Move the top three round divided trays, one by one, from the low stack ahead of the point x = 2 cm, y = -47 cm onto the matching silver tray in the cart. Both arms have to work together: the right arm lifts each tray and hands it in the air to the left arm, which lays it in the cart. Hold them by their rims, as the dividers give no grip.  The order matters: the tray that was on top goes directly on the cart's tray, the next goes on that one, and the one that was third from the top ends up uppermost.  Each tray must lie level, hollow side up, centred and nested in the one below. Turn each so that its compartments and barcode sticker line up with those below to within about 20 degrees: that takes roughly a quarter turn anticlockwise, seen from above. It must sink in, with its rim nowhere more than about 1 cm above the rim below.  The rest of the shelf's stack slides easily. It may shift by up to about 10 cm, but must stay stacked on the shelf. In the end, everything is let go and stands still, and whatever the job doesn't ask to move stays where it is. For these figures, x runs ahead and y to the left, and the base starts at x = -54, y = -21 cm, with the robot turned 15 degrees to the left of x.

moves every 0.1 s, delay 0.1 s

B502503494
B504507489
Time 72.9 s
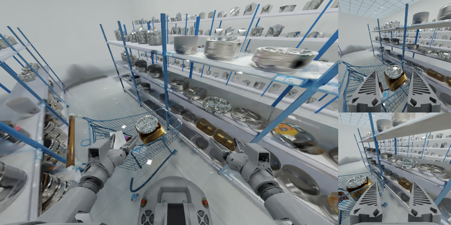C541 R569613316496538592600504502119e549557159 L439607323499535594600501500119e440557158 E500542

B507510484
B508513482
B509515481
B509515481
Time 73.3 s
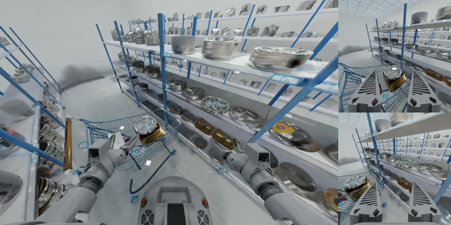C541 R569613316497538592600504501119e548557159 L439607324500535594600501500119e439557159 E500542

B510516481
B510516481
B510516481
B509516481
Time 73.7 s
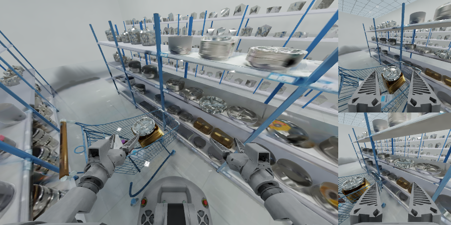C541 R569612321498538592600504501119e547557164 L439607330501535594600501499119e437556165 E500542

B509516481
B509516481
B509516481
B510516481
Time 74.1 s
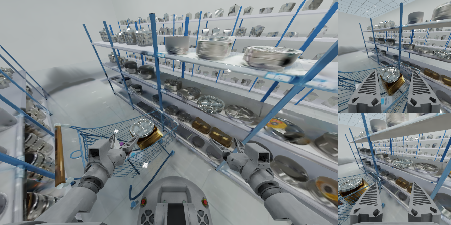C542 R568617320497538592600504501119e547562163 L438611329501535594600501499119e437561164 E500542

B510516481
B510516481
B509516481
B509516481
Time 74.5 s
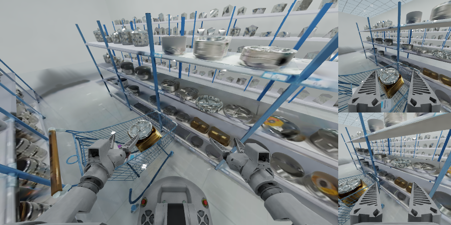C542 R570614319497538592600504502119e549558162 L440608326500535594600501500119e440558162 E500542

B509515481
B509515481
B509515481
B507512487
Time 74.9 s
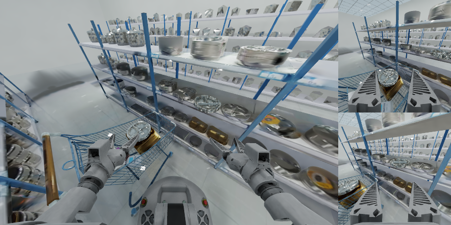C542 R568615315498538592600504501119e547559158 L438609323501535594600501499119e437559158 E500542

B505509492
B503506497
hold
hold
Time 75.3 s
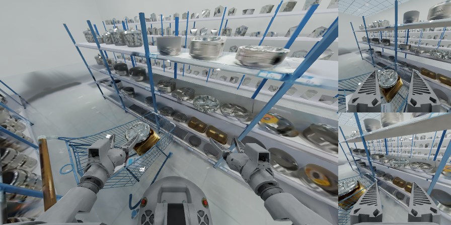C541 R568613319497538592600504501119e547559162 L438608327500535594600501499119e437557163 E500542

hold
hold
R501501514498496500460
R502501528497492499460
R500497538497491499460
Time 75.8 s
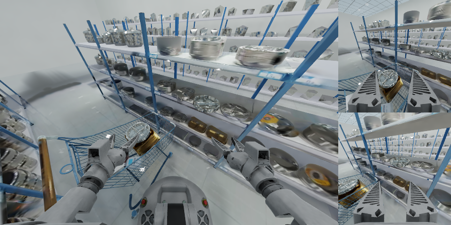C541 R569615323493542591600503506074e551568168 L438608327500535594600501499119e437557163 E500542

R499496541498490499469
R500495542498490499478
R500495529499494499500
R500495529499493499500
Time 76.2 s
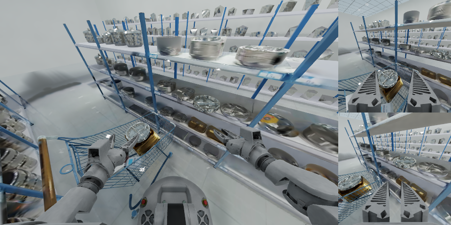C541 R570614337483545588598503517042e564590186 L438608327500535594600501499119e437557163 E500542

R501499534497491499500
R503497541497490498500
R503495529499494498500
R504495528498494498500
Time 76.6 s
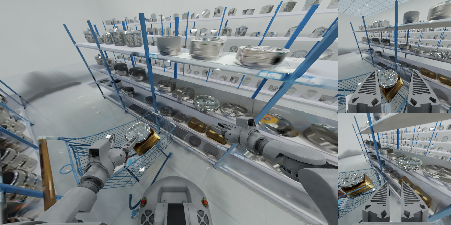C541 R570615347475549583596503528042e576600205 L438608327500535594600501499119e437557163 E500542

R502499533497491499500e542503552
R505496540497490498500e547497558
R506496528498494498500
R504496527498494499500
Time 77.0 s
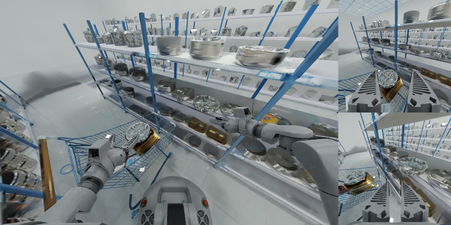C541 R572614360466553577592502539042e591600225 L438608327500535594600501499119e437557163 E500542

R501500532497492499500
R504498539497491498500
R504494528499494499500e527482533
R505493528499494499500e526479532
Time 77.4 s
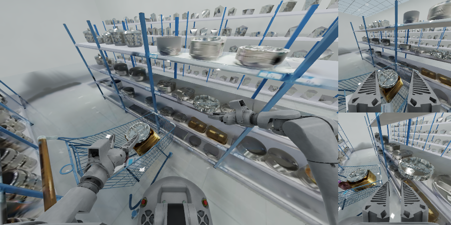C541 R572616370459557571588504547042e600596239 L438608327500535594600501499119e437557163 E500542

R504499533497491498500
R507494538497491498500
R509490530499495498500
R508490527500496498500
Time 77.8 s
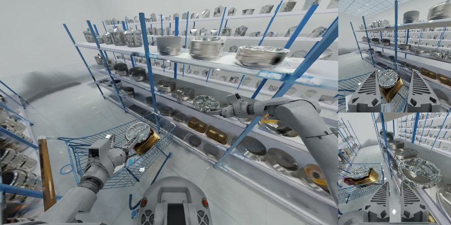C541 R573616383452561562582506557042e609587254 L438608327500535594600501499119e437557163 E500542

R504495523499495499500
R507493523500496499500
R506492520500497499500
R504494516500498499500
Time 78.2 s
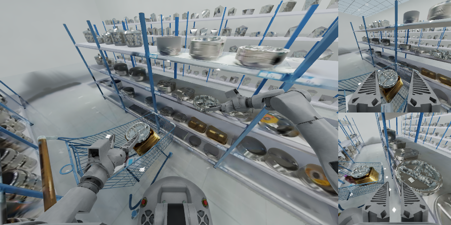C541 R574616389448563558578507562042e611582262 L438608327500535594600501499119e437557163 E500542

R504494513501498499500
R502496510
R502497509500498500500
R501497508
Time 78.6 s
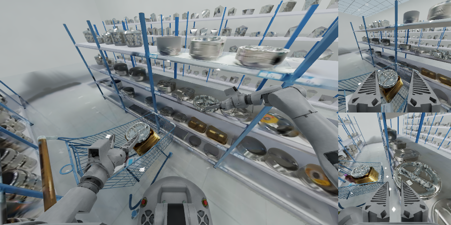C541 R574616393447564556576507565042e611579267 L438608327500535594600501499119e437557163 E500542

R503496509500499499500
R502497507
R502496506
R501498504
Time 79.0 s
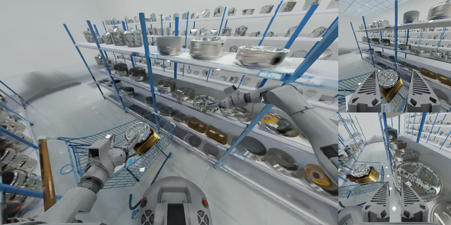C541 R575615395447564555575507565042e611578270 L438608327500535594600501499119e437557163 E500542

R501499502
hold
hold
R492509509 L501501503500503502460
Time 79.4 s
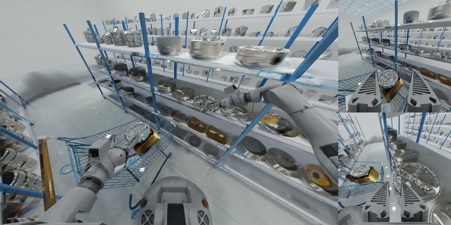C541 R575615396447564555575507565042e610578271 L438608327500535594600501499119e437557163 E500542

R483520516500501500500 L502502505500505505460
R486512513 L503502504500504503460
R487510512500502501500 L503504506500506506462
R486515515 L504506509500510509471
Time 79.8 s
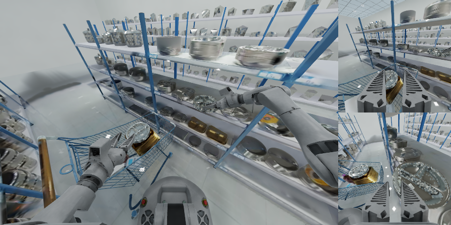C541 R570621401448564556577507564042e606581274 L439608329505535594599507493043e432559164 E500542

R485515514 L506506511501512510494
R489509513 L506505512501511510500
R492508512 L505504512501511510500
R492508511 L505505512501512510500
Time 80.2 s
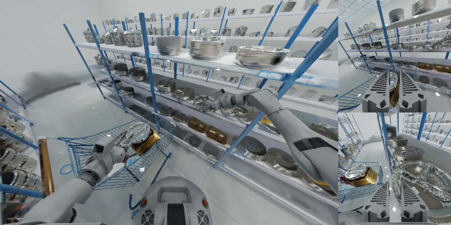C541 R565627405448565556577507564042e601582277 L441609333515535593595521477035e423563169 E500542

R495504507501501500460 L505506512500512511500
R498500503501501500460 L505504512501511511500
R499500500500500500477 L505504512501511510500
R500501499500500500478 L505504512501512510500
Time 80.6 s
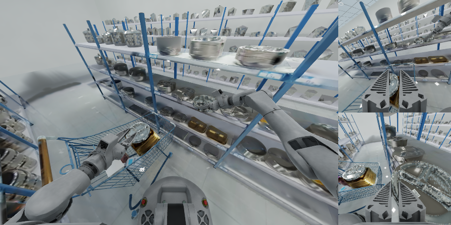C541 R564628407448564557577506563022e600583278 L444612337524537590586534463035e413566175 E500542

R500501499500500500478 L505503513501512511500
L505503513501511511500
R500498499 L504503512501511511500
R499495499501500499490 L503504512501512511500
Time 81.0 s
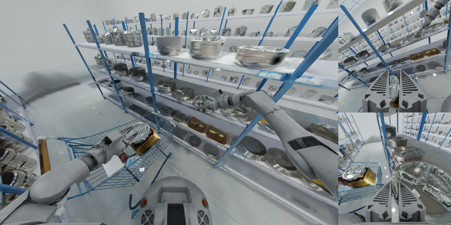C541 R564628407448564557577506563022e600583278 L446613341532540586575544451035e405567182 E500542

R498491498504500494490 L504503513501512510500
R498490497507500490490 L504503513501512510500
R499491496510500487480 L504502513502511511500
R499492496512500485482 L504502513502511511500
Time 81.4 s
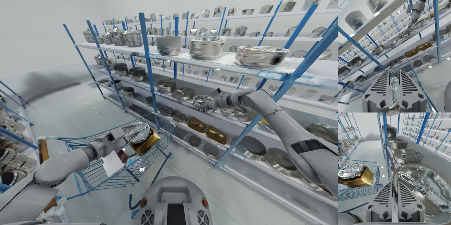C541 R563624407454564562577494564018e601584274 L448615345540545580559554441035e396567192 E500542

R499493496512500485483 L504503512501512511500
R499492496512500485485 L503503513501512511500
R499492497511500485486 L503502513502511511500
R498493497511500485487 L503502513502511511500
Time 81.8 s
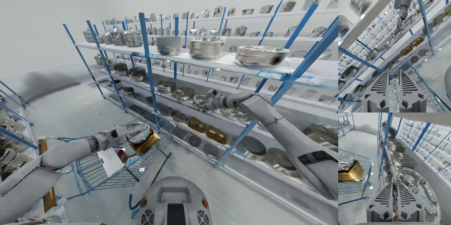C541 R563619406468561573573467560013e603587267 L451616349545550574541562433035e388565202 E500542

R494484495511500486488 L504503513501512511500
R487477491511498487488 L504503513501512510500
R478484487506496492490 L502502512501510509500
R471495484501495498490 L502502510501508508500
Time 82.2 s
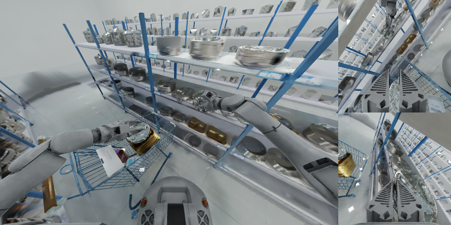C541 R557613403477555580563445555012e604588262 L453618353550556566519568429035e382561214 E500542

R469499484500494500490 L502501509501507507500
R477499490500496500490 L501500506501505505500
R477500489500496500490 L500501507501505505500
R472498487500495501490 L501503507501506506500
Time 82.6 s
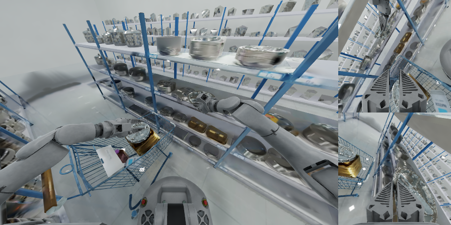C541 R547613397472556578559446560012e604589262 L455619355551559563508569428035e380558221 E500542

R467498484499494501490 L501502509501507507500
R477500489499496500490 L501501506501505505500
R477497490500495500490 L500500507501505505500
R472497488500494501490 L501502507500506506500
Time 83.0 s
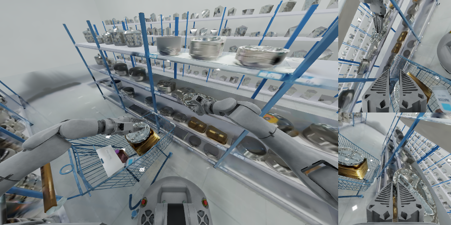C541 R536614392466557575555447565012e603590262 L456620357551563559497570428035e378555228 E500542

R466498485500494501490 L501501509501507507500
R476497490501496501490 L500499507501505505500
R477496491501496501490 L500500507501505505500
R472498488500495500490 L501502507500506506500
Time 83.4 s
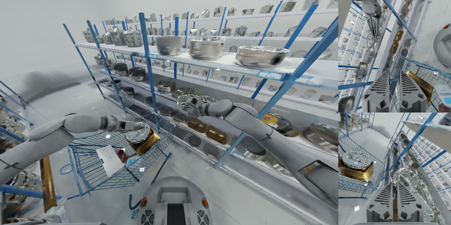C541 R526614387460557572551449569012e601591262 L457621359551566556488570429035e377552234 E500542

R465497485500494501490 L501500509501507507500
R478495492501496501490 L500498508501505504500
R478499491500496500490 L500498508501505504500e501502513
R471503487500494500490 L501500508501506506500e502505515
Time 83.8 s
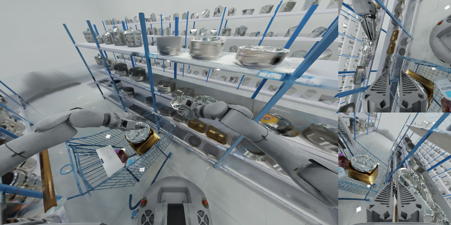C541 R514615382455557568546450573012e599592264 L458623360550570550475568430035e376548241 E500542

R467503486500493501490 L501496513502507506500
R477500492501496501490 L499495511502505504500
R478504492501496501490e491506499 L498495511502505505500e502507511
R474510490501495500490 L501500508501506506500e503512514
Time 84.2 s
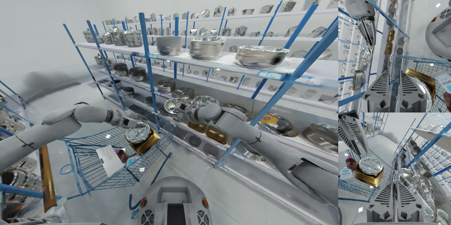C541 R504617377450557565541450576012e597593264 L459624362549574546464566433035e377548247 E500542

R468516485500494501490 L502495513502506506500
R479508492500496501490 L500494511502504504500
R482510494501497500490 L498494511502505505500e503508512
R477518491501496500490 L499500509501506506500e504510515
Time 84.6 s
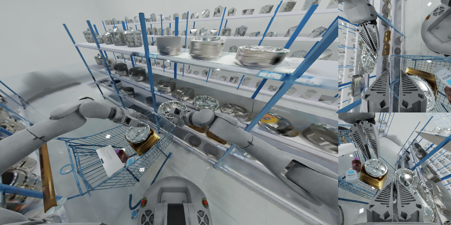C541 R494624372445558561536451579012e594595263 L460625364547577543454563437035e378551252 E500542

R474519490501495501490 L503496512502506505500
R483513494501497501490 L500495511502504504500
R486512495500497500490 L499495510502504504500
R486512495 L499498508501504504500
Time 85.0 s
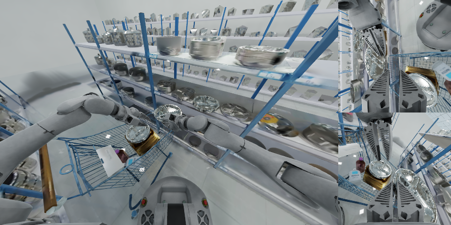C541 R486631369442558558532451581012e592597262 L461625366546579540446561441035e379553257 E500542

R487509496501498500490 L500497508501503503500
R489505498501498501490 L499497507501503502500
R491505498 L499499505501502502500
R493505498501498500490 L499499505501501502500
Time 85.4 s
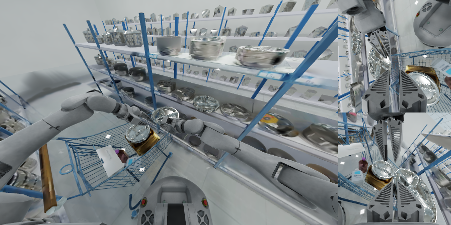C541 R483635367440557556530451582012e590597261 L461625367545580539442559444035e380553260 E500542

R494504498 L499499504501501502500e499492506
R495502499 L499499503e499491505
R495501500 L498496504501501501500
R495501500 L501498503
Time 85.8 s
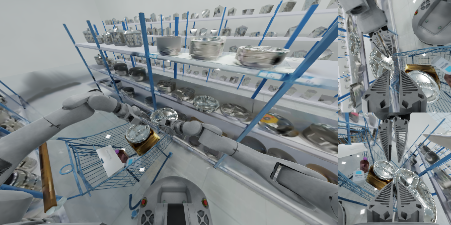C541 R481637366440558555529451582012e590598261 L461626368543581539440558445035e380551262 E500542

R496501500501499500490 L501498503500501501500
R496500500 L500500502
R497499501 L499499502
R498498501 L498501501
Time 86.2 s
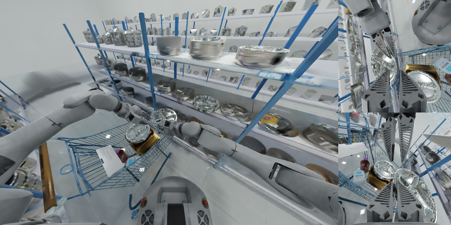C541 R479638366439558555528451583012e589598261 L462625369544581539439558446035e380552263 E500542

R499498502 L498501501
R499498502 L498501501
R499497501 L498501501
R499497501
R499498501
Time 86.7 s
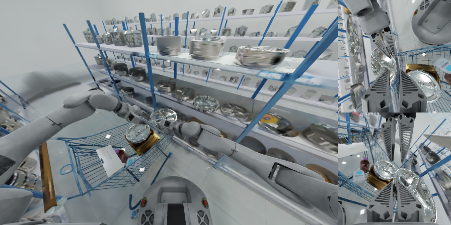C541 R479638366439557555528451582012e589598261 L462625369543582538439558446035e380552263 E500542

hold
hold
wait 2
L507512507499500500500
L513524513497499501500
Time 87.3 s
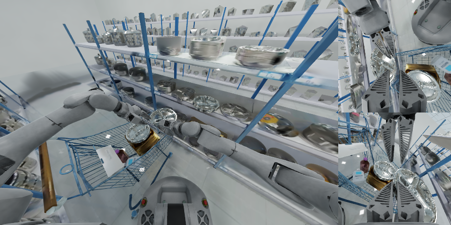C541 R479638366439557555528451582012e589598261 L462628369543582538439557445036e381553264 E500542

L513517513
L511509514e506504514
L510514511500498499500e505502513
L506511512
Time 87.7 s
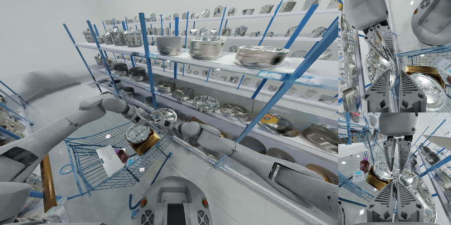C541 R479638366439557555528451582012e589598261 L467636373542583536439555444036e384557270 E500542

L506510509
L504506505500500500465
L503501502500500500465
L501499501500500500484
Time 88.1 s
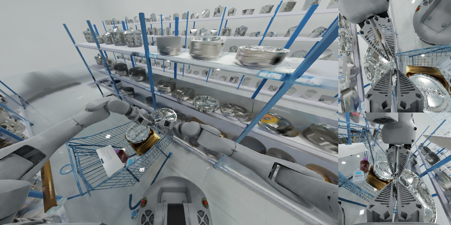C541 R479638366439557556528450582012e589598261 L468639375542583537439556443012e386559272 E500542

L501499501500500500489
L501499501500500500489
L501499501500500499489
R500501499500500500521
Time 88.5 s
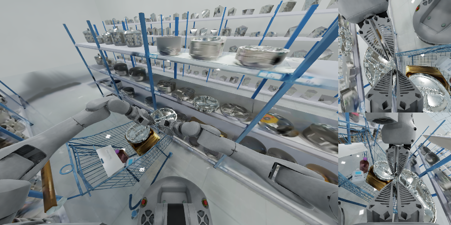C541 R479638366439557556528450582012e589598261 L468639376542583537439555443012e386559272 E500542

R500501499500500500521
R500500499500499500518
hold
hold
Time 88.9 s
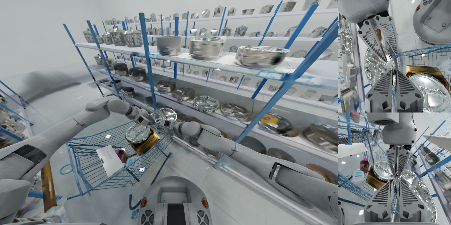C541 R479637366439557555528450582031e589598261 L468639376542583537439556443012e386559272 E500542

hold
hold
R505493496500500500513
R509484492500500500513
R519479492499502501507 L495502499500498500490
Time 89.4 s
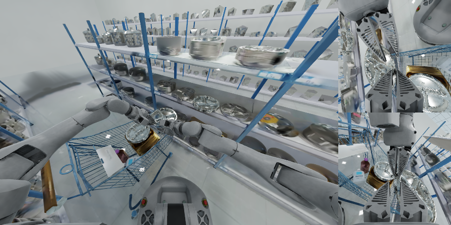C541 R480634364439557555528450582042e591597260 L468638376542583537440556443012e386558272 E500542

R525478492498502501500 L489505498500497500490e494490495
R521485492 L490506497499497500490e494489496
R525493501497503501500 L486506497499496501490
R532496509495506503500 L484505499500495500490
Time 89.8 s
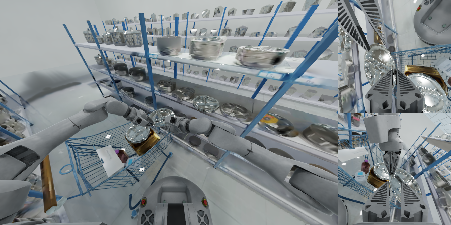C541 R488627363439556555530452582042e596595259 L465640376541583538442556441012e384556271 E500542

R536498511494506503500 L482509496500495500490
R522501505496503502500 L488507496
R522501507496504502500 L489507496499497501490
R528499511495505503500 L486507497500496500490
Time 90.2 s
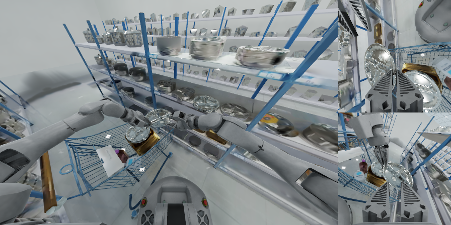C541 R499625366440557556538459583042e600594256 L459642375539583541446556438012e382554268 E500542

R535499514495506503500 L483509496500495500490
R523501508496504502500 L488508495499497500490
R523501507496504502500 L489508495499497500490
R530499511495505503500 L485508497500496500490e498504491
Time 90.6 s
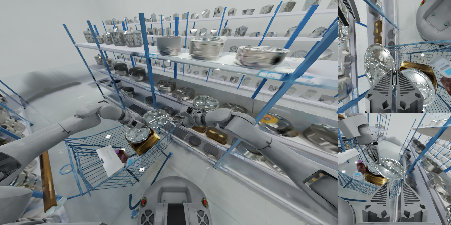C541 R510623371441558556546466582042e602592255 L453644375537582543450557435012e381553264 E500542

R536500514495506503500 L481511496499495500490e498505489
R523501509497504502500 L488513494498497501490
R522501508496504502500 L488512495499497501490
R529498511495505503500 L484511497500496500490
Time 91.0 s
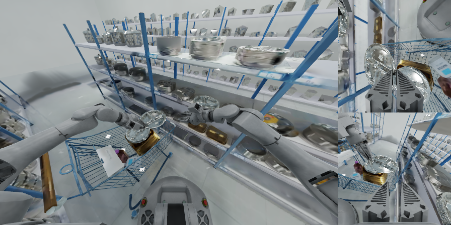C541 R521622375443559557552473581042e604591255 L448647375535582545454557432012e380554262 E500542

R536498515494506503500 L481513496500495500490
R524501509496504502500e499500501 L487510496499497501490
R525499510497504502500e498501502 L487510496499497501490e501508493
R530499512495505503500 L485511497499496500490e501510491
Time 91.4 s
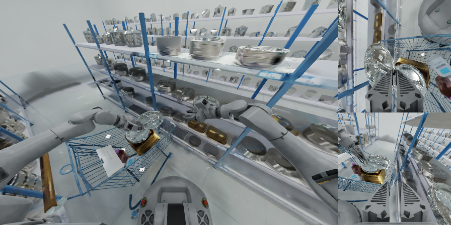C541 R532621379444560557558479579042e605590256 L442648375533582547457558430012e380554259 E500542

R535499514494506503500 L485518492498496500490
R524498510496504502500 L490513494
R525497511497505502500 L487510497500497501490
R531496513496506503500 L484511498500496501490
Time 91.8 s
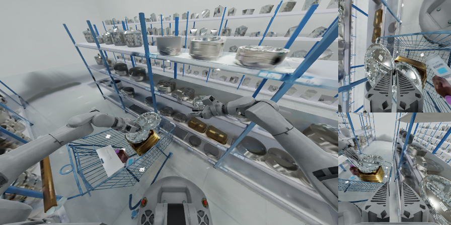C541 R543621383445561557564487576042e606589258 L438653374531582548461557428012e380556257 E500542

R536497515495506504500 L481515496499495501490e501507492
R524498511496504502500 L486511498500497501490e501508493
R525496512497504502500 L489513495499497500490
R530495513496505503500 L487513496499497500490
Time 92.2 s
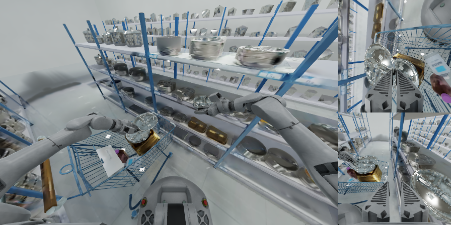C541 R552620387446562557568493573042e607587261 L433656374529582549465557426012e380557255 E500542

R535495516495506503500 L485513497500496500490
R525496512496505502500 L489510497500497501490
R520496510497504502500 L490510496499497501490
R518497507497503502500 L490508498
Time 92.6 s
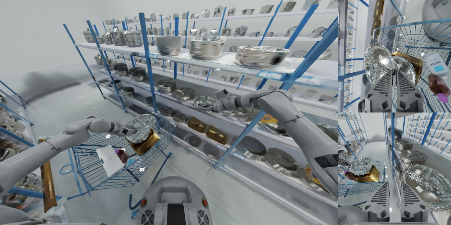C541 R563618392447563557573500568042e608584265 L429660373527582550468557424012e380558253 E500542

R518498507498503502500 L490507499500498500490
R514499506498503502500 L493506498e501506495
R511498505 L495506497499499501490e502507496
R509497505499501501500 L497508495
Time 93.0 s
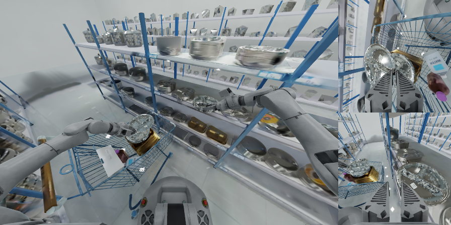C541 R569618394448564557576504565042e608582268 L425662373526582551470557423012e380559252 E500542

R508498504499501501500 L496505497500499501490
R506498503 L495505498
R505499502499501500500 L496504499
R505499503 L497503499500499500490
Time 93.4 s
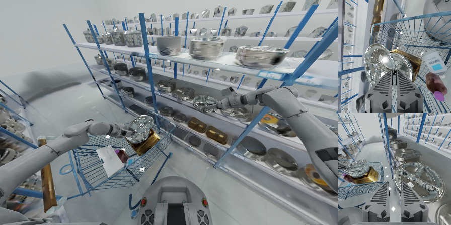C541 R572617395448564557576505564042e609581269 L424663373525582552471557423012e380560251 E500542

R506500502499501501500 L497504499
R505500502 L497504498
R502499501 L498502498
R501498501 L499502498
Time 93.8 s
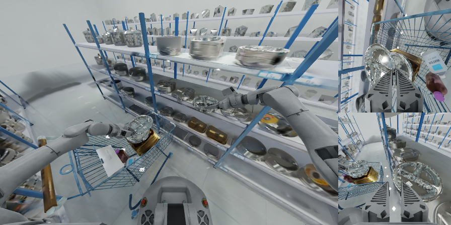C541 R574618396448564556577507563042e609580270 L424663373525582552472557423012e380560251 E500542

hold
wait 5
R493509509500498500500 L493509498499501501490
R486519518500495500500 L487517496
R486518518500495500500 L487514498499501501490
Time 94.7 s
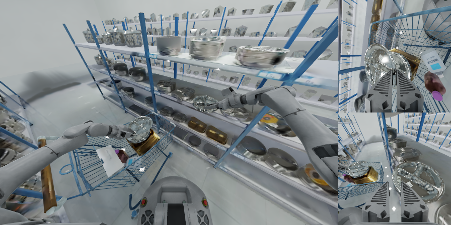C541 R572621398447564555575507565042e607580271 L422666371524583551471556422012e380560251 E500542

R488512518 L486516498
R486515517500498500500 L482520498499501501490
R486516514 L484521498
R488512513 L488516502500501501490
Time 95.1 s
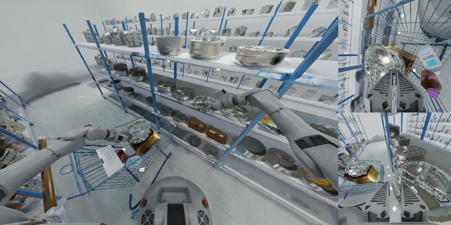C541 R566628405444564552573507568042e602581278 L414676369524584549469554422012e381562253 E500542

R492508507501500499460 L493512503
R497503503501500499460 L496510504
R499502500500500499477 L499504504
R500504498499500500477 L500500503
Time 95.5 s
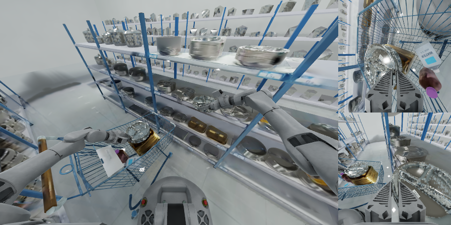C541 R565629407444564553572506569022e600581280 L412680369523584548468554422012e382564255 E500542

R500504498499500500478 L500498503500500500525
R500504498 L501498502500500500525
R499500498500500499490 L501498501500500500521
R499497498 L500497500
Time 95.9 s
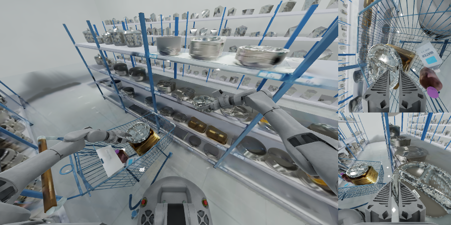C541 R564629407444564553572506569022e600581280 L412680370523584549468554422034e382564255 E500542

R498493497504500495490 L499494498
R498491497509500491490 L499493496
R497492495511500487480 L498485494
R498494494512500486482 L498478493
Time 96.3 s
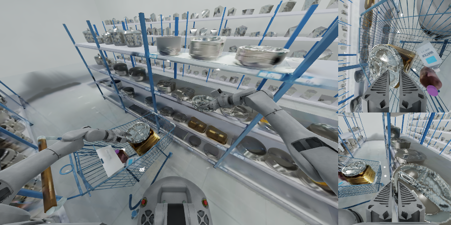C541 R563625407452564560572490568017e602583274 L412675370524584549468555422036e381561253 E500542

R498492495513500486483 L497476492
R499493496513500486485 L497477490
R499491497513499486486 L501476491
R499490498513499486487 L505477491499502500500e497493488
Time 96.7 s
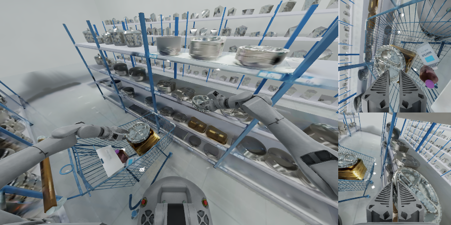C541 R563621406465560572568464564012e605586265 L411664368524583550468555423036e378554250 E500542

R491484494512499486488 L511478492499504500500e498500489
R485477490511498487488 L519481492499505500500
R477485486506496493488 L521484495499505500500
R470496484502495499490 L519487498500504499500
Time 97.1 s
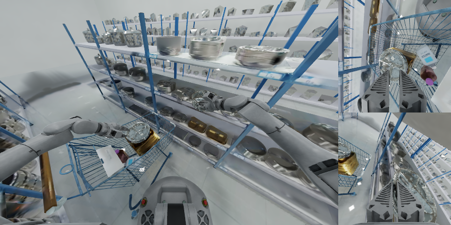C541 R559615403472555579560446559012e606587261 L415656366526584548464555424036e378552247 E500542

R467501484500495501490 L517487501500504500500e502509498
R477501489500496500490 L512490501e502512497
R478499489500496500490 L515490503501503499500
R472499487499496500490 L517488502501504499500
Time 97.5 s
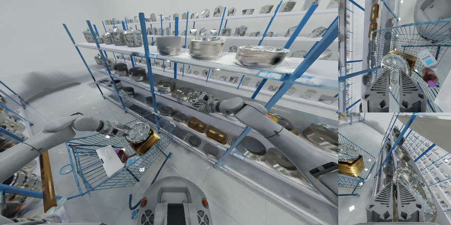C541 R547615397467555577556446563012e606588259 L421651366528584547461555426036e378554247 E500542

R466500484499495501490 L519486502501505500500
R476496491500496501490 L515490502501504500500
R477497490500496500490 L515491502500503500500e502507502
R471498487500495500490 L518489501500504500500e502507503
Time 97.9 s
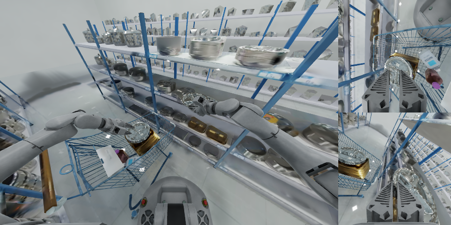C541 R537615392462556574552447567012e604590260 L427648366530584546457555428036e378554247 E500542

R465498485500494501490e491507501 L521486503501505500500
R477497491500496501490e492506501 L514491502501504500500
R475498489500496501490 L514490502501503500500
R471500486500496501490 L517489501500504500500
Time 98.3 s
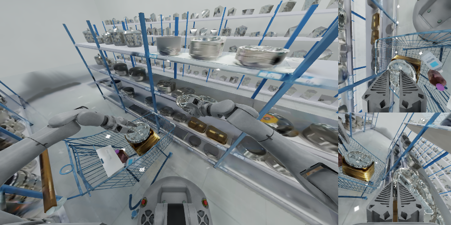C541 R526616387457557570548448571012e601591260 L433644367533583545453556431036e378555249 E500542

R466498485500495501490 L519487502500505499500
R477496492500496500490 L513488503501503499500
R477498492500496500490 L514489503501503500500
R472502488500496501490 L517488502500504500500
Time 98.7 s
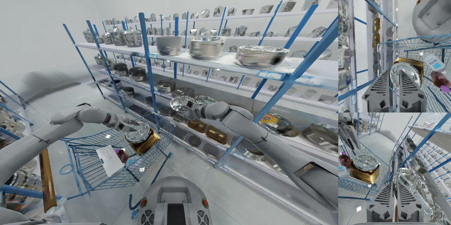C541 R515617382453557567544450574012e599593262 L439640367535583544450556434036e379555251 E500542

R466503485500495501490 L519485503501504500500
R478500492501496501490 L514488503501503500500
R479502493501496501490 L514491502500503500500
R473509490501496500490 L517488502501504499500
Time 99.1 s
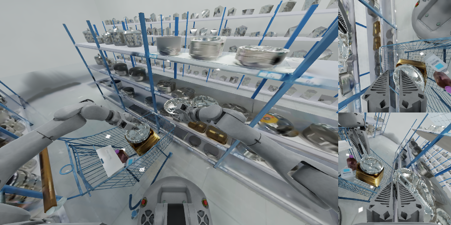C541 R505619377448557564540451577012e596594262 L444637368536583542447556436036e379555253 E500542

R468512486500495500490 L520484503501505499500
R479505493501496501490 L515490501500504500500
R481508495501497501490 L514488503501503500500
R476517491501496500490 L518488502501504499500e500492509
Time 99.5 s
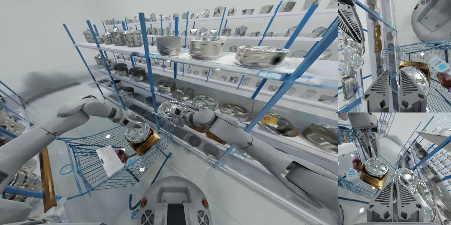C541 R495624373445557560536451579012e593596262 L450633368539582541443557440036e380555257 E500542

R473519488500495501490 L519487502501504499500e500491511
R481511494501497501490 L511487505501503500500
R485510495501498500490 L510489503
R485511493501498500490 L511491502501502500500
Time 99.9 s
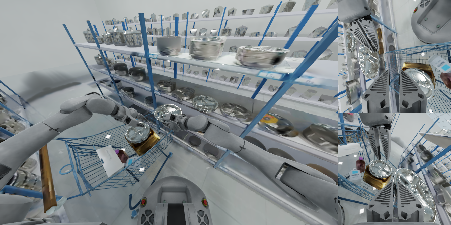C541 R487631369442558557532451581012e591597261 L456629369541582540441557443036e380553260 E500542

R486509495501497501490 L511492501501503500500
R488507496 L508494500e499492506
R490507496 L506494501e499491506
R492505496500499500490 L504493502
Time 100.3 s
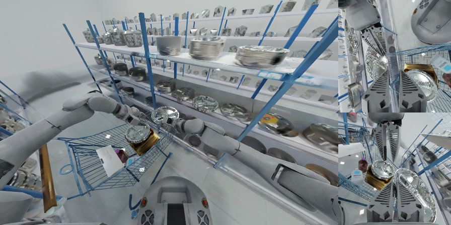C541 R482635367440557556530451582012e589598260 L459627368542582539439557445036e380553261 E500542

R493503498 L505495502500501500500
R494502499 L505497500
R494501499501498500490 L504496501
R495501499 L504497500500501499500
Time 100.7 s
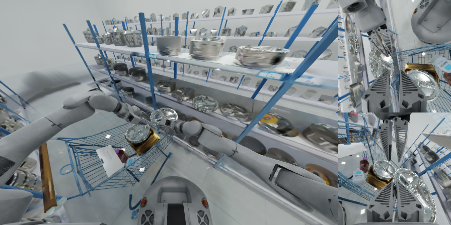C541 R480637366440558555529451582012e588599260 L460626369542582539439557446036e380552262 E500542

R495501499 L504498499e499494502
R496501500 L503498499e499493503
R497499500 L500497501
R498498501 L502498501
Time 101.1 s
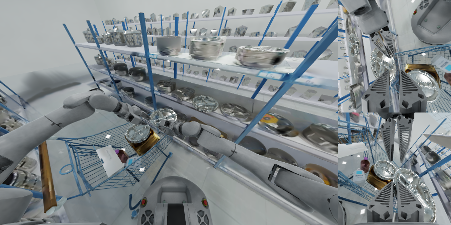C541 R480638366440558555528451583012e588599260 L461626369543582539439558446036e380550263 E500542

R498497501 L502499500
R498497500 L502499500
R498498500 L502499500
R498498501
hold
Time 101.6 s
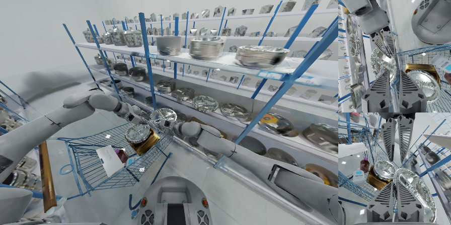C541 R479638366439557555528451582012e588599260 L461625369543582539439558446036e380551263 E500542

hold
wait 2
L507512505500499501500
L513525510500498502500
L511520510
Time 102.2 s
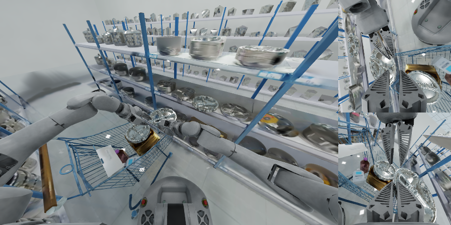C541 R479638366439557555528451582012e588599260 L464629370542582538439557445036e381552264 E500542

L508514511501498501500
L506516511e506505511
L506515510e505503511
L501509512
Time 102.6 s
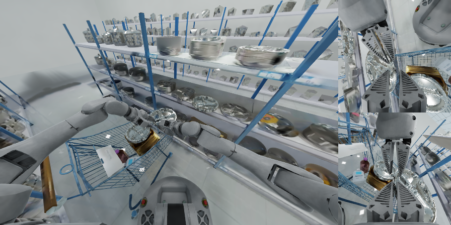C541 R479638366439557555528451582012e588599260 L469637372541583539439556445036e384558268 E500542

L499505508501499501464
L498502504500500501464
L497501503500500501484
R500501498 L497500503501500500489
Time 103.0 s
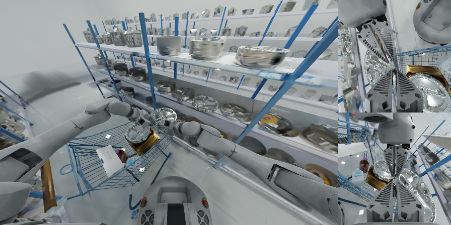C541 R479638366439557556528450582012e588599260 L469639374540583539439556445012e385559270 E500542

R499501498 L497500502501500500489
R499501498 L497500502501500500489
R500501498500499500521 L497500502
R500501498500500500521 L498500502
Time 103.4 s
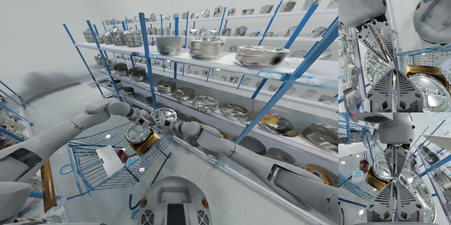C541 R479637366439557555528450582014e588599260 L469638374541582540439557445012e385559270 E500542

R500501499499500500518 L498500501
R501502500
R502501501
R502500502
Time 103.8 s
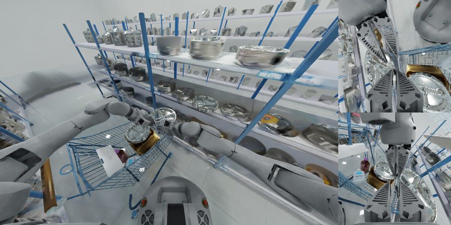C541 R479638365439557555528451583030e588599260 L468639375540582540439557445012e385558270 E500542

R501500502
R506492497500500500513
R510483492500500500513
R518478491500501501507 L495502500499498500490
R524478491499502501500 L489504499499497500490
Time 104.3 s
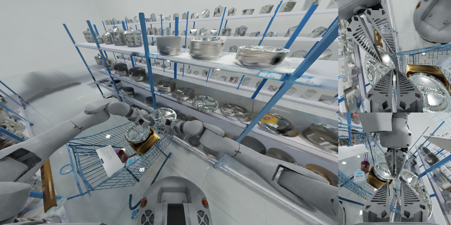C541 R482631364439556555529451582042e591598259 L468639375540582540439557445012e385558270 E500542

R521485492 L490505498499497500490
R524493500496502501500 L488506497499497499490
R531496508495504503500 L486507498499496499490e494491493
R535497511495505503500 L481509497499495500490
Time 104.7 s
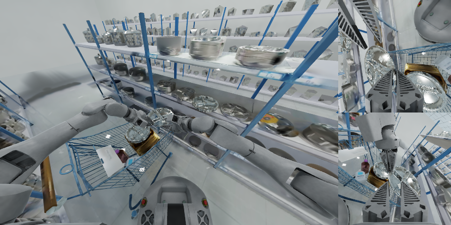C541 R491626364439557556532454583042e596596257 L464640375539582542442557442012e384557268 E500542

R521501504496503502500 L487506497499497500490
R521501506496503502500 L489506497499497499490
R528499510495504503500 L486507498499496499490
R534499513495505503500 L481509497499495500490
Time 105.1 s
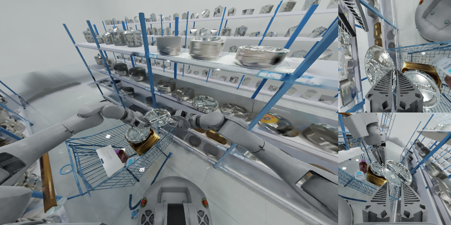C541 R502625367440558556539460583042e599595255 L458642375537582543445557439012e382554265 E500542

R522501507496503502500 L486507497499497500490
R521501507496503502500 L488508497499497499490e499504492
R528498511496504504500 L485508498499496499490e499505491
R534498514495505504500 L484514495498496499490
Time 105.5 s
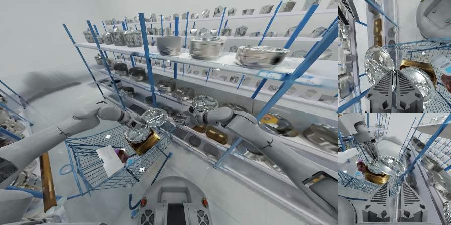C541 R515624373441559556547468582042e601593255 L451644375535582545450557435012e381554262 E500542

R522501507496504502500e500500499 L489510496
R522500509496504502500e499500500 L488508497499497500490
R528499511495504503500 L486509497499496500490
R534499514495505503500 L482511497499495499490
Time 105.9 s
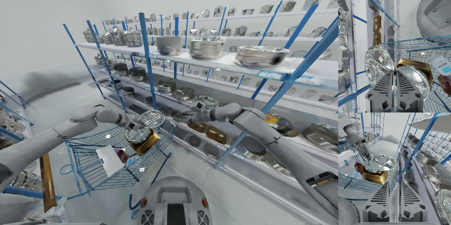C541 R525623377442560556553475581042e603592255 L446647374533582546452557433012e380554260 E500542

R522499509497504502500 L487508498499497499490e500507492
R522498509497504503500 L487510497499497500490e501509492
R529498512495504504500 L488514494499497499490
R534498514494505503500 L484514495499496499490
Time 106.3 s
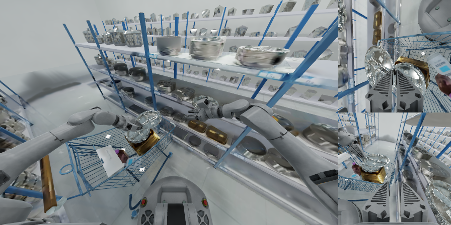C541 R534623380443561556558481580042e604591256 L442649374532582548456557431012e380555258 E500542

R523496511497504502500 L488510497499497500490
R524496511497504502500 L489510497498497500490
R529497513496504503500 L486511499499496500490e501508495
R535495516495505503500 L483512498499496499490e501509493
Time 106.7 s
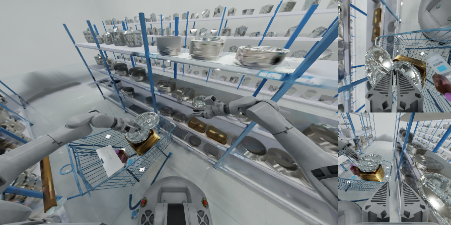C541 R547622385444562555564489577042e605589259 L436653374530582549460557429012e380556256 E500542

R523495511497504502500 L489512496499497499490
R524494512497504502500 L490512496499497500490
R530496513496505504500 L487512498499497500490
R535494516496506504500 L484512498499496500490
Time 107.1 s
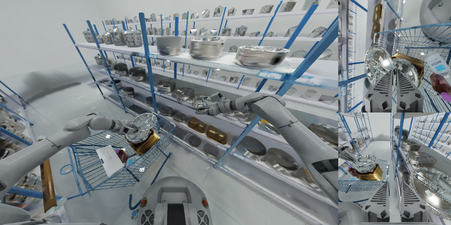C541 R556621389445563555568495574042e606586263 L432656373529582549463557427012e380558254 E500542

R523495511497504502500 L488509498
R519494510498503502500 L490508498499498499490
R518496509498502502500 L491507499500498499490
R517497508498502502500 L493506498500498499490
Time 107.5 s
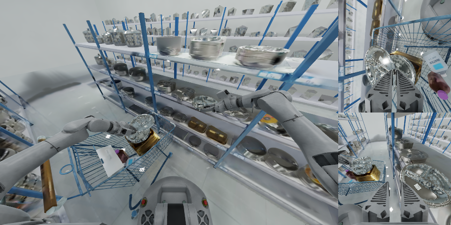C541 R566620393446564555572501570042e607583266 L427659373527582550466557425012e380558253 E500542

R513497507498502501500 L494507497
R510497506 L494506498499498500490
R508498504499501501500 L496504499e502506498
R507498503 L497504499
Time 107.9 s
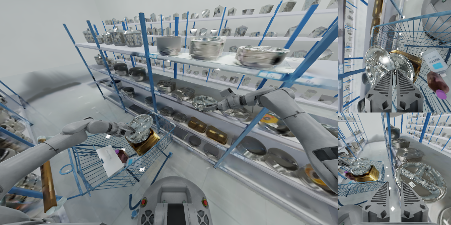C541 R572620395446564554574505567042e608581269 L424661373526582551468557424012e380558253 E500542

R505498503499501501500 L498505497
R504498503 L497505497
R504499502 L497504498499499500490
R504499502499500501500 L497503499
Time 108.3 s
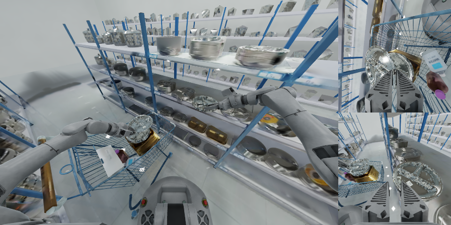C541 R574619396446564555575506566042e608581270 L424662373526582550469557424012e380559252 E500542

R503498502 L497503499
R502498502 L498502499
L499502499
L500502499
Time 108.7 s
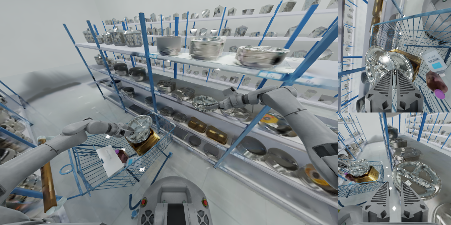C541 R575619397446564554575507566042e608580271 L423662373526582550469557423012e380560252 E500542

L499502499
L499501499
hold
hold
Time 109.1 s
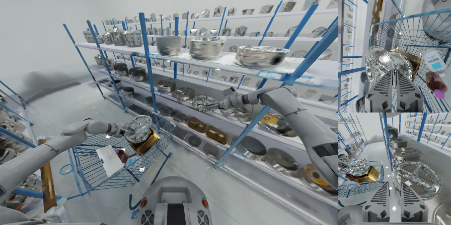C541 R575619397446564554574507566042e607580272 L423663373526583550469556423012e380560252 E500542

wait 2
R491509509 L494510496
R482518517500499500500 L487521492500500501490
R481515520501498500500 L485524490
R484512520 L486526491499499502490
R484513519 L484528492
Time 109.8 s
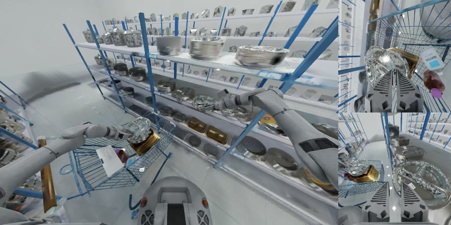C541 R569626402445565553573507568042e603581276 L418669370525583550469556423012e381561252 E500542

R485513516 L488523495
R487511514 L492516501
R493505508500500500460 L498507503
R497501504500500500460 L500501503
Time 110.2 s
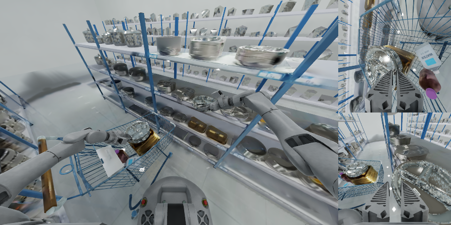C541 R564631408445564553573506568025e598582280 L414679368523584549469555422012e382563252 E500542

R499501501500500500476 L500498503
R499502499500500500476 L500499503
R499502499499500500477 L500499502
R499502499
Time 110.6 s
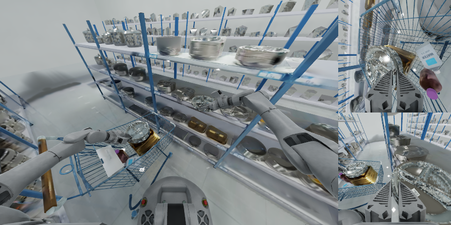C541 R564630408445564553573506568023e598582281 L414678369524583550469555423012e382564253 E500542

R500502499 L500499500500500500526
R500503498 L500499500500500500526
R500502499 L500498500500500500521
R500502499 L500497499
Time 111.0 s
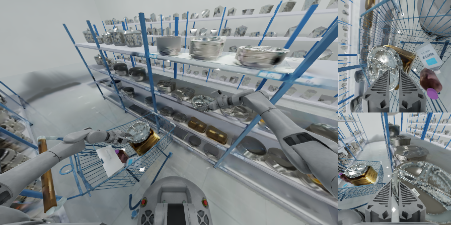C541 R564630408445564553573506568023e598582281 L414678369524583550469555423035e382563253 E500542

R500499498500500500490 L499495497
R499496498501500499490 L498494495
R499492498505500495490 L497487494
R499489498509500491490 L497481493
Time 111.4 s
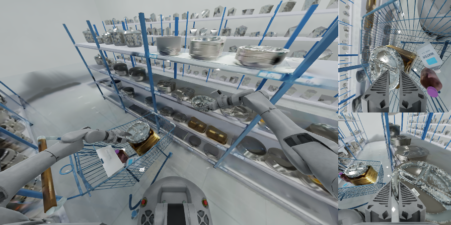C541 R563629408447564555573502568021e599583279 L413674369524583551469556423036e381560251 E500542

R499489497511500488479 L497479492
R499490496513500486481 L497480490
R499489497514500485482 L499480490
R499490497513500486484 L502481490498501501500e497494488
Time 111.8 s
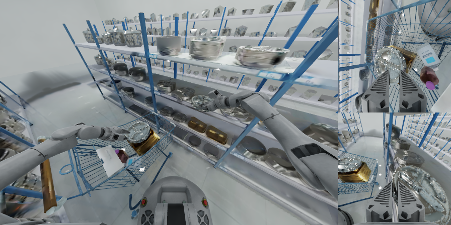C541 R562625407457564564571480567015e601586271 L413664368524583551469556424036e378555248 E500542

R499489498513500486485 L507481491498503501500e499500489
R500489498513500486486 L514482492499504499500
R493483495512499487487 L518483495499505499500
R488475492512498488488 L521483496499505500500
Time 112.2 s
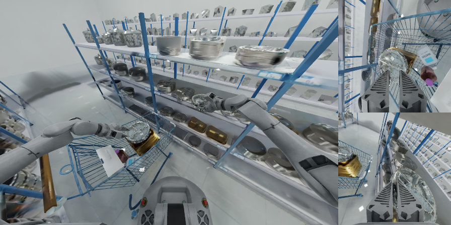C541 R561621406470559575565455561012e603589263 L415656366525583550466556424036e377553245 E500542

R478481488507496493488 L520483500500505500500e501505498
R470493485502495498490 L518486502501504500500e502509498
R468497485500495500490 L518489502501504500500
R479497490501496501490 L512492502
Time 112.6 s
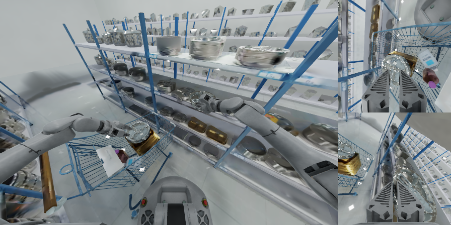C541 R552617401470556578558446561012e604589260 L423650365528583548461556427036e378554245 E500542

R478496490501496501490 L511492502500503500500
R471496488500495501490 L514491501500504500500
R466496485500495501490 L517488502500504500500e502507503
R479493492501497500490 L513492501500503500500e502509501
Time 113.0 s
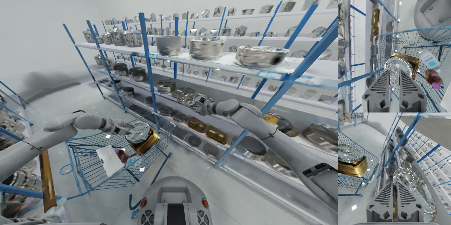C541 R540618394464557574554447566012e603590259 L428646366530583546457555429036e378554246 E500542

R478494492501496500490 L513491503501503499500
R472494489501495501490 L514490502501504500500
R466494486500494501490e491506501 L517489501500505500500
R478494492500496501490 L513492501500503500500
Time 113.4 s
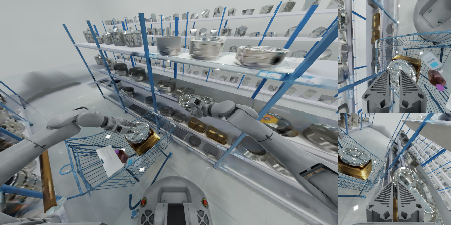C541 R531618390460557572550448569012e602591260 L433644366532583546454556431036e378555247 E500542

R476494491501496501490 L512491502500503500500
R471496488501496501490 L515491501500503500500
R466495486500495501490 L517487503501504499500
R479493493501497501490 L512491501500503499500
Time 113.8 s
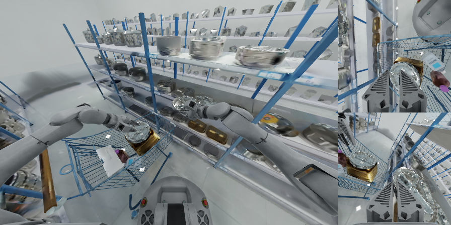C541 R518619384455558568546450573012e598594260 L439640367535582545451557434036e378555250 E500542

R479494493501496501490 L512492501500503500500
R472499489501495501490 L515491501500504500500
R466500486501494501490 L517488502500504500500
R477496493501496501490 L512490502500503500500
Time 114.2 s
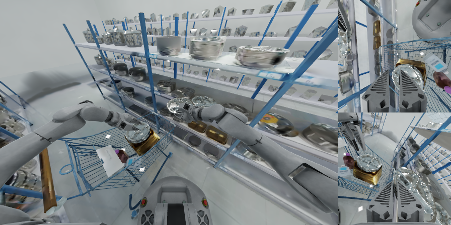C541 R508620378450558564541451577012e596595261 L444637367537583543447556436036e379555252 E500542

R478498494502497501490 L513490502501503500500
R473505491501496501490 L516490501500504499500
R468509487501494501490 L518489501500504499500
R480502495502496501490 L512490503
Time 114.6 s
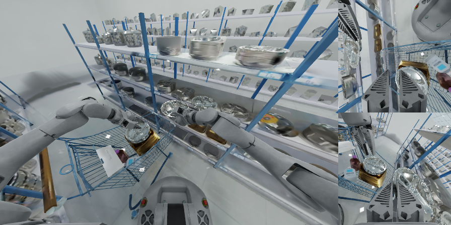C541 R498624374446558561537452579012e593596261 L449633368539582542445557439036e379555255 E500542

R481505495502497501490 L513491502501503500500e500493508
R477512492501496500490 L515490501500504500500e500491510
R473515489501495500490 L514487504501504500500
R481507496502497501490 L510489504
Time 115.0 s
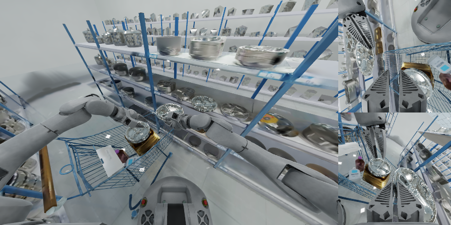C541 R489630369443558558533452581012e591598260 L455630368541582541442557442036e380554258 E500542

R484505498502498501490 L510492501500503500500
R486507497501498501490 L510494500
R486507496501498501490 L509493501500502499500e500493506
R489504497501498500490 L508494500e499491505
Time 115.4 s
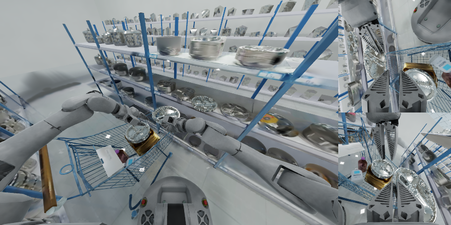C541 R484634368441558556531451582012e589599259 L459628368542582539440557444036e380553261 E500542

R490503497 L504493502501501500500
R492500500502498501490 L505495502
R493499501 L504497500
R495500500 L504498500500501500500
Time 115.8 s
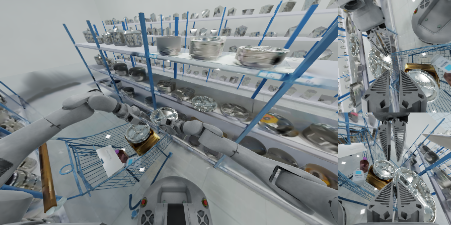C541 R481637366440557555529451582012e588600259 L460626369543581539439558446036e380552262 E500542

R495500500 L503499500
R495500500 L503498500e500494504
R495500500501499500490 L502499499e499493504
R495499500 L501496501500501500500
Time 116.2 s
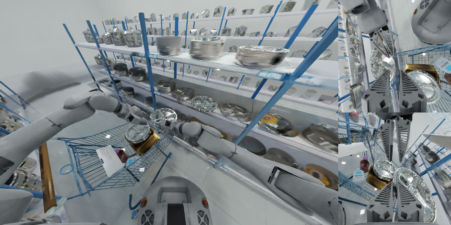C541 R480638366440558555529451582012e587600258 L461626369543582539439558446036e380551262 E500542

R497496502 L501498500
R498495503
R499495503
R499495503
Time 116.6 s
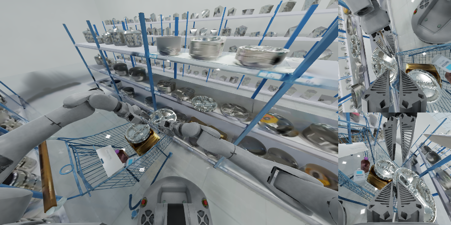C541 R479639365440558555528451583012e587600258 L461625369543581539438558447036e380550263 E500542

R499495503
R499496502
R500497502
R500498502
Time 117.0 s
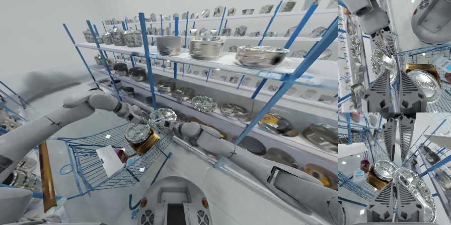C541 R479638365439557555528451582012e587600259 L461625369543582539438558447036e380550263 E500542

hold
hold
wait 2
L506513507499499501500
L511525513499498501500
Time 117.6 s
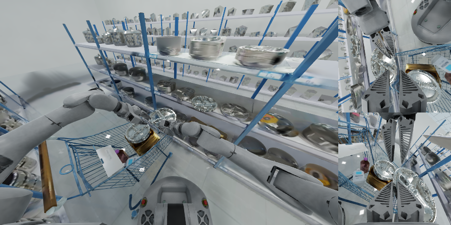C541 R479638366439557555528451582012e587600259 L462627369543582538438557446036e380551264 E500542

L509517515
L507512513
L506514512501498500500e506504511
L507513511e505502511
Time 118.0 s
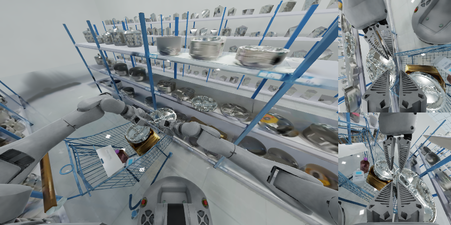C541 R479638366439557555528451582012e587600259 L467637372542583537439556444036e384557268 E500542

L503509512
L501504509501499501464
L500500505500500501464
L498499504500500500484
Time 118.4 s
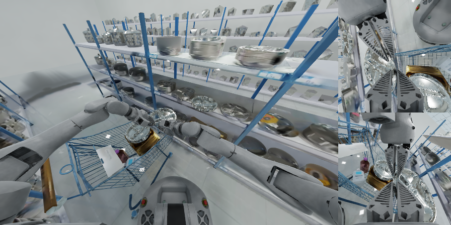C541 R479638366439557555528450582012e587600259 L468639375542583538439556444012e385558271 E500542

L497499503501499500489
L497499502501499500489
L497499502501499501489
R500501499500500500520 L498500502
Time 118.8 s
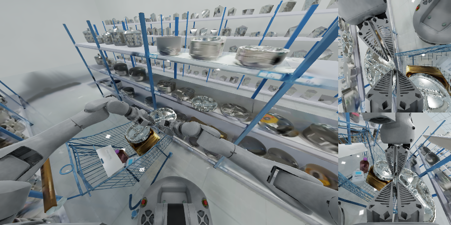C541 R479638366439557555528450582012e587600259 L468639375542583538439556444012e385558271 E500542

R500501499500500500520 L498500502
R500501499499500500518 L498500502
hold
hold
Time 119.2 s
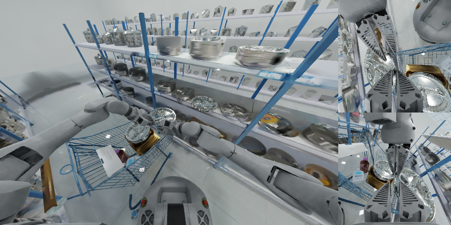C541 R479638366439557555528451582031e587600259 L467639376541583539439556444012e385558271 E500542

hold
hold
R503493493500500500513
R506485487500500500513
R510481481500500500507 L490504498499497499490
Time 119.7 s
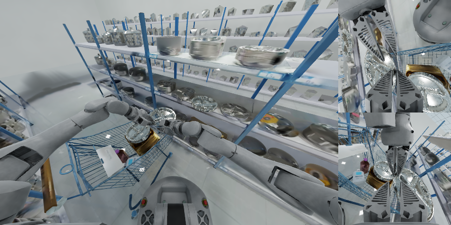C541 R479635365439557555528450582039e588600258 L467639376541583539439556444012e385558271 E500542

R512478477 L479508498499494499490
R509485482 L481509497499495500490
R508488484 L478511496499494499490
R509485483 L471511497500492498490
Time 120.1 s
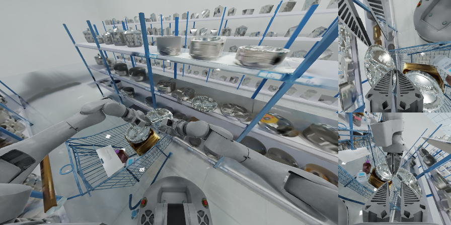C541 R483627358439556556529450582042e592598256 L460641376539583541443557440012e383557267 E500542

R509483481 L465516495499491500490
R510483481 L466519493498491500490
R510483481 L466519494498491499490
R509484482 L466520495498491499490
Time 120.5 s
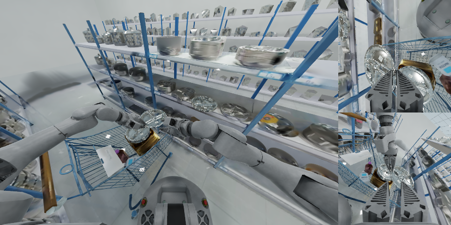C541 R487618350439556556529450582042e596597254 L447646375535582545452557433012e380553261 E500542

R505492489 L466522495498491500490
R502499495 L467523496499491500490e499508487
R501502498 L470521496499492499490e500511487
R501502498 L483519493498495499490
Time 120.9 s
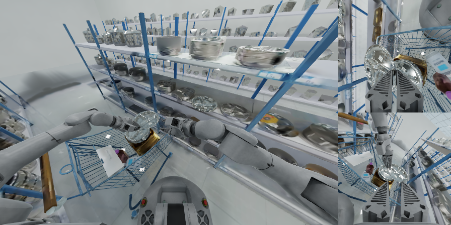C541 R488615348439556556529450582042e597596253 L435652375531582548460557428012e379553257 E500542

R501502499 L487515494499497500490
R501503499 L485511499500496500490
R501502500 L483512498499496500490
L486509500500496500490e501509494
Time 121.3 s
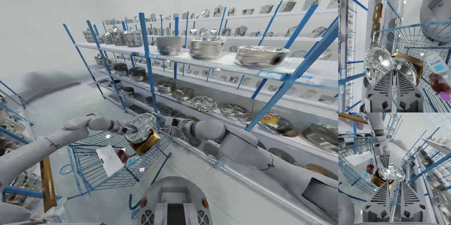C541 R488615347439557555528450582042e597596253 L429658373529582549465556425012e379555255 E500542

L490506500e502510494
L494510495499498500490
L494508496
Re497503496 L493505499
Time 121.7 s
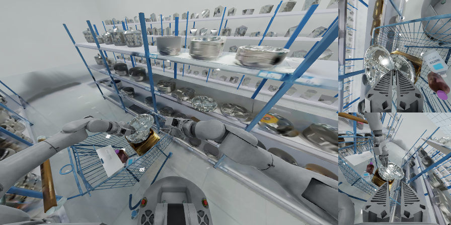C541 R488616347439557555528451582042e597596253 L426660373527582550468557424012e380557253 E500542

Re496503496 L493504500500498500490
L494504500
L494505500
L496503500
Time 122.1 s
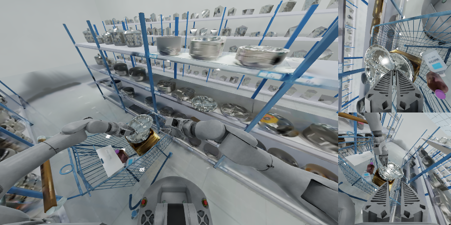C541 R488616347439557555528451582042e597597252 L424661373527582550469557424012e380558253 E500542

L499502500
hold
hold
hold
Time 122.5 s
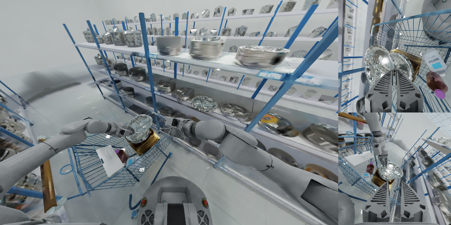C541 R488616347439557555528451582042e596597252 L423662373526582550469557424012e380558253 E500542

hold
hold
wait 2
L492512497499499501490
L484524494
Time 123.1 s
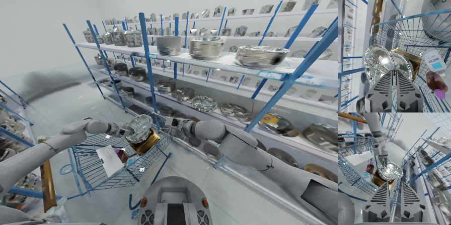C541 R488616347439557555528451582042e596597252 L422664373526583550469556423012e380558253 E500542

L485522495498499501490
L486521496
L484524497499499501490
L487523497
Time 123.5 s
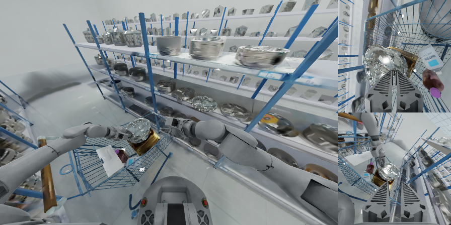C541 R488616347439557555528451582042e596597252 L415674370524584548469554422012e381561254 E500542

L492517501
L497508502
L499501502
L500498501500500499525
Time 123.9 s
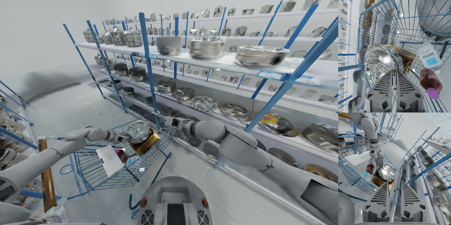C541 R488616347439557555528451582042e596597252 L413679370524584548469554421012e382563255 E500542

L500498501500500499525
L500497500500500500521
L500497500
L499495498
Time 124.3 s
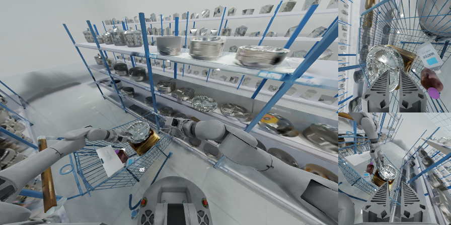C541 R488616347439557555528451582042e596597252 L413677371524584549469554422036e382562255 E500542

L498493495
L497481492
L496469490
L496465489
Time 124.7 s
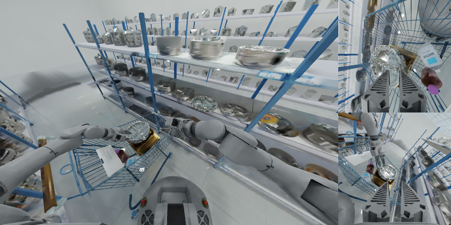C541 R488616347439557555528451582042e596597252 L413670371524583549469555422036e380559253 E500542

L496468487e493482483
L497468486e495488481
L501472483
L502488486
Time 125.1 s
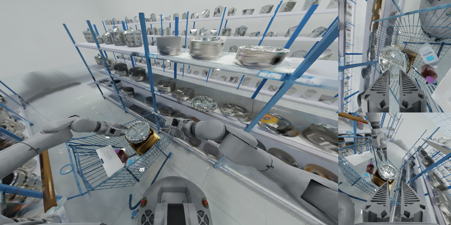C541 R488616347439557555528451582042e596597252 L411651369524583550469555423036e377551247 E500542

L500502490
L501504495e500504497
L501502497e501504498
hold
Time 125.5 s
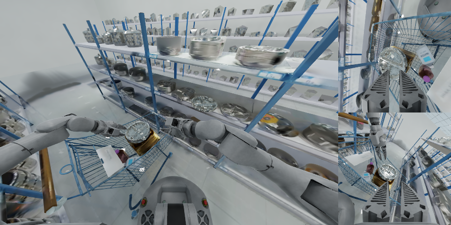C541 R488616347439557555528451582042e596597252 L411652366524584548469554421036e377549245 E500542

hold
hold
hold
hold
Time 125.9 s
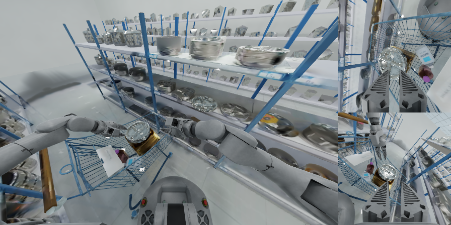C541 R488616347439557555528451582042e596597252 L411652366524584548469554422036e377550245 E500542

hold
hold
hold
hold
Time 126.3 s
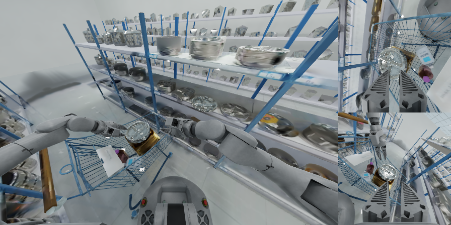C541 R488616347439557555528451582042e596597252 L411652366524584548469554421036e377550245 E500542

hold
hold
hold
hold
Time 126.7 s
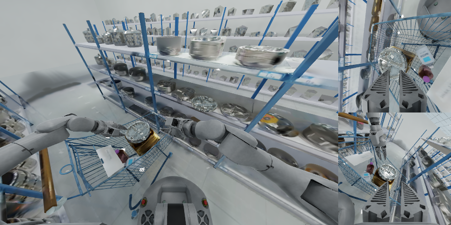C541 R488616347439557555528451582042e596597252 L411652366524584548469554422036e377550245 E500542

done
